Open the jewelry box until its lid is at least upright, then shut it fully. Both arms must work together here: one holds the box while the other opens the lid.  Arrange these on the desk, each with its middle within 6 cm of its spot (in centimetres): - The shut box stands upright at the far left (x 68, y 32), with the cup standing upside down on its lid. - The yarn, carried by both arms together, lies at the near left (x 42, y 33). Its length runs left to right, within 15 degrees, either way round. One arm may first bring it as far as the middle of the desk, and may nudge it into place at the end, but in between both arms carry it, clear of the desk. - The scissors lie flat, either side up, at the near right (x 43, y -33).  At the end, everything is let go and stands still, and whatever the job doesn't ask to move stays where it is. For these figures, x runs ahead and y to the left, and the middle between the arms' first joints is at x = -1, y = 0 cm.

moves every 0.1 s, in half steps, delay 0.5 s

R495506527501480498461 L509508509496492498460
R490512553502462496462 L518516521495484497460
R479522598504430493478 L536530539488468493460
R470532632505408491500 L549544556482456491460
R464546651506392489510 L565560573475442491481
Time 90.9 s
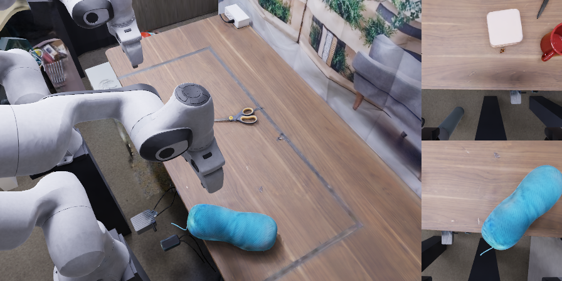C555 R491692367500600498550498414079e391606312 L433692478499600499547500412078e333605423

R463558657504386488500 L575570584472436492500
R464568656500384487500 L583576590469430495500
R469576651498384487500 L588580595465430497500
R472580650495382484500 L589580597464430499500
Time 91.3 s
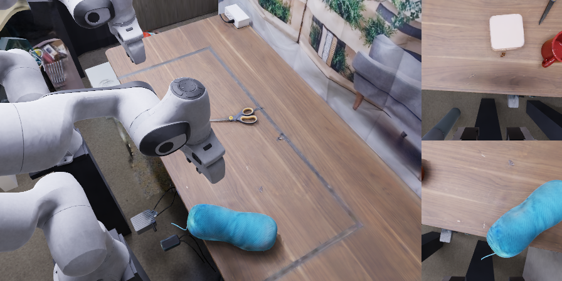C555 R490693377504600500571497430041e395604312 L436694481503600497556496417000e338603426

R476582651492382482500 L590582598463430501500
R475584652490382481500 L591582601462430503500
R476586655488382480500 L591582601461432504500
R476588655487382477500 L591582601460434508500
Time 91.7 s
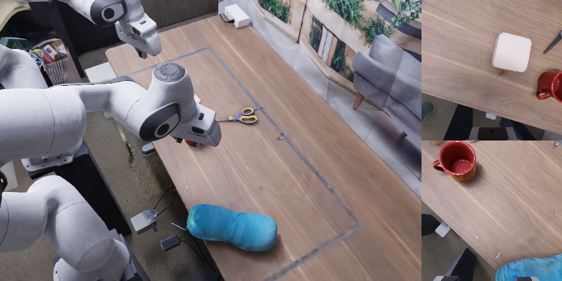C555 R483701399510599506597491479040e407601317 L445702491512598485578481440000e353599435

R477588658485384476500 L589582600459434510500
R477588658484384475500 L589580597455436512500
R476588659482386474500 L589580596453438511500
R475588661480386473500 L589578596450440512500
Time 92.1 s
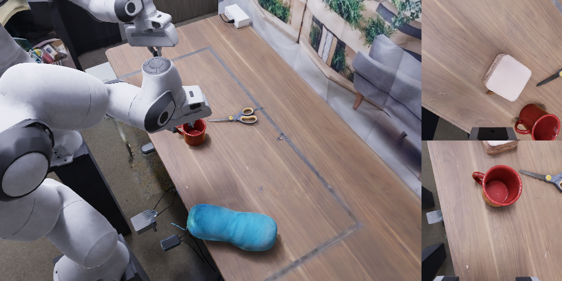C555 R479710418516598510594482530040e418599329 L455710502520595475591473470000e369600447

R474588663480386473500 L591580597450440514500
R475588666479388471500 L588578595449444516500
R474586667478388470500 L585576591451448515500
R477582662477392467500 L572566577458458514500
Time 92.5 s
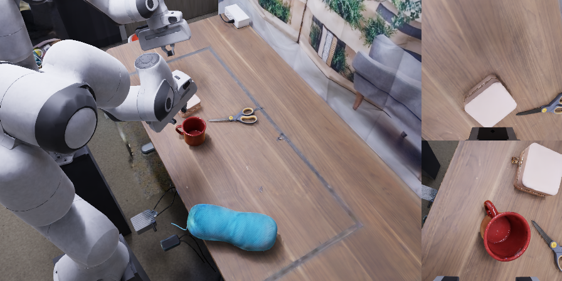C555 R475721439522597514558476578040e429602347 L466720515527590465596473506000e386606460

R478578656475398466500 L563556565464466512500
R484566627478418470500 L549542549472476510500
R490552604481436476500 L541530538477482506500
R498534567486460484500 L530518525485488503500
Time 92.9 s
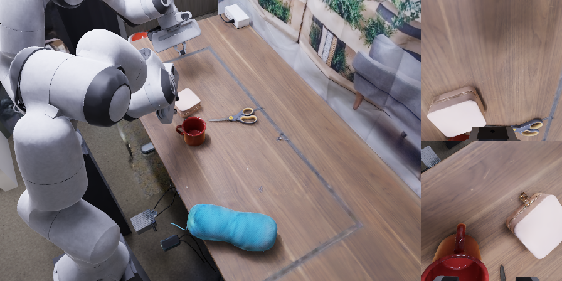C555 R470731460527594518503480598040e438610366 L476729527535582455590484540000e399617473

R504518539490478488500 L521512516488492501500
R506510519495490493500 L516508509491494500500
R504504509496494495500 L511506506493496501500
R503502504496496495500 L509506505493496501500
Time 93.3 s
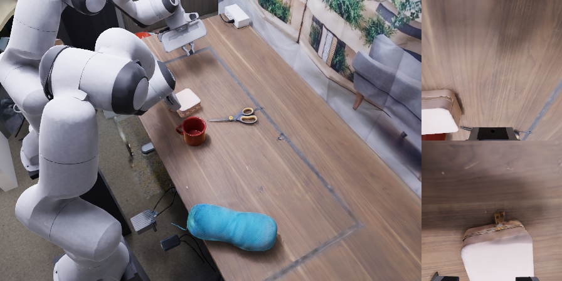C555 R465742482531592524451494587040e442622381 L484737536538577448583497556000e406628482

R501504503496496495500 L507508504493498501500
R499504502 L507508504494498499500
R497504501 L505508503
R497504501 L504504502
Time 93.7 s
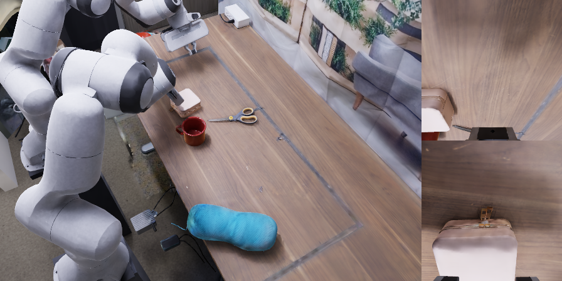C555 R466744486532592524444497583040e443626385 L485737537539576448581498558000e407630483

hold
hold
L501496498
hold
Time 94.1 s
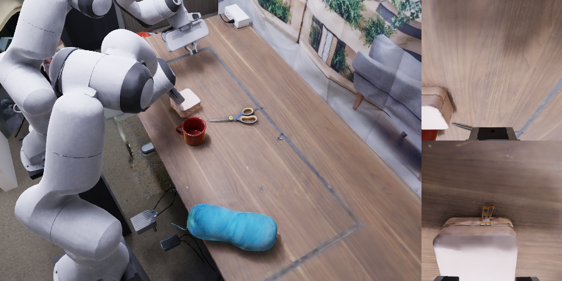C555 R466744486533591524443500582040e443626385 L486738538540574446581500559000e408632484

hold
hold
hold
hold
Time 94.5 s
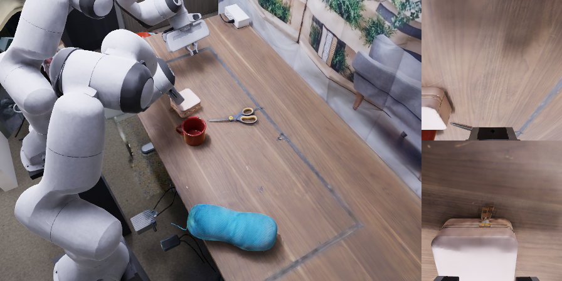C555 R466744486533591523442500582040e443627386 L486738538540574446581500559000e408633485

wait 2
R489520487
R477542476
R467570469
R463590464
R472596476503504504500
R486596488504504505500
R496566498506504506500
R501538507506504506500
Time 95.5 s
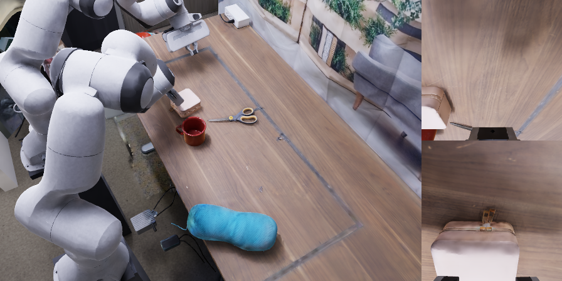C555 R465747485534591523442502581040e443628387 L487738538540574446581500559000e408633485

R502514510507504504500
R499500511507504504500
R496498507507502504500
R495500504507502504500
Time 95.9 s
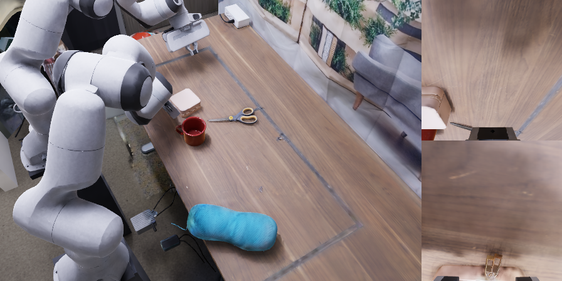C555 R461762481535591521442504581040e441633391 L487738538540574446581500559000e408633485

R496502503504502505500
hold
R505502503
R512502507
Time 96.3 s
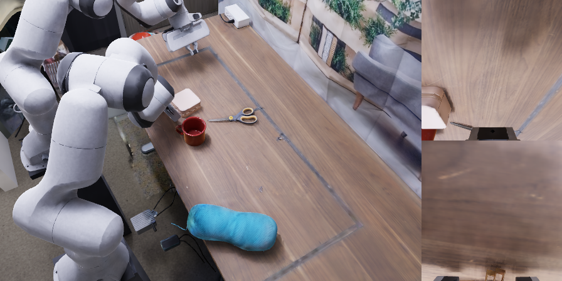C555 R461763482535591521442503582040e442635393 L487738538540574446581500559000e408632485

R518502512
R523502517
R525504518
R527504517
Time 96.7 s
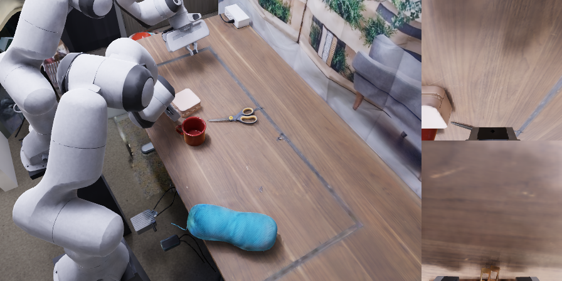C555 R461763482534591523443500582040e442636393 L486738537540574446581500559000e408632485

R520506513
R513504509
R508504506
R504502505
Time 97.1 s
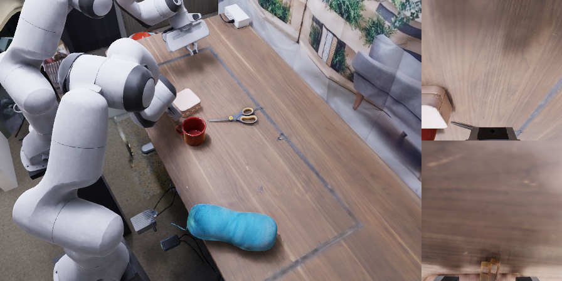C555 R463763483534591524444500583040e442636394 L486738537540574446581500559000e408632485

R504502505496498503460
R504502505496498503460
R505502503497498501476
R504502500497496501487
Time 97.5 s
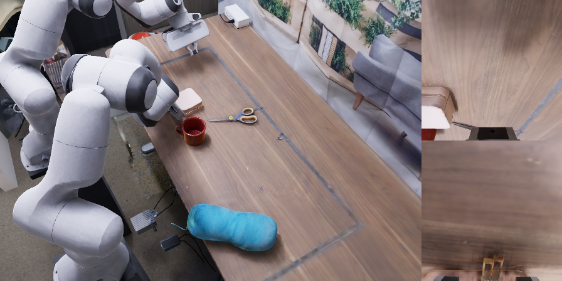C555 R465763485534591524444499583040e443637394 L486738537540574446581500559000e408632485

R503502499498498499487
R501502498498498499487
hold
hold
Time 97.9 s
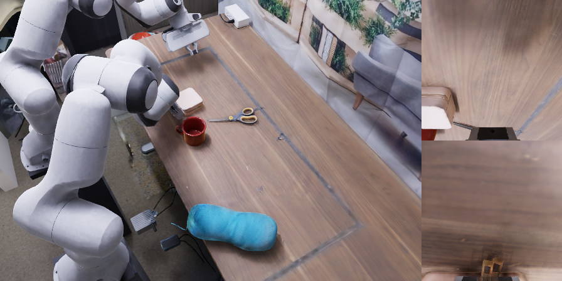C555 R466763485533591524444499583014e444638394 L486738537540574446581500559000e408632485

hold
hold
R500476500
R500450500
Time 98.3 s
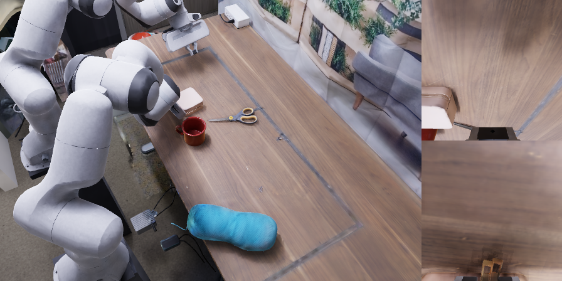C555 R466764485533591524443499582014e444638394 L486738537540574446581500559000e408632485

R510430510498494499490
R524414519501486498490
R548424542501468498490
R570444560501454498490
R585466575501444498490
R591486588502438501490
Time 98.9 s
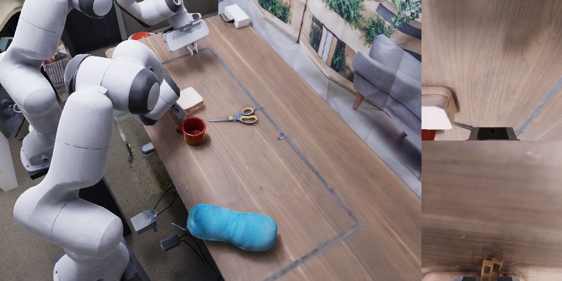C555 R466762486532592523442500582014e446637393 L486738538540574446581500559000e408632485

R591500597504436502490
R590506603504434502490
R582510601504438502490
R576510600504440502490
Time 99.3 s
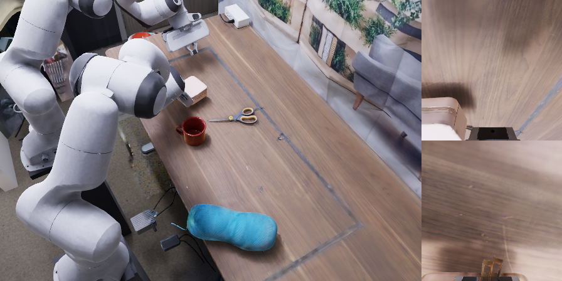C555 R474752493528592528427501569014e452638390 L486738538540574446581500559000e408632485

R552528580504458502490
R533546561504474500490
R511552542504488500490
R497548530503494499490
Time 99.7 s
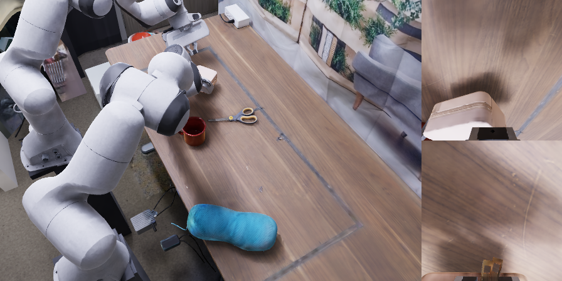C555 R487752503518592535411500545014e464647389 L486738538540574446581500559000e408632485

R491530525
R490512522
R492500519
R493498517
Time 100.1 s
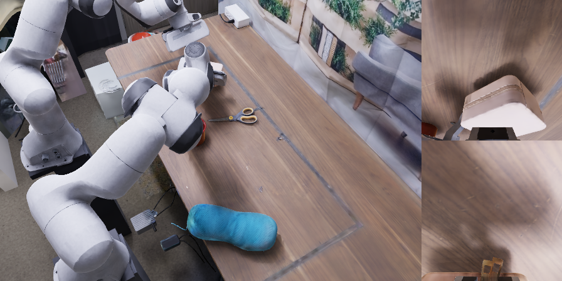C555 R496758512509592538403499525014e471663390 L486738538540574446581500559000e408632485

R494502515
R493504512
R493504512
R493504512
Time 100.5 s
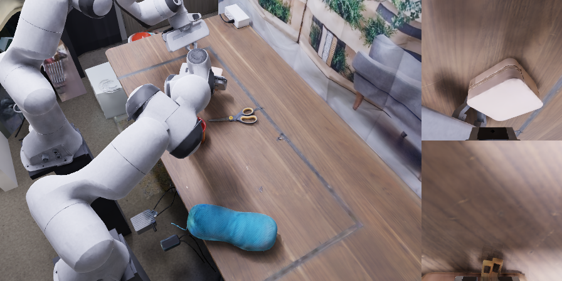C555 R496763513508592538403498524014e471669391 L486738538540574446581500559000e408632485

R493504512
R493504510
R493504510
R493504510
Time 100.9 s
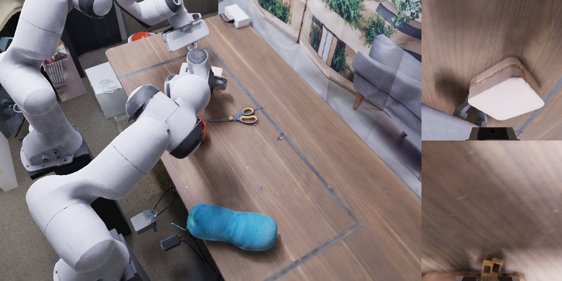C555 R496763514508592538403498525014e471670391 L486738538540574446581500559000e408632485

R493504510
R494502508
R494502506
R495502502
R496502500
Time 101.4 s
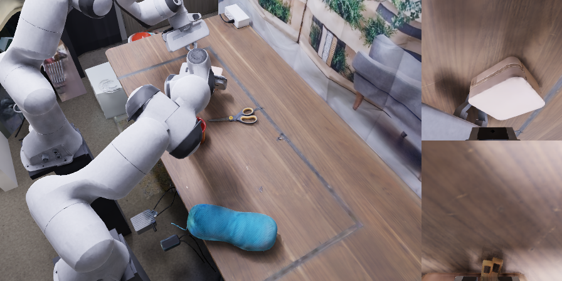C555 R496763514508592539403498524014e471670392 L486738538540574446581500559000e408632485

hold
hold
hold
hold
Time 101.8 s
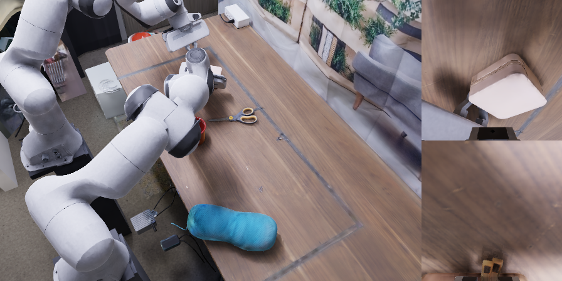C555 R496764515509592539403499524014e470671392 L486738538540574446581500559000e408632485

hold
hold
R497502496
R497502496
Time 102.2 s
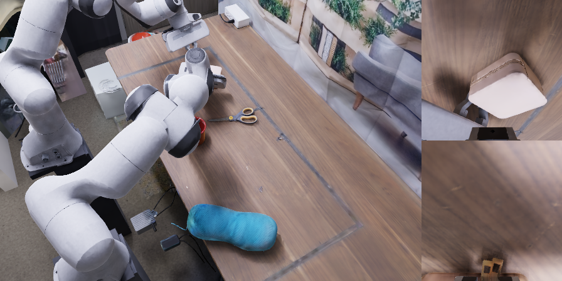C555 R496764515509592539403500524014e470671392 L486738538540574446581500559000e408632485

R497502496
R497502496 L490524488496502498500
R497502496 L484548475493506496500
R497502496 L474580459488510493500
R497502496 L468602449483512489500
R497502496 L474606452482510488500
R497502496 L483602459482506486500
R497502496 L505580473488502489500
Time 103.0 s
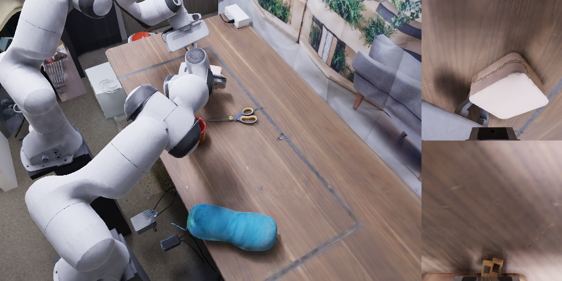C555 R496764516509591539403500523014e470671392 L485740536539574445581500558000e408633485

R497502496 L525562486491498491500
R497502496 L541534495495496493500
R497502496 L553514503498496492500
R497502496 L555504507498496492500
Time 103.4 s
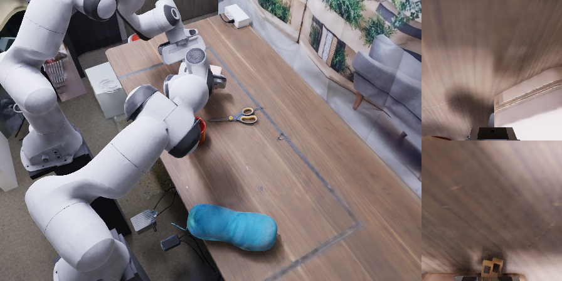C555 R496764516509591539403500523014e470671392 L480756528536569437586502551000e410638488

R497502496 L559500504497496494500
R497502496 L549502501496496495500
R497502496 L540504501495494497500
R497502496 L534496500495494497500
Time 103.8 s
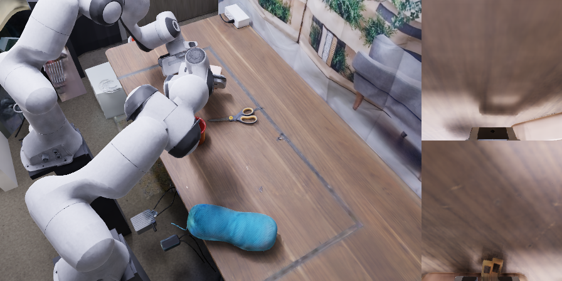C555 R496764516509591540403500523014e470671392 L480763525536567435586502550000e412643490

R497502496 L531488501495494497500
R497502496 L532478504495494497500
R497502496 L531470505494494499500
R497502496 L527462510494494499500
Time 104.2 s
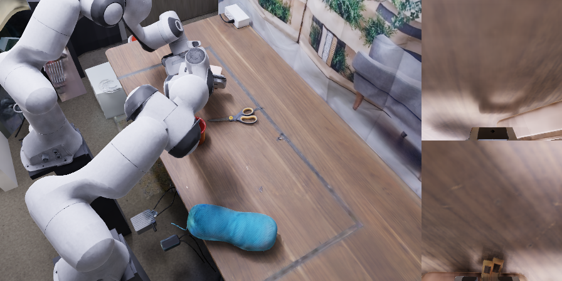C555 R496764516509591540403500523014e470671392 L484763525537567436587500550000e413644490

R497502496 L527452512492494498500
R497502496 L530442521491496495500
R497502496 L531434526489496494500
R497502496 L526436532489496494500
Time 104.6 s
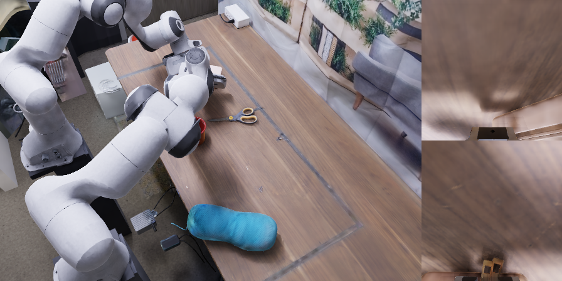C555 R496764516509591540403500523014e470671392 L485762525537567436587500550000e413644490

R496502495 L521440534489496494500
R496502495 L504454531491496495500
R495502497 L483468527492496498500
R495502497 L482478517491496500500
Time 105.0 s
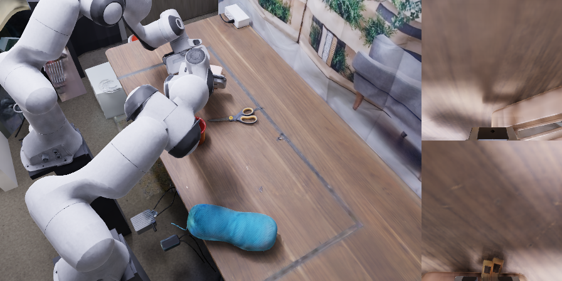C555 R496764516509591540403500524014e470671392 L485760526538566435587500550000e412644490

R496502498 L485482510493498501500
R496502498 L491484504493498501500
R496502498 L496484500493500501500
R496502498 L496484500493500501500
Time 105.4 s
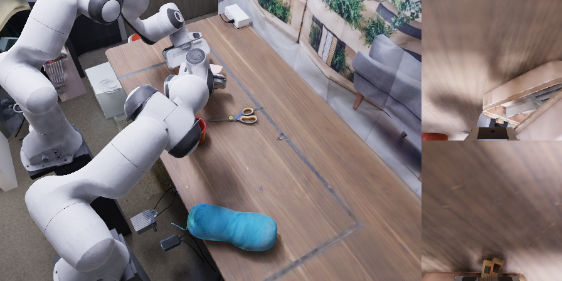C555 R496764516509591540403500524014e470671392 L486754529540564434586499551000e410642491

R496502498 L496484500493500501500
R496502498 L496486503
R496502498 L498488504
R496502498 L500492504
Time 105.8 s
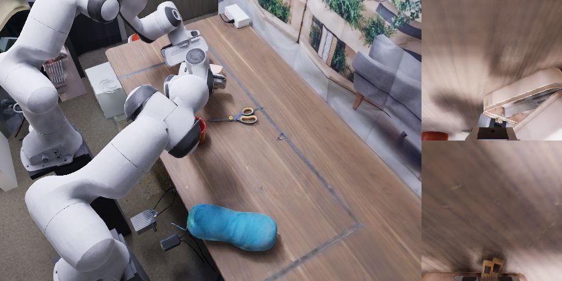C555 R496764516509591540403500524014e470671392 L485754531541563434586499552000e409642492

R496502498 L503496504
R496502498
R496502498 L504502502
R496502498 L502504501
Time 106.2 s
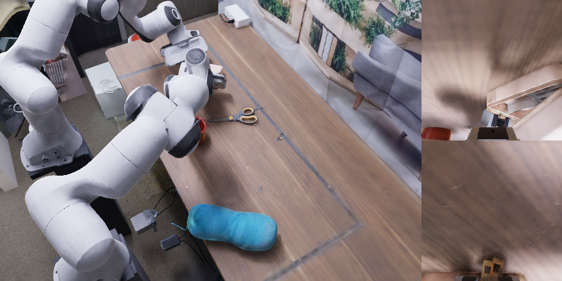C555 R496764516509591540403500524014e470671392 L484752530540562432586500551000e409642492

R496502498 L502504501
R497502496 L502504501
R496502498 L502504501
R496502498 L502504501
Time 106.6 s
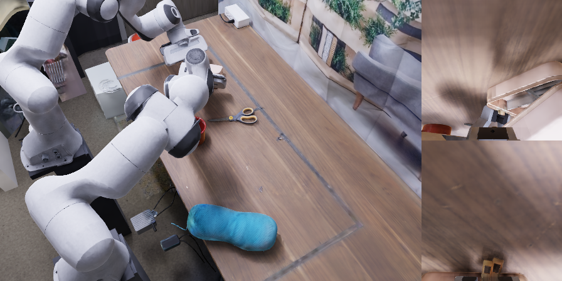C555 R496764516509591540403500524014e470671392 L484752531540561432586501552000e409642492

R496502498 L502504501
R496502498 L502504501
R496502498 L500522491505502503500
R496502498 L501540482508504506500
R497502496 L503552474510504510500
R496502498 L504560471514504512500
R496502498 L517548473513504509500
R496502498 L525532479510502507500
R496502498 L531518485509502505500
R496502498 L536510492507500504500
R496502498 L532508495506500501500
R496502498 L532508495506500501500
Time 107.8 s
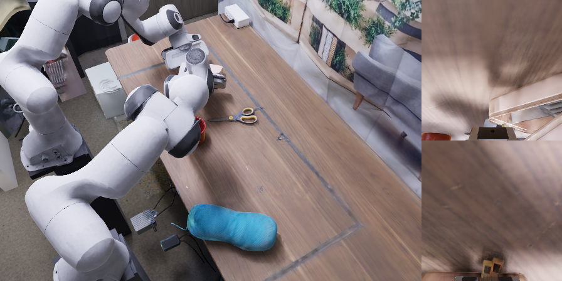C555 R496764516509591540403500524014e470671392 L485757528538564433586502550000e411644492

R496502498 L535490498504498500500
R496502498 L537470504501498498500
R496502498 L541448513498490495500
R495502497 L545428522495480493500
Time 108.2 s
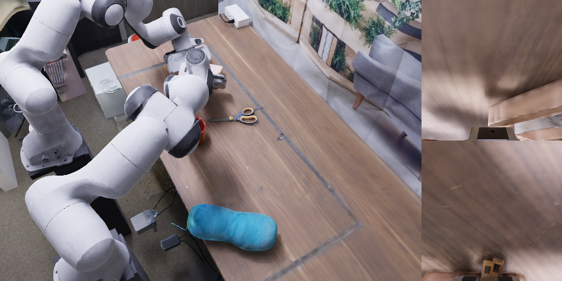C555 R496764516509591540403500524014e470671392 L486760525535565433587504549000e413645490

R495502497 L548422528494464490500
R495502497 L549422531495452488500
R495502497 L548432533499440488500
R495502497 L545440531500434491500
R493502496 L539452528501436494500
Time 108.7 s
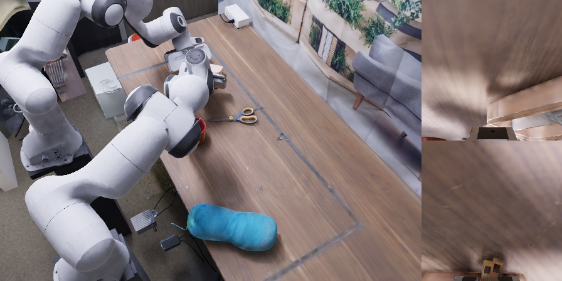C555 R496763516509591540403499524014e470671392 L487758526536565433586504551000e413644491

R493504496 L533458527502442496500
R493504496 L524470531501452498500
R496502498 L516482538503458499500
R496500498 L504492527502470501500
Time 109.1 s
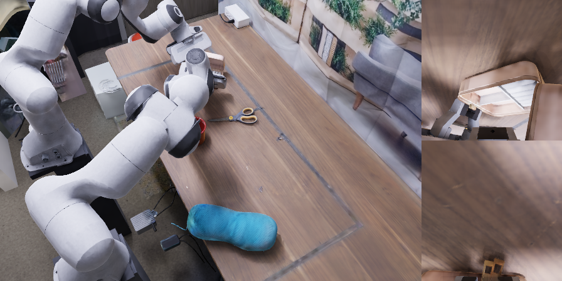C555 R496763516510591540403499525014e470671392 L492749535553562442573502568000e410641491

R496500498 L497496514502480501500
R496500498 L496496503502488501500
R496500498 L494498499502492501500
R496500498 L495498497502492501500
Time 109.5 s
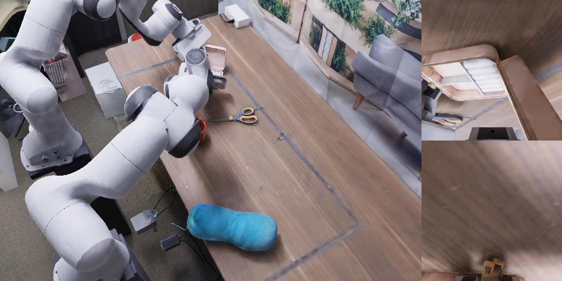C555 R496764516509591540403499524014e470671392 L499744541568560458553500585000e409638489

R496500498 L495498497502492501500
R496500498 L494498494502494501500
R496500498 L492496494
R496500498 L492494494
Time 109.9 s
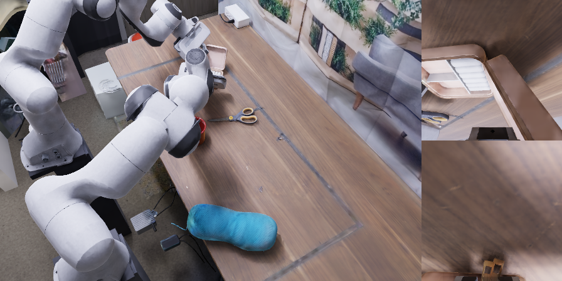C555 R496764516509591540403499524014e470671392 L499744544571560463546500589000e409638489

R496500498 L493494496
R496500498 L496496498
R496500498
R496500498
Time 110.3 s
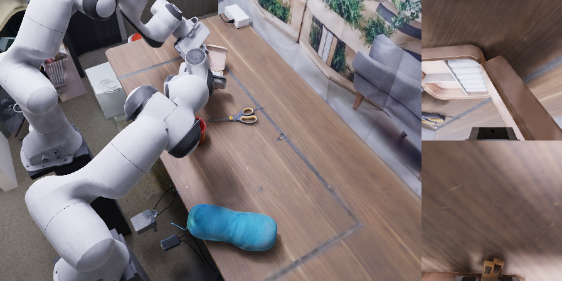C555 R496764516509591540403499524014e470671392 L499744545571561465544500590000e409638489

R496500498
R496500498
R496500498
R496500498
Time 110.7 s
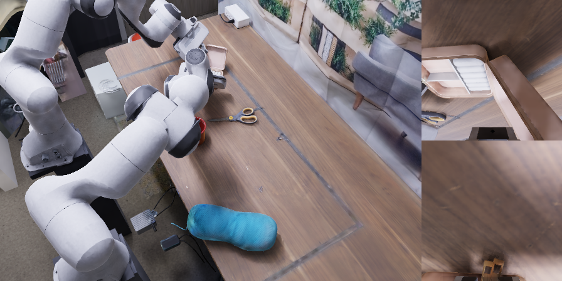C555 R496764516509591540403499524014e470671392 L498743544571561466543500590000e408636488

R496500498
R496500498
R496500498
R496500498
R496500498 L482504517502504496500
R496500498 L461504534503508495500
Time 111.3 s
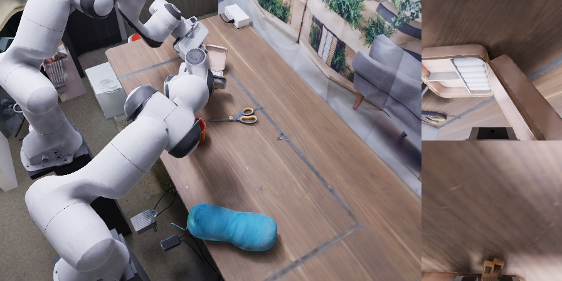C555 R496764516509591540403499524014e470671392 L498743544571561466543500590000e408636488

R496500498 L462520559501510494500
R496500498 L468532572498510495500
R496500498 L490548583497510496500
R496500498 L510562587498510499500
R496500498 L538562577497510501500
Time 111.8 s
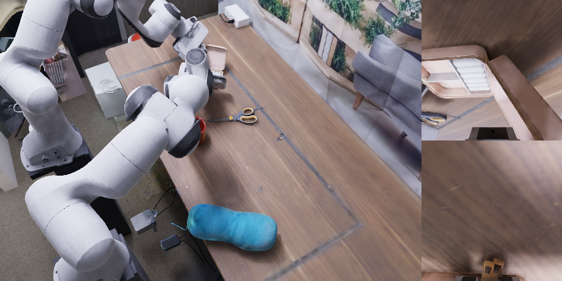C555 R496764516509591540403499524014e470671392 L498743545572561466544499590000e408636489

R496500498 L556560564499508502500
R496500498 L575538529498508504500
R496500498 L588518497497508505500
R496500498 L565486462496514507500
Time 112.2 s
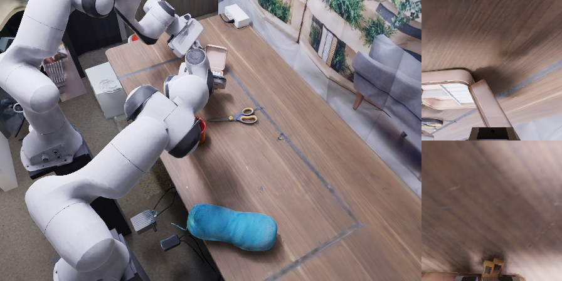C555 R496764516509591540403499524014e470671392 L492746554574559467544496590000e406641494

R496500498 L537462440497518510500
R496500498 L501448430501520512500
R496500498 L477438420500522513500
R496500498 L462450409502534517500
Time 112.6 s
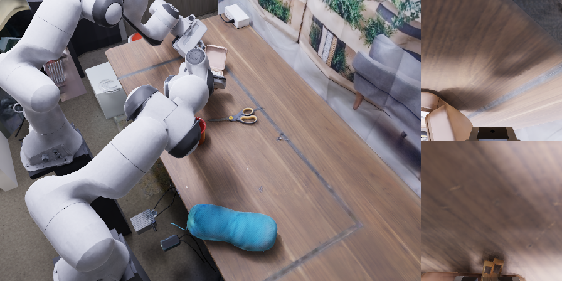C555 R496764516509591540403499524014e470671392 L500754561574558466545494589000e409652498

R496500498 L455462401503546520500
R496500498 L451488401507558522500
R496500498 L448508406511564522500
R496500498 L450530416512558520500
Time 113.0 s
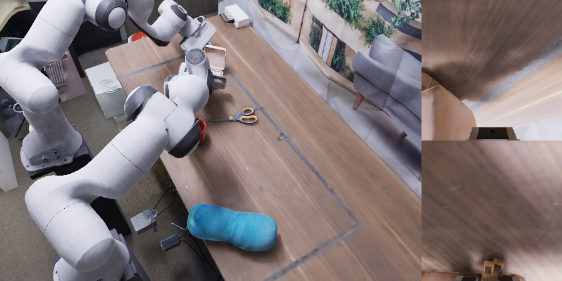C555 R496764516509591540403499524014e470671392 L506750555571559462551494586000e412652495

L453542427512552520500
L460540444509536516500
L464534461507524513500
L469528472504514509500
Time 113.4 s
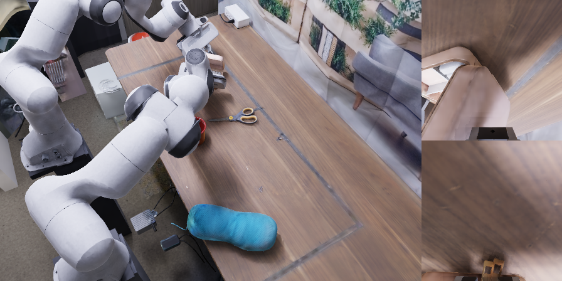C555 R496764516509591540403499524014e470671392 L502746541556566449570495571000e412644491

L470526479502508508500
L474520489502506508500
L480512494502504508500
L482510495502504508500
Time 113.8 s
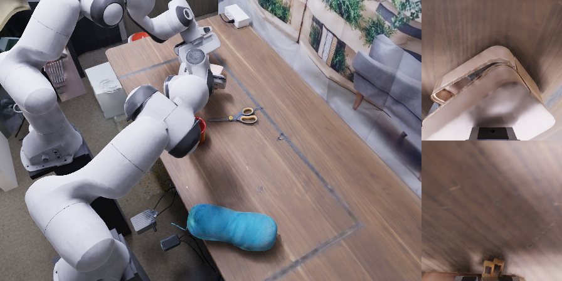C555 R496764516509591540403499524014e470671392 L499751532543571443582496557000e414643489

L482510495502504508500
L482510495502504508500
L482510495502504508500
L482510495502504508500
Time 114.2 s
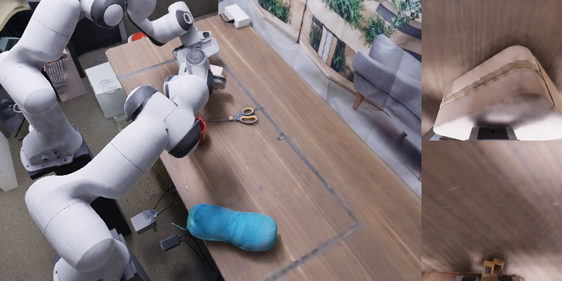C555 R496764516509591540403499524014e470671392 L497754529540571442584496554000e414643488

L482510495502504508500
L484510496502502505500
L484510496
L486510497
L488510498
L490508497
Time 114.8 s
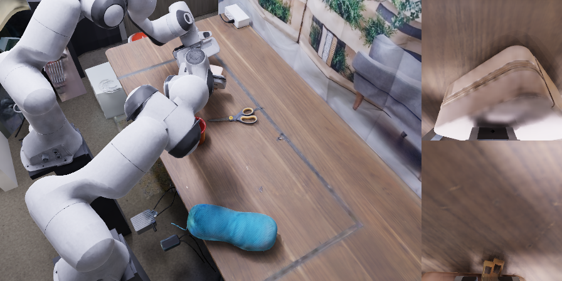C555 R496764516509591540403499524014e470671392 L497754529539572443585497553000e415643488

L492508498
L492508498
L494508499
L494508499
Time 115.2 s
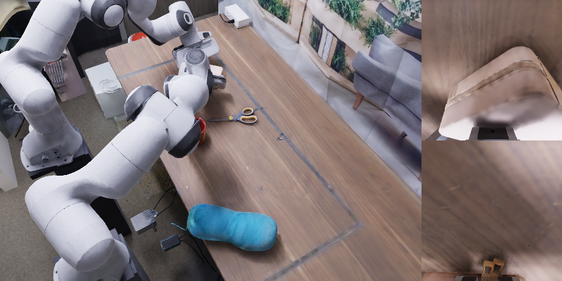C555 R496764516509591540403499524014e470671392 L496754529538573443585497553000e415643487

L494508499
L494508499
L494508499
L494508499
L494508499
L494508499
L494508499
L494496499
L494484499
R499500497499498502526 L496484500
R499500497499498502526 L498484499
R499500497497498501525 L504484500
R510488503 L511482501
R520478509 L512482502
R522476510 L512482502
R520478506 L512482502
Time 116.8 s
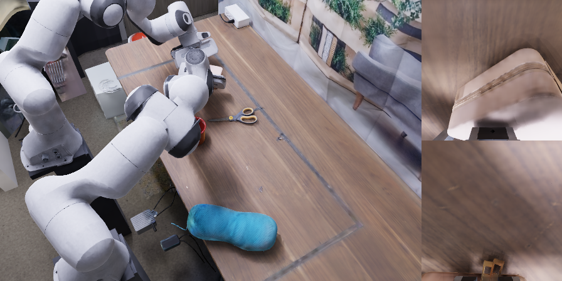C555 R495764515509591540403499524025e470671392 L494754529537573443585498552000e414642487

R512486502 L512482502
R505494498 L511486501
R493486478 L497472514
R484478457 L481462526
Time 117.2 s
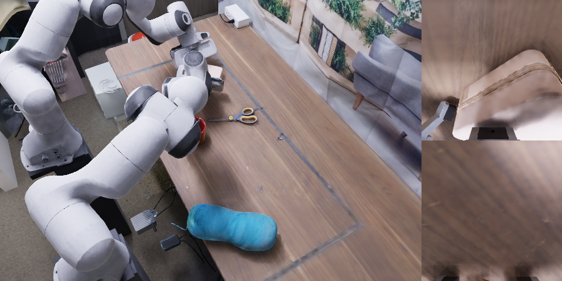C555 R494766515508592539403498523040e470671392 L493755528536573443585499552000e414641487

R480460439494516503500 L469434524496502500500
R477446429489532508500 L457412516492502498500
R476428417481558510500 L448380495488504496500
R476416405471580512500 L445356475485506494500
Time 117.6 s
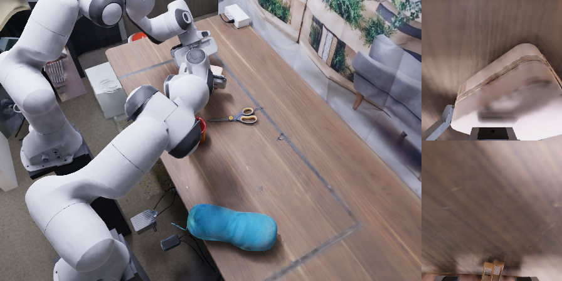C555 R496764515509591539403499523040e470670392 L494752529537573443585498553000e414640486

R474418391466594509500 L439340461483506493500
R475422382464602503500 L438334455483506493500
R471434371466606495500 L435334452483506493540
R472448367467608489500 L435336452483506493540
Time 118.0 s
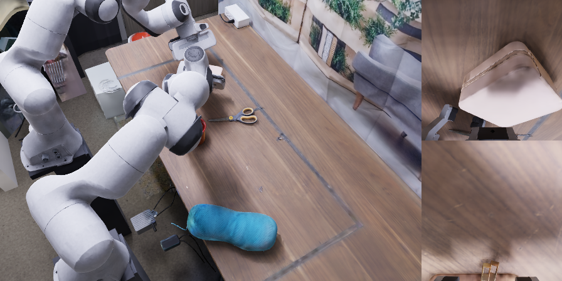C555 R494759511509593536405497530040e470663390 L492744532537573442585498553000e411636486

R472454362471608482500 L438350455483504493534
R473458363474608477500 L442362460485504494513
R473460368478604470500 L452396467487504495500
R475460373480602465500 L463424476490504497500
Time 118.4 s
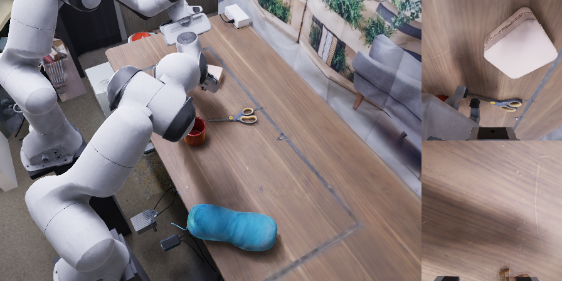C555 R491747497515598512430502572040e464645387 L485717527538566435587499550008e401623480

R479466396487584466500 L476462485495502497500
R482472415489568469500 L484486491
R491482445496544478500 L490500497
R495492468500526487500 L492502498
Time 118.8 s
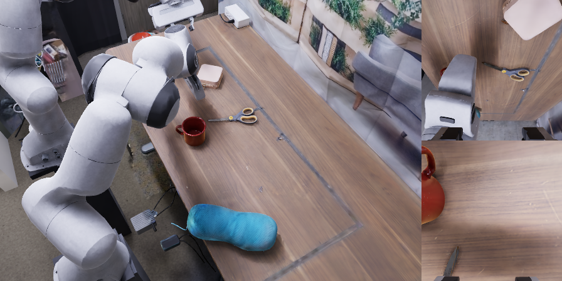C555 R487741479522596485475520595040e455633385 L478695522539560430588500548043e392613474

R501498482503514490500 L493502501
R501500489504510493500 L495500502
R500500491504508493500 L496498503
R498498495504508493500 L496498503
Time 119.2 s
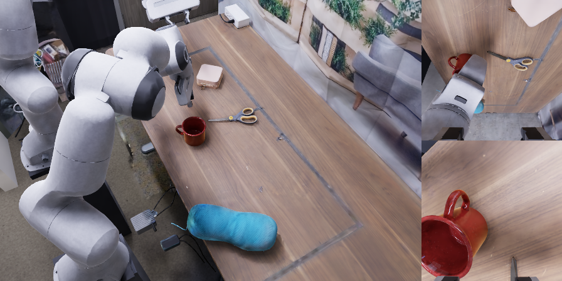C555 R484737467526591469510529595040e450627383 L476690520539559429588500548042e388610471

R497498496503506495500
hold
hold
hold
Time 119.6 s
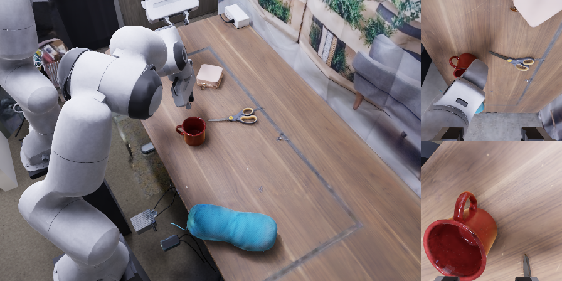C555 R484736464527590467517530594040e448625382 L475690520539558428588500548042e388610471

R503504504
R503504504
R501504503
hold
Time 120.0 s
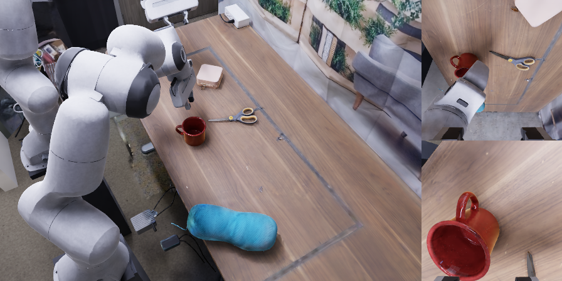C555 R483736463528590466520529594040e447625382 L474690520539558428588500548042e388610471

hold
R512522490502502501500
R523542478500506500500
R532558470500508500500
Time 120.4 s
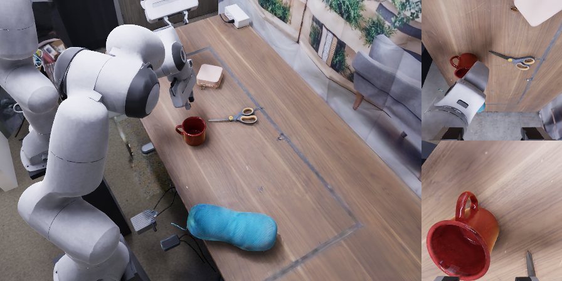C555 R483736464528590467520528594040e447625382 L474690520539558428588500547042e388610471

R536568467499510502500
R530566473499506502500
R526562482
R520554488
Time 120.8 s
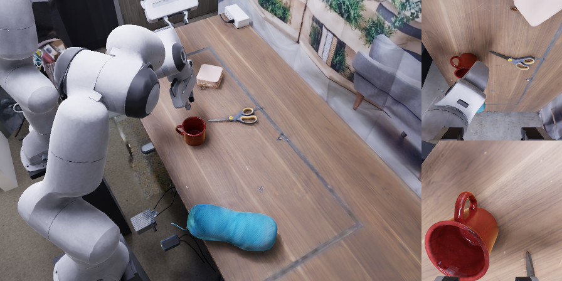C555 R484737463528590467521527594040e448625382 L474690520539558428588500547042e388610471

R516550491
R514536496
R511524501
R509516505
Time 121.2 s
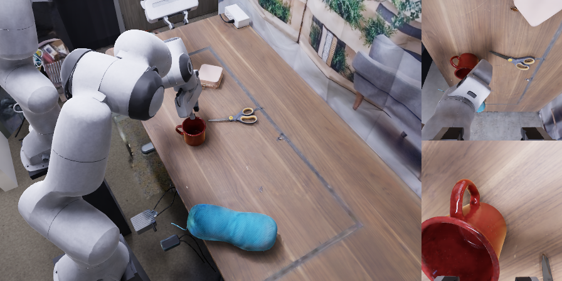C555 R488746457525590466524528593040e450627383 L474690520539558428588500547042e388610471

R508510506
R508508506
R509508505
R506510506
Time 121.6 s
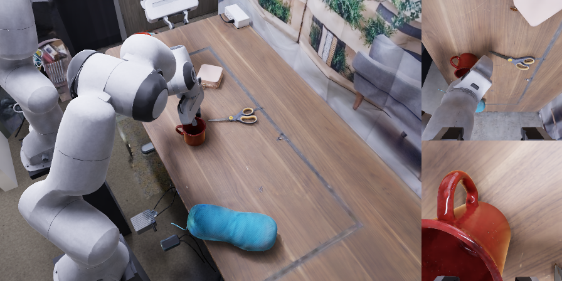C555 R489751455524591466525529593040e451629384 L474690520539558428588500547042e388610471

R506508506
R503506506500500500460
R503502506500500500460
R502500505500500500477
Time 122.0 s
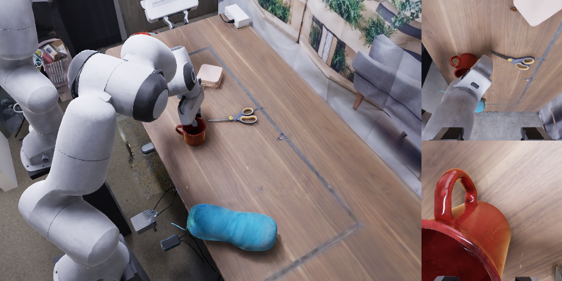C555 R490751455526590466525528593040e452629384 L474690520539558428588500547042e388610471

R499498502500500500493
R499498502500500500493
R498498499500502500493
hold
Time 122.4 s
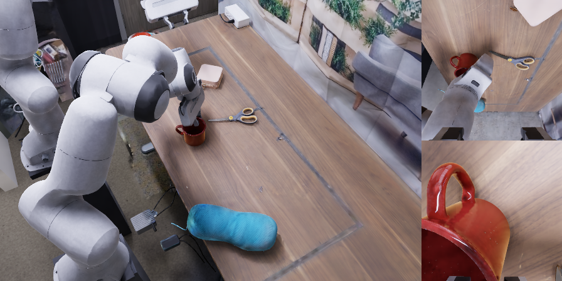C555 R490752456526590466524528593016e452630384 L474690520539558428588500547042e388610471

hold
hold
hold
R500472500
R500446500
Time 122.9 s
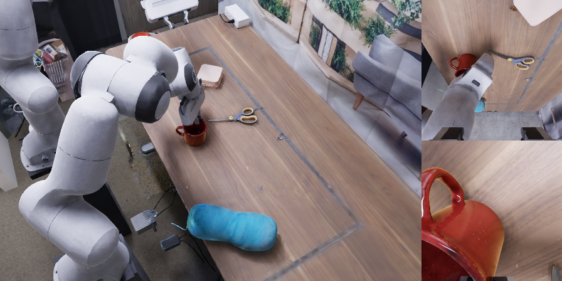C555 R491752456526590466524528593008e453630384 L475690520539558428588500547042e388610471

R506426501505506507493
R512412499511510517493
R522412498523520533493 L512500477
R532418499530524546493 L526500452
R540426501538528552493 L546502414
R544434507543530555493 L559504382
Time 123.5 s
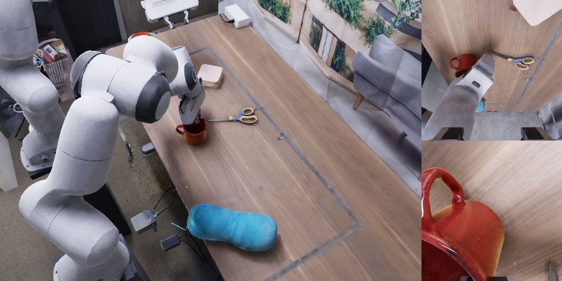C555 R491749458526591467526526593008e453629383 L475690520539558428588500547042e388610471

R542440511546530554493 L567504359
R537442515548530555493 L564502346504494502500
R535442519549530553493 L554500352505494503500
R536442522549530553493 L545500365505492503500
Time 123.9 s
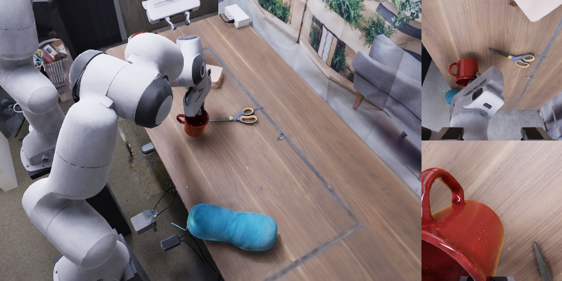C555 R494740459509596475533521592008e456625377 L477690517538556427589499546042e389610470

R538442523549530553493 L528500397505492503500
R539446525549530553493 L514502423505492503500
R539448525548530555493 L498502458505492503500
R539448525548530555493 L489502483506492501500
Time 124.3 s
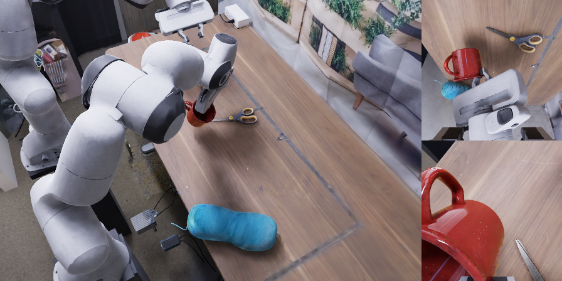C555 R501731460478598497546513588008e463624368 L490690498537555425590500544042e390609465

R537452524545528551493 L485502494506492501500
R534454525541524547493 L483504498506492501500
R524466519533518536493 L484504496506492501500
R515474519527512526493 L484504496506492501500
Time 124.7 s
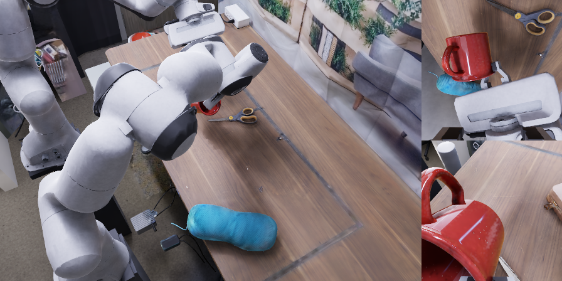C555 R507723462456586525560506580008e470624361 L498690482536555425590501544042e391607460

R503484515519504515493 L485502494504494502500
R498488512513500509493 L488500493
R495492509509498505493 L494500494
R494492506507498504493
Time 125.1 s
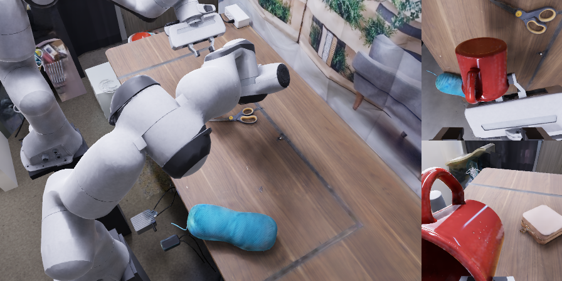C555 R514716464444567549571508570008e477628355 L498690481537555425589501545042e390607459

R495492504508498502493
R495494504506498501493 L504502502
R496496503506498501493 L504502502
L503502504
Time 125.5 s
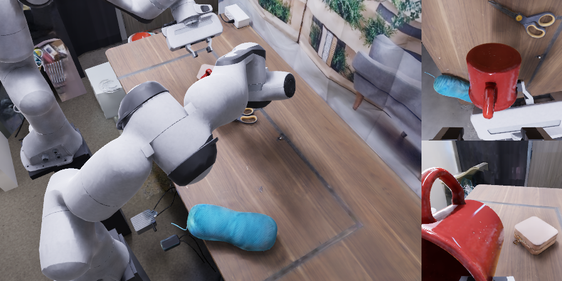C555 R515714466442559556573509567008e480630353 L496690480539557428588500547042e388605457

L503502504
L503502504
L503502504
L503502504
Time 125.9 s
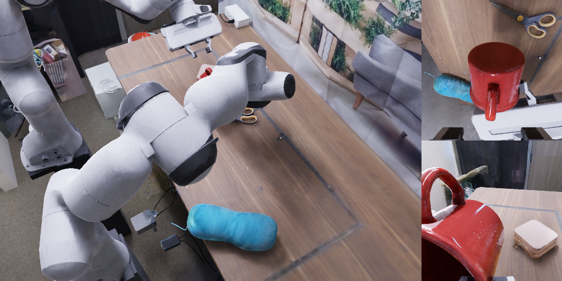C555 R515713467441557557573508568008e480630353 L496690480539557428588500548042e387605457

L503502504
L504502502
L504500502
L504500502
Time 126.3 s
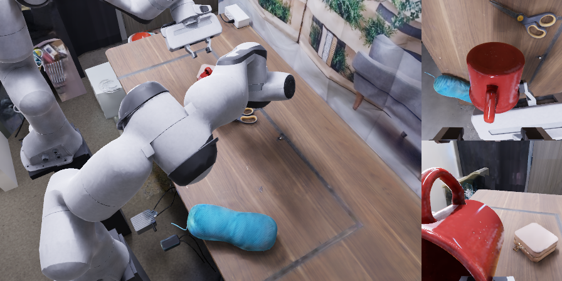C555 R515713467440556558573507568008e480630353 L496690480539557428588500548042e387605457

L504498502
L504498502
L504498502
hold
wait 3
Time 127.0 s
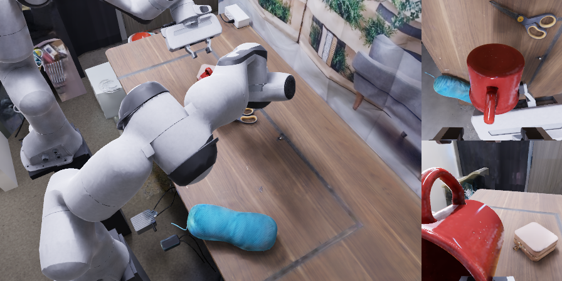C555 R515713467440556558573507568008e480630353 L496690480539557428588501548042e388605457

hold
L504512480506500494500
L512524461510498490500
L517536448514496487500
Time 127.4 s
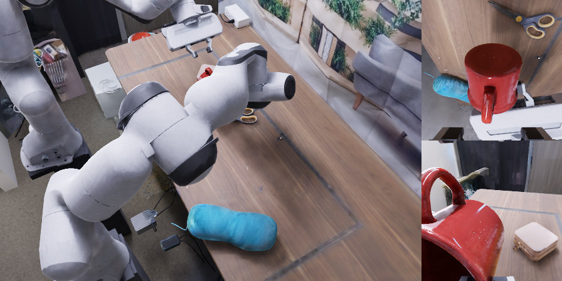C555 R515713467440556558573507568008e480630353 L496690480539557428588500548042e388605457

L516546441516494486500
L510544447513496489500
L505536457511496492500
L504530468509496496500
L505530473506498497500
L501524480506498497500
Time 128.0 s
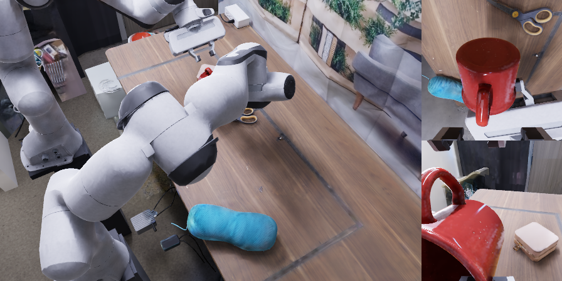C555 R515713467440556558573507568008e480630353 L499693476542557429588496548042e389605456

L498520487505498498500
L494514494505498498500
L492510498505498498500
L492508498506498497500
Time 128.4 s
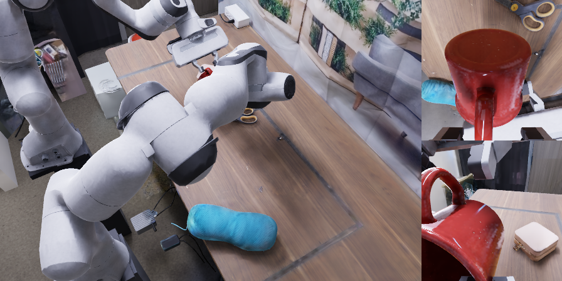C555 R515713467440556558573507568008e480630353 L502697470544558431587492549042e390606454

L492508498506498497500
L491506495504498497460
L491502495503498499460
L492498498501500498474
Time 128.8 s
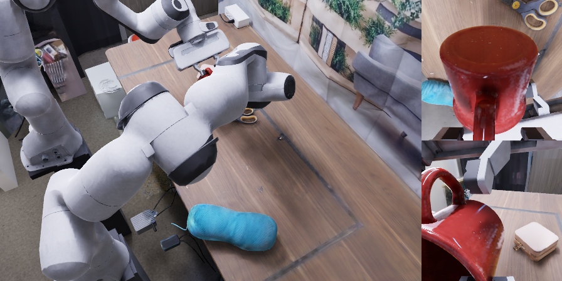C555 R515713467440556558573507568008e480630353 L503699468544558431587492549042e391606454

R496498500 L495494504501498498488
L495494504501500498488
L498494504501500498488
L499494502
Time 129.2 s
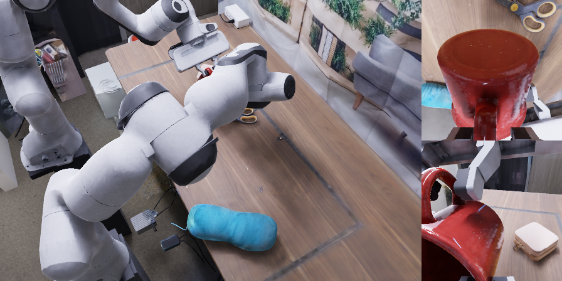C555 R515714467441556558573507568008e480630353 L503700467545559433587491549013e391606454

R502498496 L502494501
R502500496 L502496501
R502500496
R502502496
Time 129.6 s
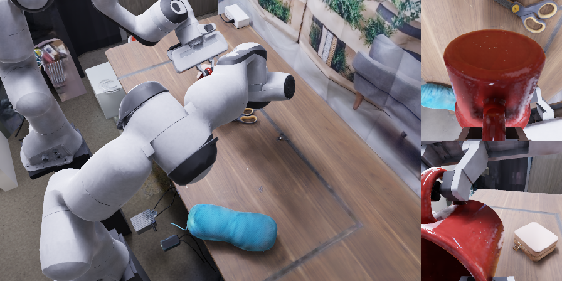C555 R515714467441556558573507568008e480630353 L502700468545559433586490550013e390606454

R502502496
R502502496
R502502496
R502502496
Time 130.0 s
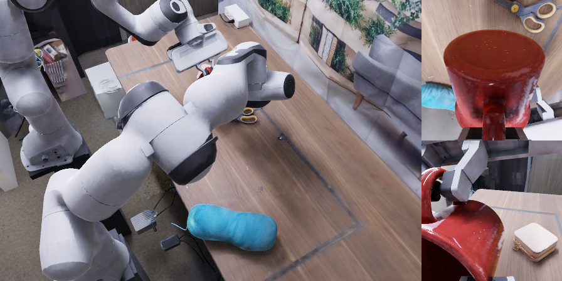C555 R515713467440556558573507568008e480630353 L502700467545559433586490549013e390605454

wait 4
R501502498497500501528
R501502498497500501528
R501502498497500501525
R497504501
R494504506 L501504494
R492504507 L501506494
R494502508 L501506494
R496500507 L501506494
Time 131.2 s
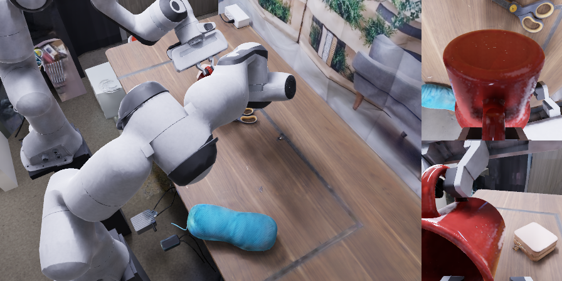C555 R515713466440556558573507568034e480630353 L502699468546559434586489550013e390605454

R499500506 L501506494
R513490493 L500506496
R526478482 L499506497
R538468471
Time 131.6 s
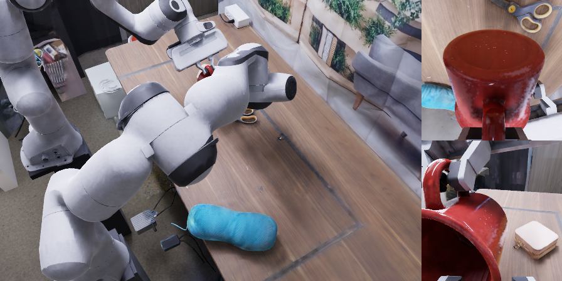C555 R515713466440556557573508568035e480630352 L502699469546559434586489550013e390605454

R546458461
R542460443500498496500 L502508522516500509490
R534466432498496490500 L503516540533502515490
R518482407495492479500 L506530565555504525490
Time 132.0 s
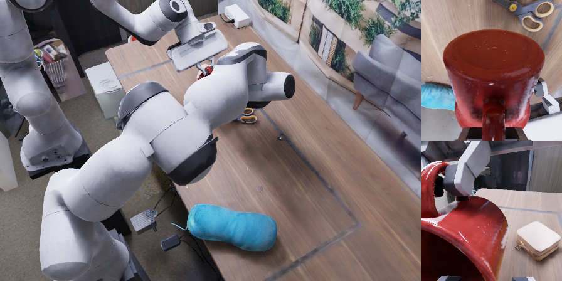C555 R515713466440556557572508569035e480630352 L502699468545559433586489549013e390605454

R501496387493488471500 L512536579569504532490
R488508366490484463500 L517544586577504534490
R481512354489484460500 L522552587580504534490
R479514348489482458540 L523560585580506534490
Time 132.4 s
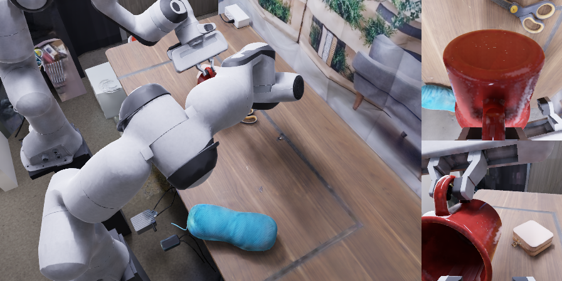C555 R521709461440557557573508568035e479628349 L501701469544563436587489549013e390605454

R480516346488482455540 L524566586580506534490
R480518346486482454530 L523566587581506535490
R480520346486482454508 L527564589582506533490
R477518347486480454500 L527562589583506531490
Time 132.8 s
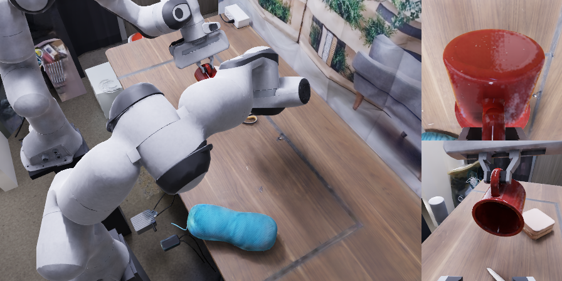C555 R523710446444566551569502573035e475622345 L501708480529588463590488542013e393606453

R477518347485480456500 L529562590581506530490
R479518348485478456500 L530562589581506530490
R479516348484478457500 L530564589583506531490
R479516348482476457500 L529564586584506534490
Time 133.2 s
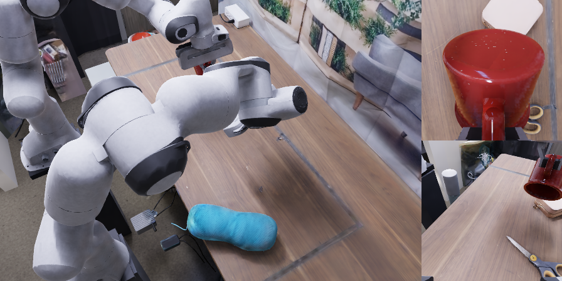C555 R521713426453578542562496578077e464613340 L501718491509600501594491533013e400610452

R481516349481476458500 L530564584586506535490
R480514351481474458500 L530564571569504528490
R479514353482474461500 L531564557555504520490
R479514353481474463500 L527560542536502510490
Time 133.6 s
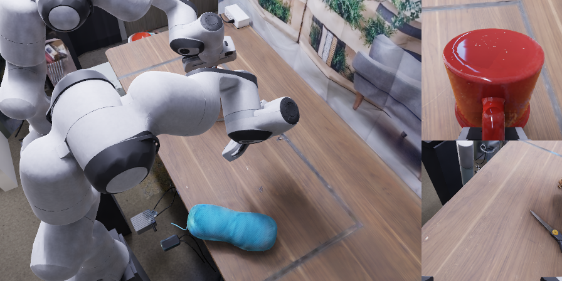C555 R520716408462587533554492584077e454607338 L501726501496594535596493527013e410616449

R479514353479474464500 L522552535524502506490
R481512358479474466500 L519534528515502501490
R480510367479474466500 L516518525512502502490
R482506390483478473500 L515508522510502498490
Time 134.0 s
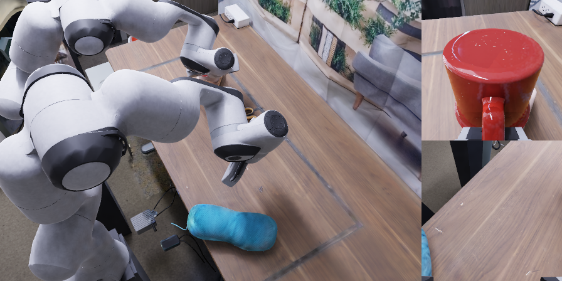C555 R519720388475595521543492590077e443602337 L502737510484574565597500524013e422626443

R484502412487482477500 L515504519509502500490
R487500436490484481500 L513506518509502500490
R491498450492486485500 L511510517507502499490
R491496466495490488500 L511510517507502499490
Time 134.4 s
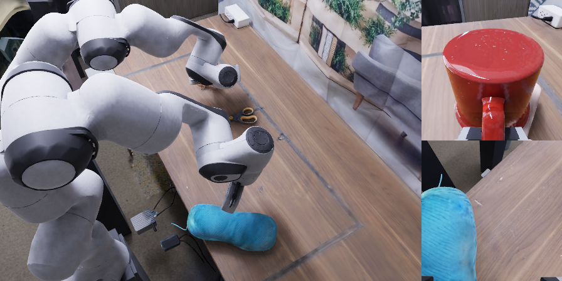C555 R517723366489599508530496595077e434600336 L503746512481567572597502524013e429635440

R494494477498492492500 L509508516507502499490
R496494482499494493500 L509506516507502499490
R497494485499494493500 L509506516507504499490
R497494485499494493500 L509506516507504499490
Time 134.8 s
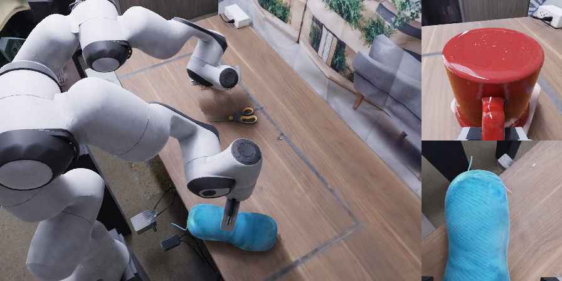C555 R516725356496600501524500597077e429599336 L504747512481567572597502524013e430636440

R497494485499494493500 L509506516506504501490
R498494487498496495500 L510504515504502500490
R498496492 L508504511
R497496496 L504502509
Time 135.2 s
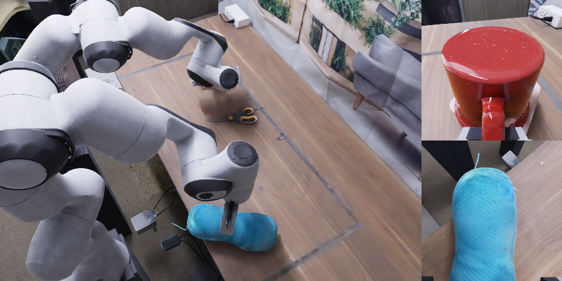C555 R516725355497600501523500597077e428599336 L504747512481567572597501524013e430637440

L502502505
L500502504
hold
R503502504
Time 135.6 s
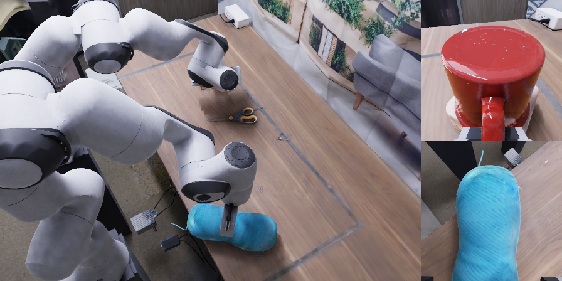C555 R515724353499600500521500598077e427599336 L505748514482565574597501523013e430638440

R503502504
R503502504
R503502504
R503502504
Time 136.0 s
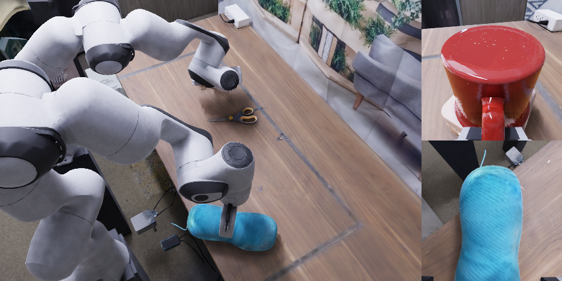C555 R515724353500600500521500598077e425599337 L505748514482564574597501523013e431638441

R503502504
R503502504
R503502504
R506528501
R510552498
R514592494502504501500
R517624489501506503500
R516628491501508503500
R514622494503508504500
R514596499503508504500
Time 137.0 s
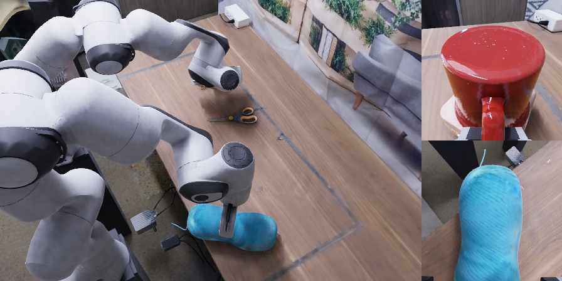C555 R515725353501600500521500598077e427599336 L505748515482564574597501523013e431639441

R516572500503506504500
R514556503501506503500
R513546505
R509532505
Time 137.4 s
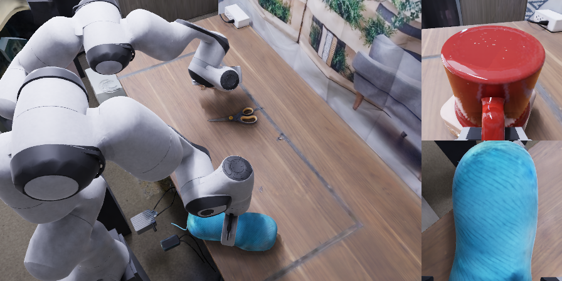C555 R517741351501600499521501598077e444602332 L505748515482564574597501523013e431639441

R506520506
R507510504
R506506501
R506504501498504499460
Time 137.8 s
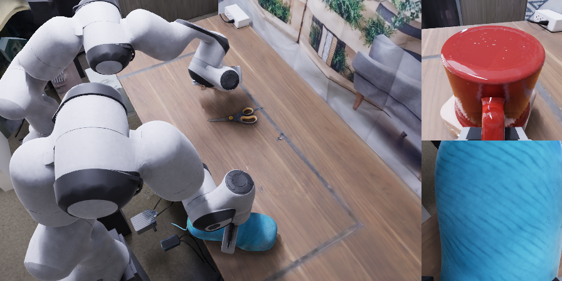C555 R518750350500600500522500598077e455606329 L505748515482564574597501523013e431639441

R504504500498504499460
R504504500498502499468
R503504499500502500488
R502502501500500500490
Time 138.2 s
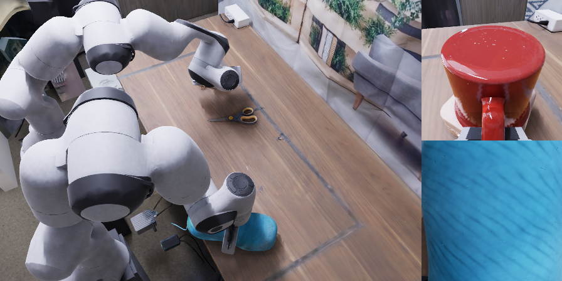C555 R518752351499600501522499597077e459608328 L505748515482564574597501523013e431639441

R503502499500500500490
R500502500500500500490
R496482520500512500490
R492462541500522500490
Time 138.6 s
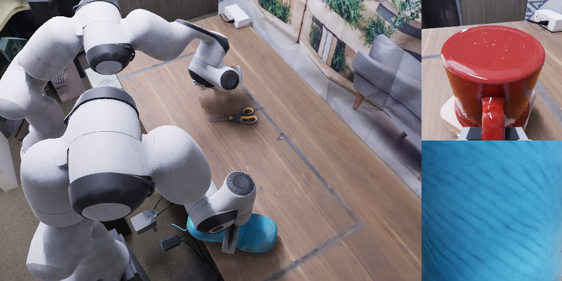C555 R518753351500600500524500597041e459609329 L505748515482564574597501523013e431639441

R485452574500536500490
R478444600500544500490
R473450615497548501490
R468458619496550503490
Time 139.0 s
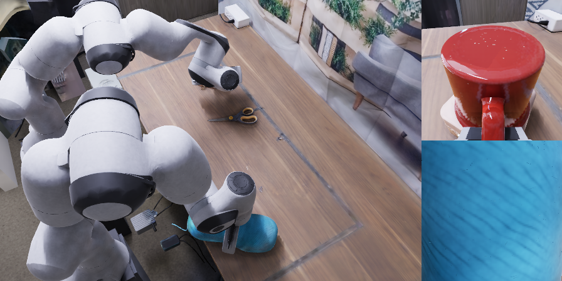C555 R519753351500600500524500597041e459609329 L505748515482564574597501523013e431639441

R466468618496552503490
R470474615496552503490
R471478614495552504490
R474484616497552505490
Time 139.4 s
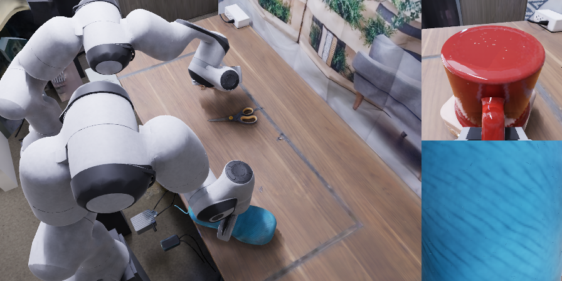C555 R518750362501600502540498591041e458608332 L505748515482564574597501523013e431639441

R477490610497550505490
R480494605497548505490
R487508575497536505490
R493520546495524504490
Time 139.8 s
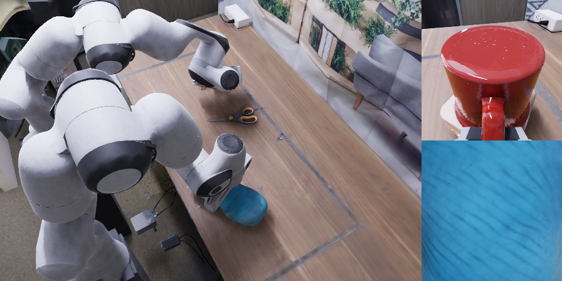C555 R513747383502600501565498576041e456608340 L505748515482565574597501523013e431639441

R499530518496512503490
R504536502496506503490
R505524498
R504510500
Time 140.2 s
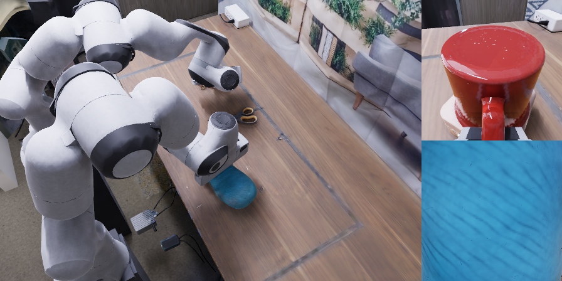C555 R510746398501600502579498561041e456609345 L505748515482565574597501523013e431639441

R505498503
R503494504
R501494503
R499494502
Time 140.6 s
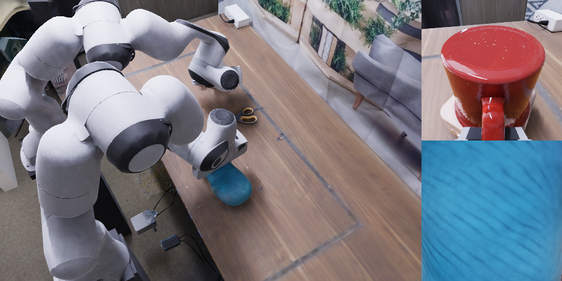C555 R509752402499600500584500555041e460612349 L505748515482565574597501523013e431639441

R499494502
R500494500
R500494500
R500494500
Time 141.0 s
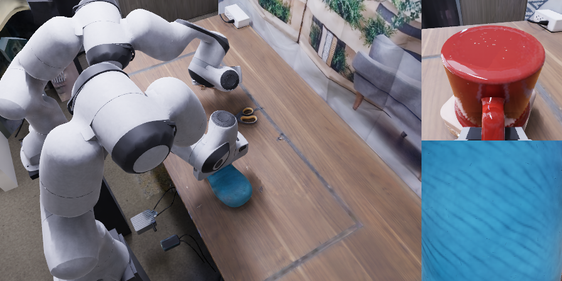C555 R510753402500600500584500555042e461613349 L505748515482565574597501523013e431639441

R500496500
R498496499
R498496499
R499496497
R499496497498500499537 L498502499500500500528
R499496497498500499537 L498502499500500500528
R499496497498500499529 L498502499500500500526
R497498496500500500507 L500498496500500500505
R496502495 L506492492
R496502495 L506490492
R496504495 L506490494
R496502495 L503490495
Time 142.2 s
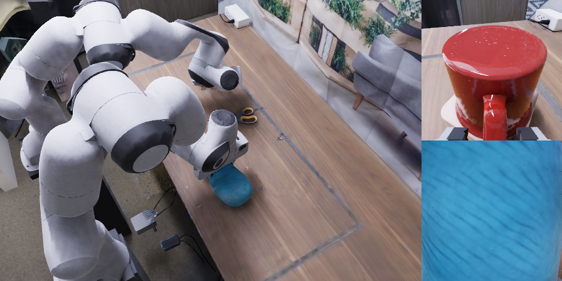C555 R510752402500600500584500555075e461613349 L505749515482565574597501523039e431639441

R497502496 L500492496
R499484497 L502478479
R501466498 L505464464
R501448498 L503454447498500499500
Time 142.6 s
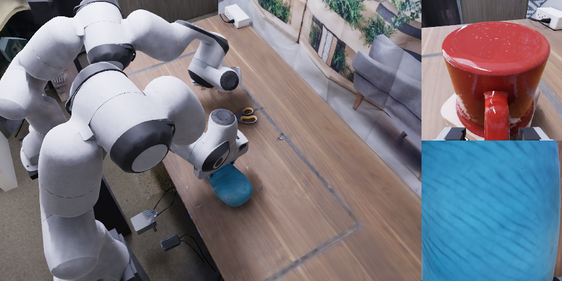C555 R510752403500600500583499555078e461612349 L505749515482565574597501523039e431639441

R496434498 L498450436496498498500
R495428497 L481462422478494490500
R493426496 L464476410462492482500
R496430491 L448486402445490475500
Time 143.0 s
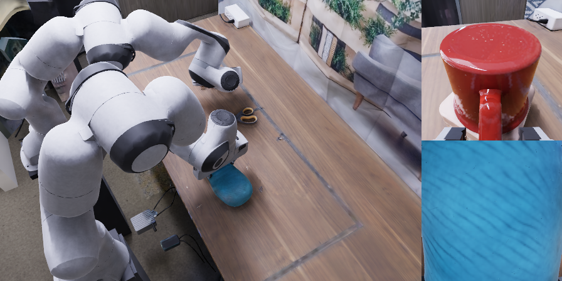C555 R510751402501600500584499555078e459612349 L507747513483565574598500522039e431638440

R500434487 L441492398435490470500
R512452470510492512500 L438492396428488468540
R521470457518490521500 L436490395427490468540
R536488437530486529500 L437488394427492470526
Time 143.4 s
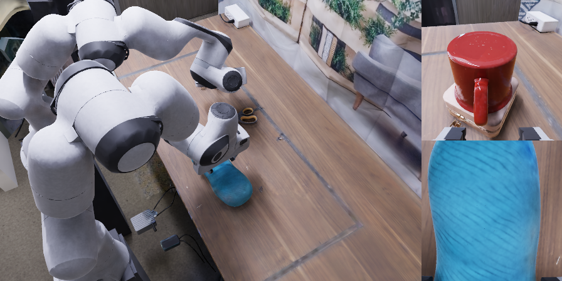C555 R510742403501600500585499553078e454608347 L510741503487569571598496521039e427632439

R549502426534482534500 L438488392427492470500
R557508424540480535500 L438488392429492471500
R565508430545480535500 L439488393431492472500
R569512439548482537500 L439488397433492473500
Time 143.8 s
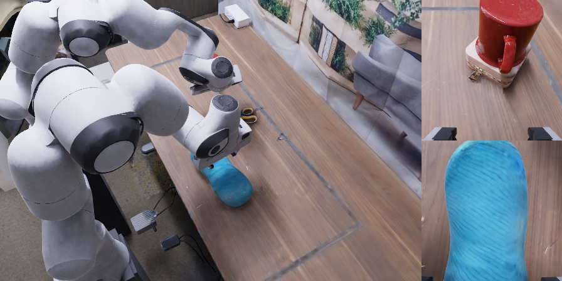C555 R512734400498600503584500554078e448605343 L505741488497589545595488530074e418623442

R571514443551482536500 L440488400434492471500
R574518447552482535500 L441488403435492472500
R577520446553484533500 L443490404436492475500
R572520455550486529500 L444492406438494476500
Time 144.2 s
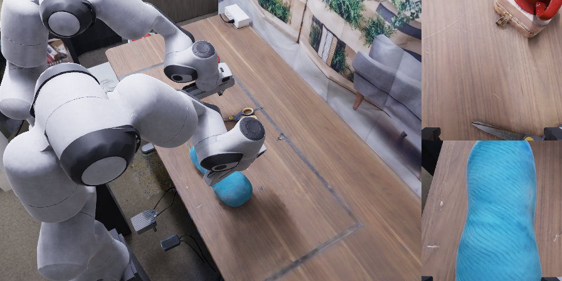C555 R517734387483597515581505559078e450605339 L501740474508599515591486538076e410616448

R565518462546490525500 L450492407438494476500
R555516477538492518500 L457496420445496480500
R547514489531494514500 L464500428449498484500
R535510503523494508500 L476502447461500488500
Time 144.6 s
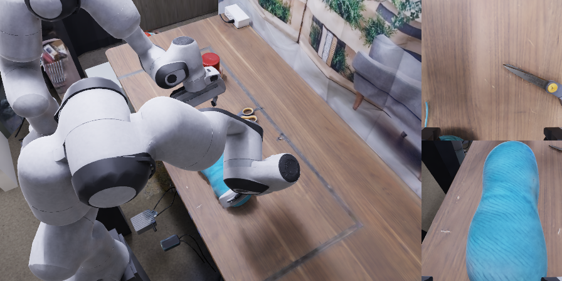C555 R524734375465588531575507565078e458608332 L495739457523595479587490548076e403612454

R527506510519496503500 L482504461471500491500
R518504512515498501500 L489506474481500492500
R515502510513498500500 L491506484488500496500
R515502510513498500500 L493506487493502496500
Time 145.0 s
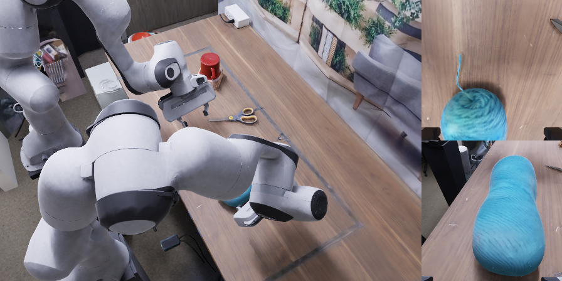C555 R531736367453577543572505569078e468614326 L489736444534582454584496554076e397610460

R515502510512498499500 L492504489495502497500
R514504508511500501500 L493504492495502497500
R510504503506500501500 L493504492494502499500
R506504501 L492506494
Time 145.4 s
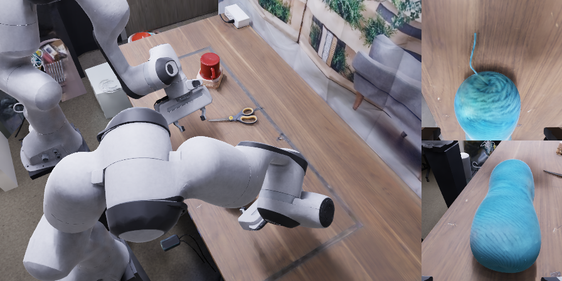C555 R533737366451574545571504570078e472617324 L487736439538574444583500556076e396611464

L495504497
L496504498
R497496501
R496496503
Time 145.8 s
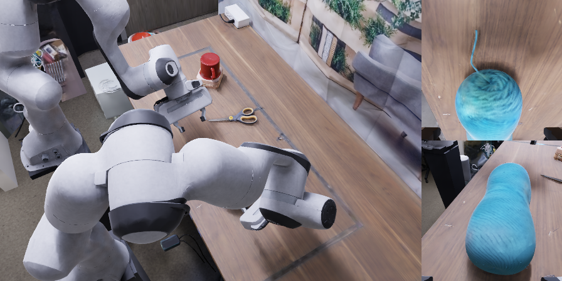C555 R534737367451572548571501571078e473618323 L487736438538573443583500555076e396611465

R497496501
R498496499
R496496498
R496498498
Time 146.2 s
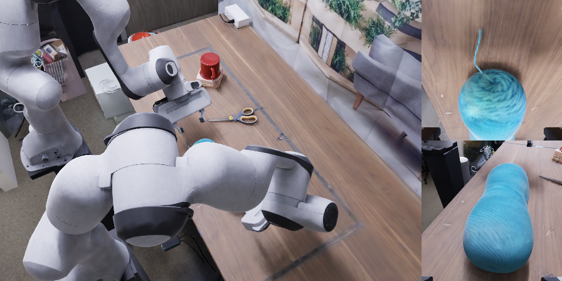C555 R535738367450572549571500571078e474619323 L486737438538572442584501555076e396612465

R496498498
R496498498
R493520505 L504522497
R486542513 L506544494
R481576524 L511578488
R478604533 L516604486
R477624538 L525620484
R478630541501502498500 L529628484
R481612540 L534612484
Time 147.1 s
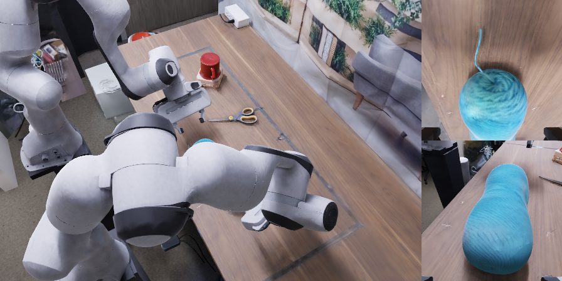C555 R534738368450571549570500571078e474620323 L486737437537572441584501554076e397613466

R486592535 L535594485
R487562532 L537566486
R489540533 L536544483
R486528538 L534530475
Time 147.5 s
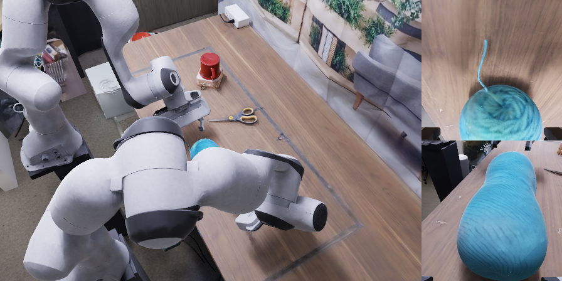C555 R531749371450571549571502571078e478623323 L485748435537572441584501554076e404620473

R481522544 L531524467
R484520534 L527520476
R487518529 L522516480
R486518526 L518516480
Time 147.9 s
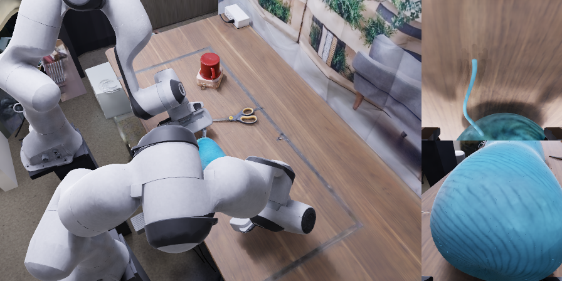C555 R528760375450571550572502570078e484629324 L488759433537571440584501554077e411631480

R488516527 L516514479
R488502527 L516500479
R488486527 L515484481
R489464526 L513462480
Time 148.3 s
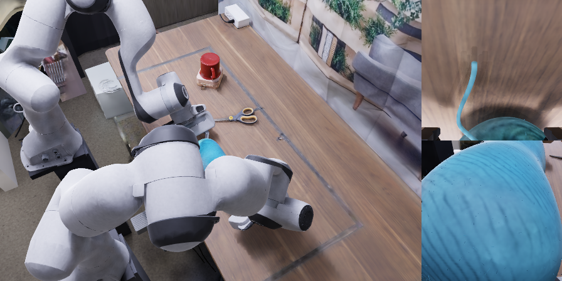C555 R527761377450571550572501570078e484630324 L490761431538572441583501555077e414633480

R487442525 L511440479
R486426522 L510422478
R483416518 L505410473498506499500
R480434516 L497426471498508499500
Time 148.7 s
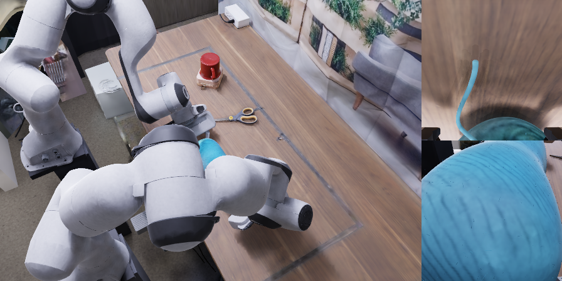C555 R527761377450571550572501570078e484629325 L491761431538572442583501555077e414633479

R475454516 L491446470499508502500
R474476515 L488466471498508504500
R475488516499500506500 L488478471496508503500
R477492517499500506500 L491484470496508503500
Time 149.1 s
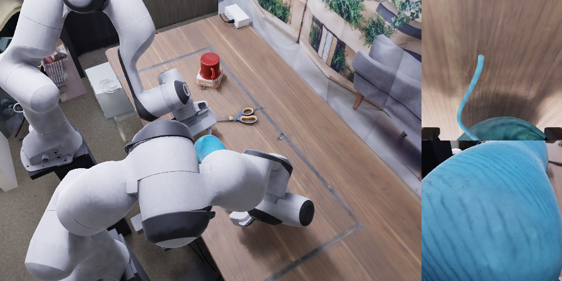C555 R528755378452572550571499570078e482627325 L493756432540572443582500557077e412630477

R480490516499500506500 L493484471496508503500
R482490517 L495484472497508501500
R483490518 L496484473497508501500
R483490518 L496484473497508501500
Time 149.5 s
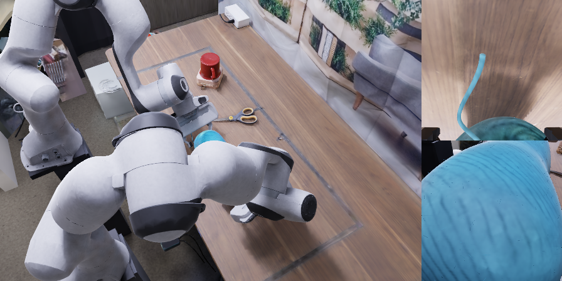C555 R528749378453573549571498570078e478622326 L493750432540572444582499557077e409625473

R483490518 L496484473497508501500
R483490518 L496484473497508501500
R483490518 L496484473497508501500
R483490518 L496484473497508501500
R483490518 L496484473497508501500
R483490518 L496484473497508501500
R467486544 L480480499497508501500
R452480569499502506500 L464474524497510501500
R427476606500504504500 L444470563496510500500
R409474633498504504500 L424466591495512502500
R397478649495504502500 L412470605496512503500
R392484651493504501500 L404472607496512503500
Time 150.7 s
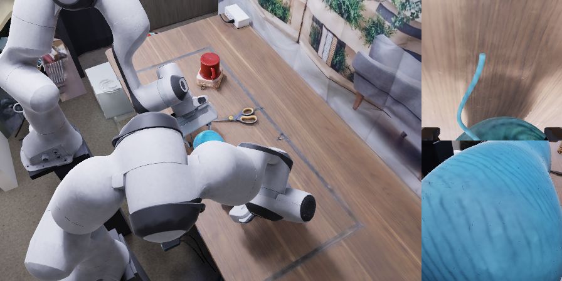C555 R528750378452573549571498571078e477622326 L493750432540573444582499557077e408623473

R393488649493504501500 L403476605498512504500
R396492644495504502500 L405478601498514504500
R398494643495506502500 L407482598498516504500
R401494642496506500500 L409482599496516503500
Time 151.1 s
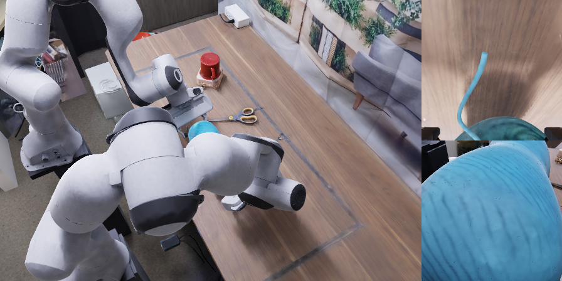C555 R520748390452571552572498569078e476621329 L487749445540572443583498556077e403620474

R403494643496506500500 L409484599496514503500
R404496646496504500500 L409486601496514503500
R406500649497504501500 L411486602496514503500
R410502651499506502500 L417486605496514503500
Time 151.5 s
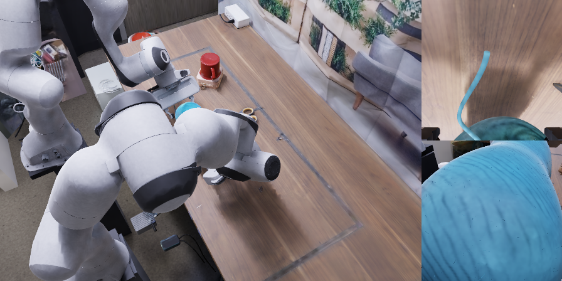C555 R505746413452571552573499568078e473619338 L473747469539572443583499555077e393615476

R412504655501506503500 L419488609496514503500
R415506659501508503500 L423490611496512503500
R419514661501506503500 L423500613495512502500
R422520662503506504500 L423512613495510502500
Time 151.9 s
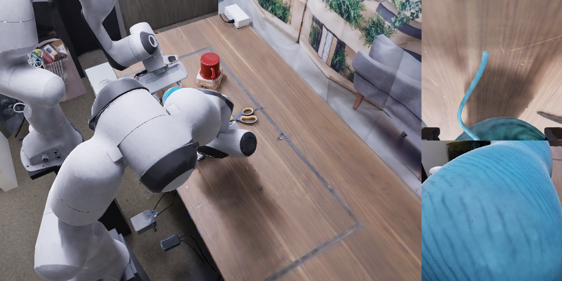C555 R490745432454572551574499567078e471619346 L459747488537572442585499553077e386614478

R424530663503506504500 L424526612493510501500
R427538663503506504500 L425538610493508501500
R442548637503506504500 L441548584492508502500
R459558614503504504500 L456556561490508502500
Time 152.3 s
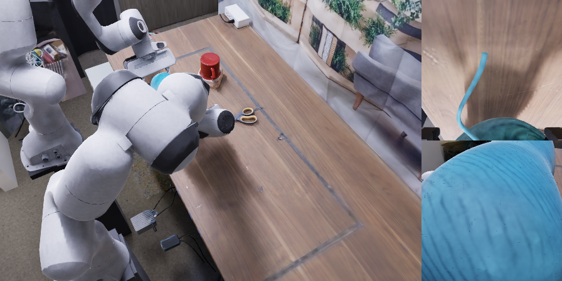C555 R478746448455573551575500566078e471622354 L448746505536573442586498551077e382614482

R484562580 L479558527490510502500
R502560556 L495556502490510502500
R511550542 L502544488492510502500
R512540536 L501534482494510503500
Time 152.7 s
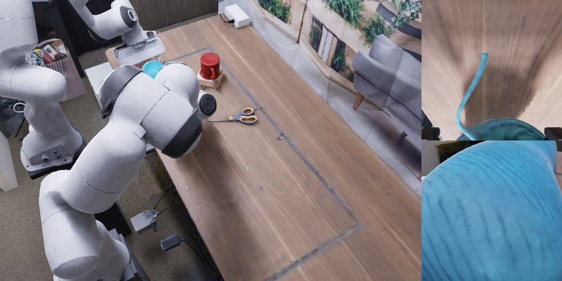C555 R465749467455573551575500566078e471629365 L436749524536574443586497551077e378618489

R512532536 L498528483495510504500
R510528537505500496500 L498524483495508504500
R510518537505500496500 L496518482497508505500
R508512536505500496500 L496514482497508505500
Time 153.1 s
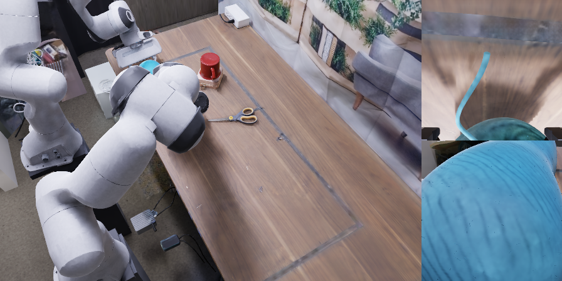C555 R460757475454573551576503565078e473638373 L432758532537572442586497551077e378625497

R509508534505500496500 L494510481497508505500
R509506534505498496500 L494508481497508505500
R509506534505498496500 L494508481497508505500
R509506534505498496500 L494508481497508505500
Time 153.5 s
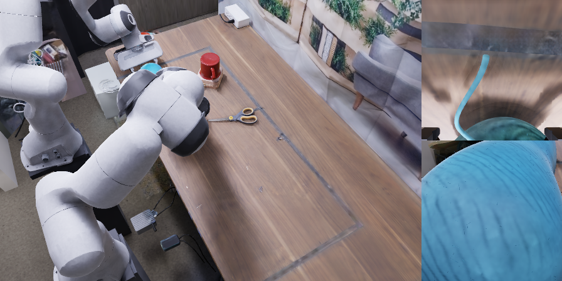C555 R461761475454572551577503564078e475641374 L433761532537572441586498551077e378628499

R509506534505498496500 L494508481497508505500
R507506533505500496500 L493508478497508505500
R507506533505500496500 L493508478497508505500
R507506533505500496500 L493508478497508505500
R507506533505500496500 L493508478497508505500
R506506531505500496500 L493508478497508505500
R505506528 L493508476497508505500
R505504528 L494508474497510505500
R505504528 L494508474497510505500
R505504528 L494508474497510505500
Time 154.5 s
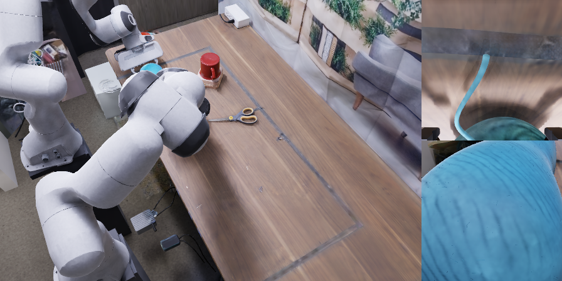C555 R461761476454572552577503564078e476642375 L433761533537572441586497551077e378629500

R504504527 L494508474497508505500
R505504525 L494508474497508505500
R505504525 L494508474497508505500
R505504525 L494508474497508505500
R505504525 L494508474497508505500
R505504525 L494508474497508505500
R505504525 L494508474497508505500
R509504516 L490510481497508505500
R514506508 L487510486497508505500
R519506499 L483512493497508505500
R524506490 L480512499496508507500
R529486479 L478510504496508507500
R531466471 L475506509496508507500
R550440461500494491500 L473492517497508505500
R569416451497486480500 L472476523497506505500
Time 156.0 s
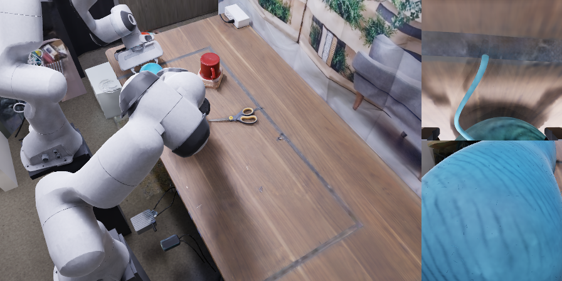C555 R461762476454572552576502564078e476643374 L433761533537572441586497551077e378629500

R606420455490470463500 L471452532497504505500
R636434457482460449500 L466430538499504506500
R656454463474454443500 L465404536499504506500
R663464476473450440500 L466386529501502507500
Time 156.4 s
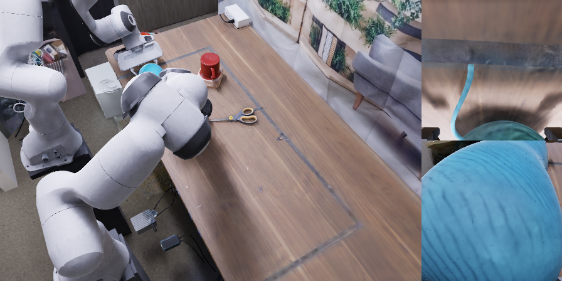C555 R465760475455572554577500564078e476640373 L432762533536572440587498549077e378629500

R664472486471448444477 L470386518500500509500
R667478489469446447477 L472392510500500509500
R668482490466444450491 L474414502499500511500
R675486492463444451511 L472434497499500511500
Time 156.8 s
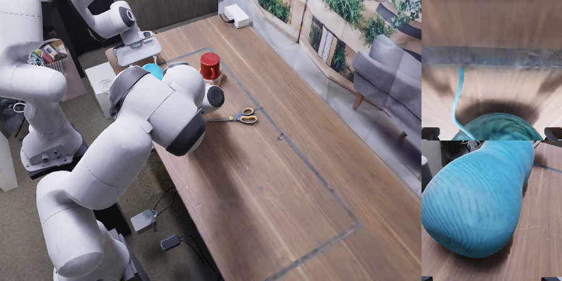C555 R480751472462580547566488574078e472633370 L431757537536571439588497548077e378628499

R664492495464446458500 L471460496498500512500
R654500496464448465500 L470478493498500512500
R622508497470460475500 L470488493498498512500
R597512497475470482500 L470492493499498511500
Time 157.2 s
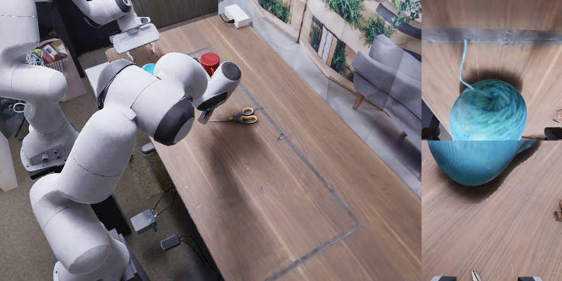C555 R503746471478593528537482591049e467631374 L430742540536570439588495547077e376622494

R564516496483482489500 L470490493499498511500
R542514493488488493500 L472490494499498511500
R529512488489494494500 L475490496500500509500
R525508484490496497500 L484490496499500506500
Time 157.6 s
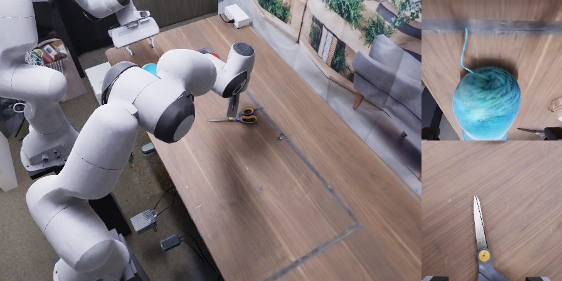C555 R526742471495600507506493600055e467637379 L431737540536570439588496547077e375619491

R521506482490498497500 L490492497
R522506480492498498500 L496498498
R518506483495498497500 L501502498
R510506490 L502504501
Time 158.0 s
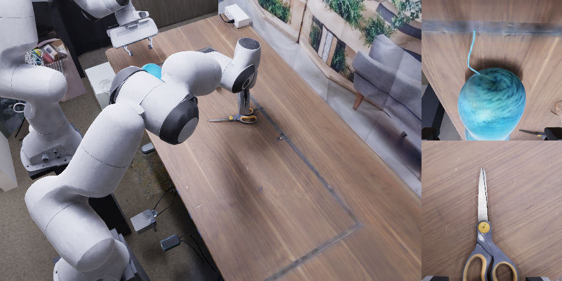C555 R531743472498600504499496600055e469642382 L428737540534571439588499547077e375619490

R505504496 L502504501
L504502502
L504502502
L504502502
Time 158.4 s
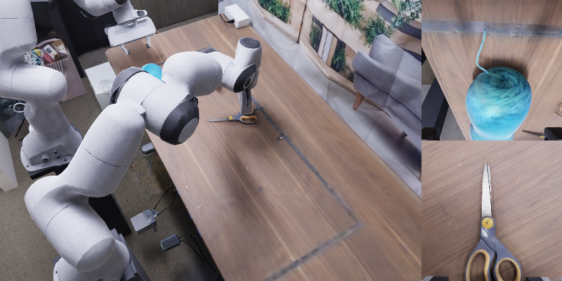C555 R533743471500600501498499600055e469643382 L427735539533572438588500547077e374618489

L504502502
L504502502
L504502502
R488522501 L504502502
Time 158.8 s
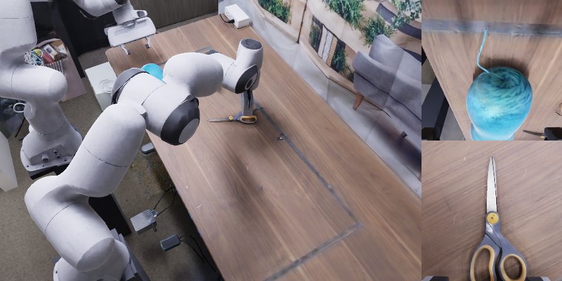C555 R534744470500600500497500600055e469644383 L427735539533572438588501547077e374618489

R478546499 L504502502
R466576500500498500500 L504502502
R456598501500496500500 L504502502
R462600503 L504502502
R471592503 L504502502
R486568501505502496500 L503502504
R496546500505504496500 L503502504
R502528501505504496500 L503500504
R504520502505506496500 L503500504
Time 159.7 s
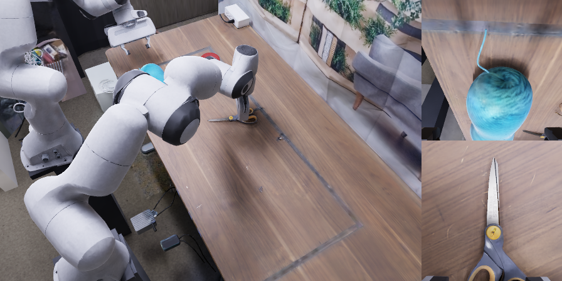C555 R530753470499600498495502600055e470647384 L427735539533572438588501547077e374618489

R503516504505506496500
R504518505505506496500
R504514505505506496500
R504512505505506496500
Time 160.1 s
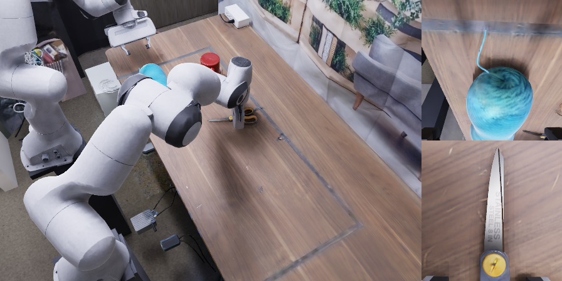C555 R526765470498600497492502600055e470652386 L427736539533571438588501547077e374618489

R506508506505506496500
R505504507505506496500
R505504507505506496500
R505504507505506496500
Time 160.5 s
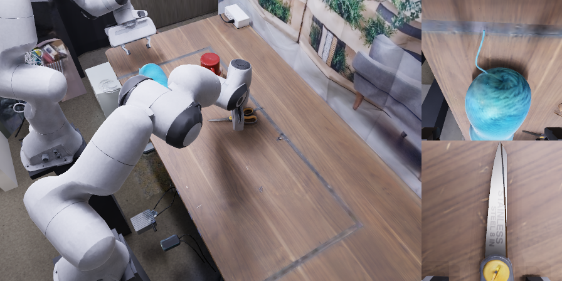C555 R526767470498600497492502600055e471653387 L427736540533572438588500547077e375618490

R503504504504506497460
R502504501503504499460
R500502500501502498461
R498500499500500500472
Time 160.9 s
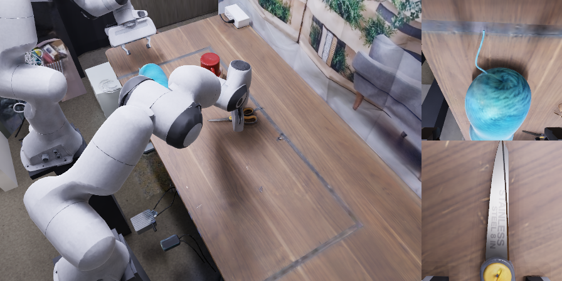C555 R526767470498600498492502600055e471654387 L427736540533572438588500547077e375618490

R499500497500500500472
R499500497500500500472
hold
hold
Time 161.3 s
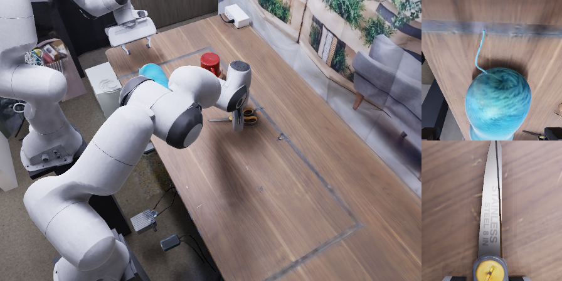C555 R527767470500600499495501600029e471654387 L427736540533572438588500547077e375618490

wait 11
R499474497
R499448497
R497430476500506500490
R498414453500512500490
R495426404499526502490
R491446364499538502490
R488464332501546503490
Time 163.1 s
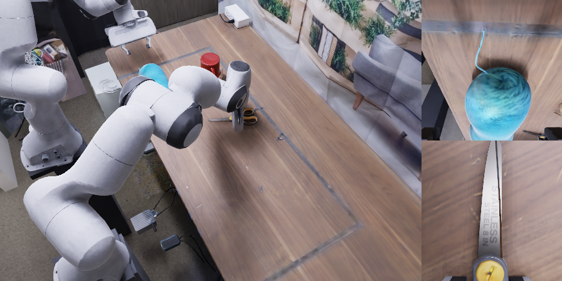C555 R527767470500600500495500600029e471653386 L427736540533572438588500547077e375618490

R481474320501550503490
R477474318503552504490
R474472320504552502490
R474468325504552502490
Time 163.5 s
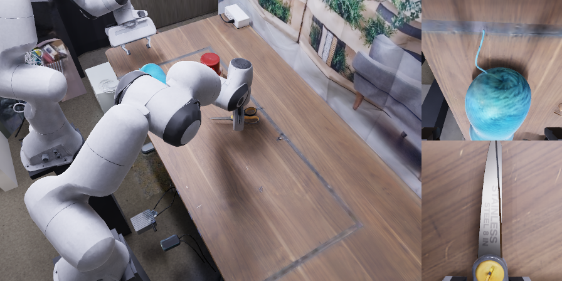C555 R529759461501600499504501600029e470644381 L427736540533572438588500547077e375618490

R476468328504552502490
R479468332504552502490
R481468336504552500490
R483470337504552500490
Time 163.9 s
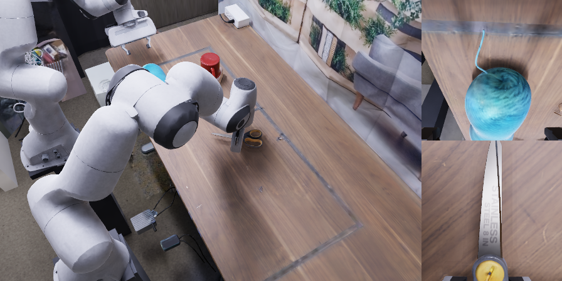C555 R529760438501600498526502597029e469633373 L427736540533572438588500547077e375618490

R486472340503552499490
R487472341503552499490
R491474343504552497490
R493476356505548498490
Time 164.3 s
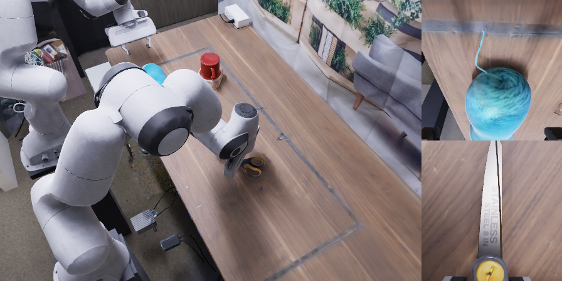C555 R527760410500600498549502587029e467623363 L427736540533572438588500547077e375618490

R496478364505546498490
R499498409504534497490
R503518447504522497490
R505526487503510499490
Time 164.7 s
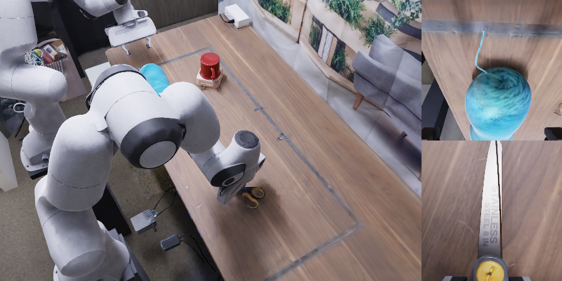C555 R525759384499600498570502571029e466617353 L427736540533572438588500547077e375618490

R509532509
R514530516
R519526519
R521522520
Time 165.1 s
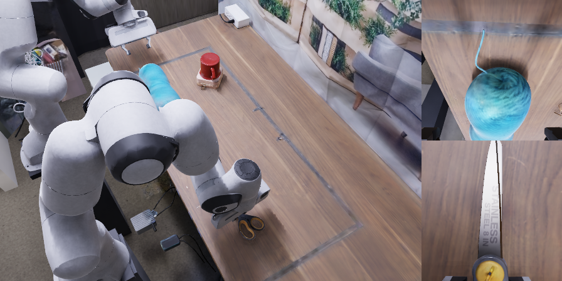C555 R523760360500600498584501554029e466614346 L427736540533571438588500547077e375618490

R525520520
R525514520
R527510521
R527506521
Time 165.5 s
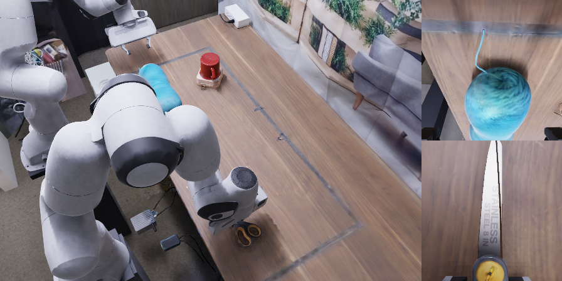C555 R522763359499600498585502553029e468616345 L427736540533571438588500547077e375618490

R527502521
R525502520
R525502520
R523502517
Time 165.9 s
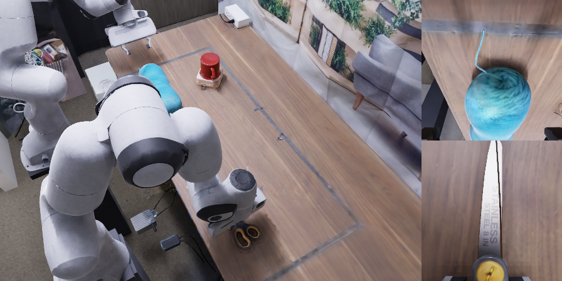C555 R521766359499600498585502553029e469617346 L427736540533571438588500547077e375618490

R515504510
R508504502
hold
R497500496
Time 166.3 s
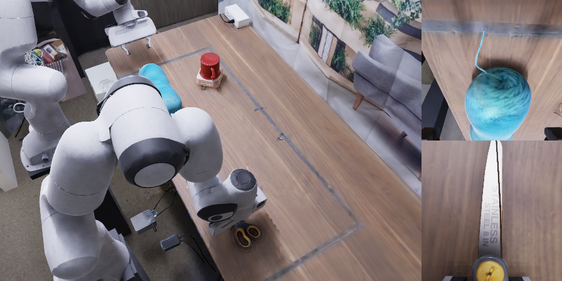C555 R522766360500600498585501552029e470618346 L427736540533571438588500547077e375618490

R495496497
R496496498
R496494498
R498494499
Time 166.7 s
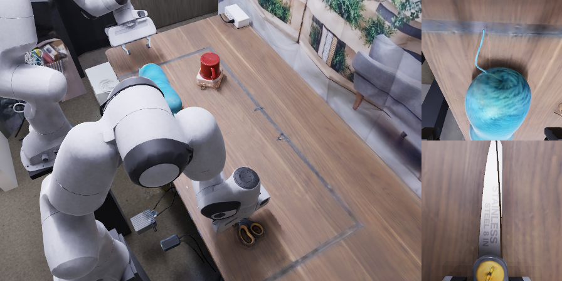C555 R525767362501600500586500551029e471619347 L427736540533571438588500547077e375618490

R498494499
R498494499
R498494499
R498494499
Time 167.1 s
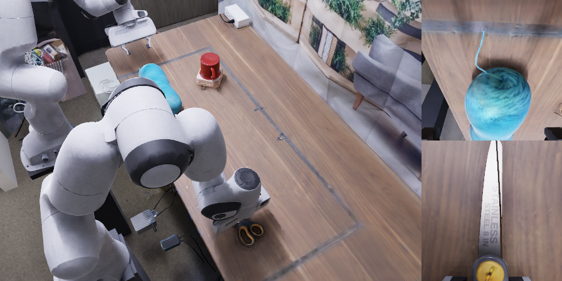C555 R525767362500600499586501552029e471619347 L427736540533571438588500547077e375618490

R498494499501500498514
R498496499501500498514
R496498498500500500514
R496500500
R494502499
R494502499
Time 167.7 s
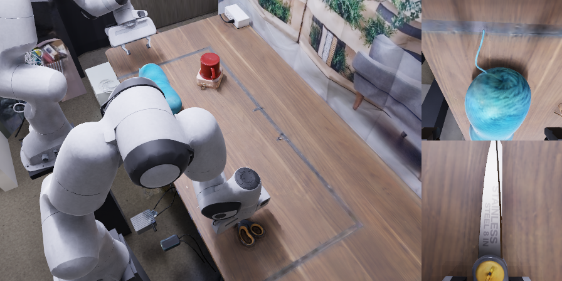C555 R525766362500600499585501552029e471619347 L427736540533571438588500547077e375618490

hold
R500480500
R502458501
R502436501
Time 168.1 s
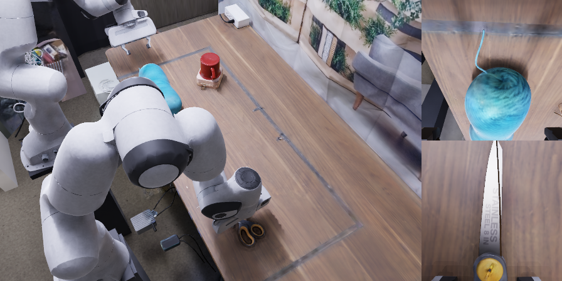C555 R525766362500600500585500552043e471619346 L427736540533571438588500547077e375618490

R500420500
R498402499
R496390495
R494400494
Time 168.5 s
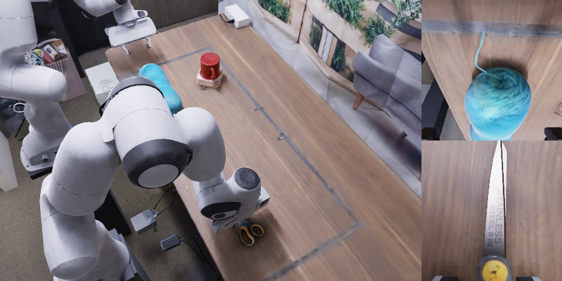C555 R524765361499600500585501552042e469617346 L427736540533571438588500547077e375618490

R495414493
R495446493
R495472493
R497492494
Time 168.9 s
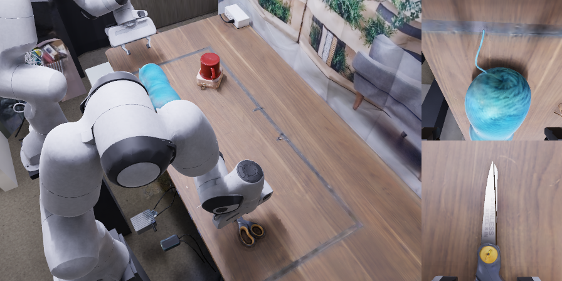C555 R525755362499600500585501552042e463612343 L427736540533571438588500547077e375618490

R498502495
R501504494
R503502495
R504502497
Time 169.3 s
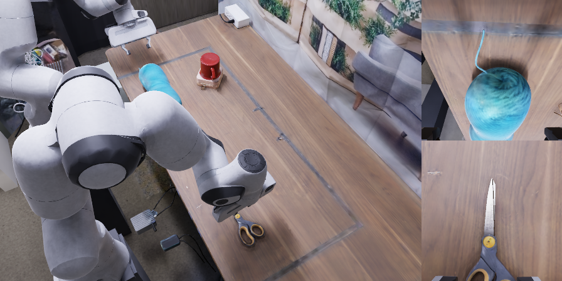C555 R525743362499600501585500552042e453606340 L427736540533571438588500547077e375618490

hold
R503502504
R503502504
hold
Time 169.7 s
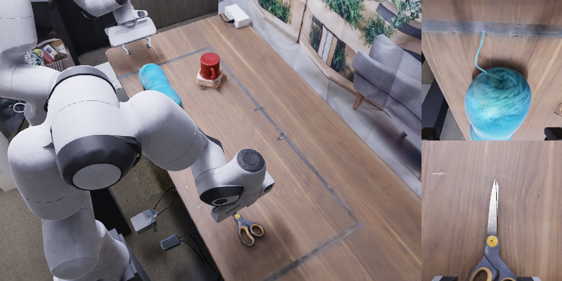C555 R524742362499600501585500553042e451605339 L427736540533571438588500547077e375618490

R504502500
R504502500
R504502500
hold
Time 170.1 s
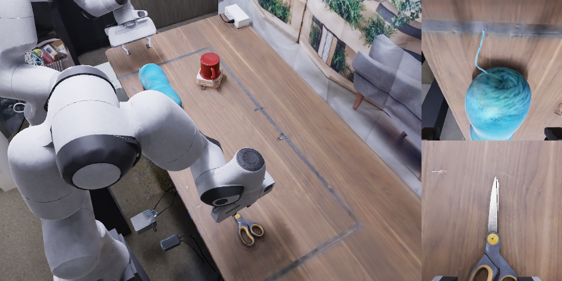C555 R524742361500600499585501552042e451605339 L427736540533571438588500547077e375618490

hold
hold
hold
hold
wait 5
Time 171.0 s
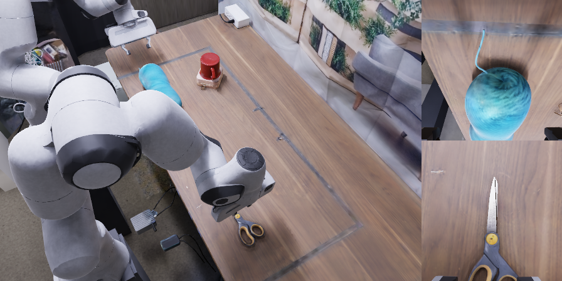C555 R524742362500600499585500552042e451605339 L427736540533571438588500547077e375618490

hold
hold
hold
hold
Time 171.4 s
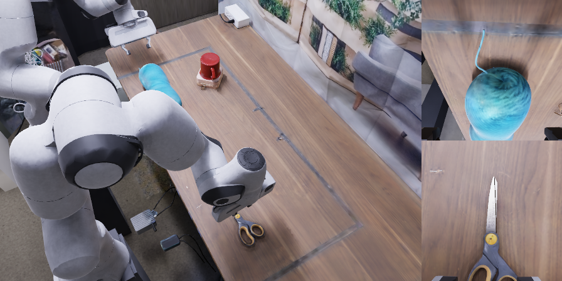C555 R525743362500600499585501552042e452606340 L427736540533571438588500547077e375618490

done
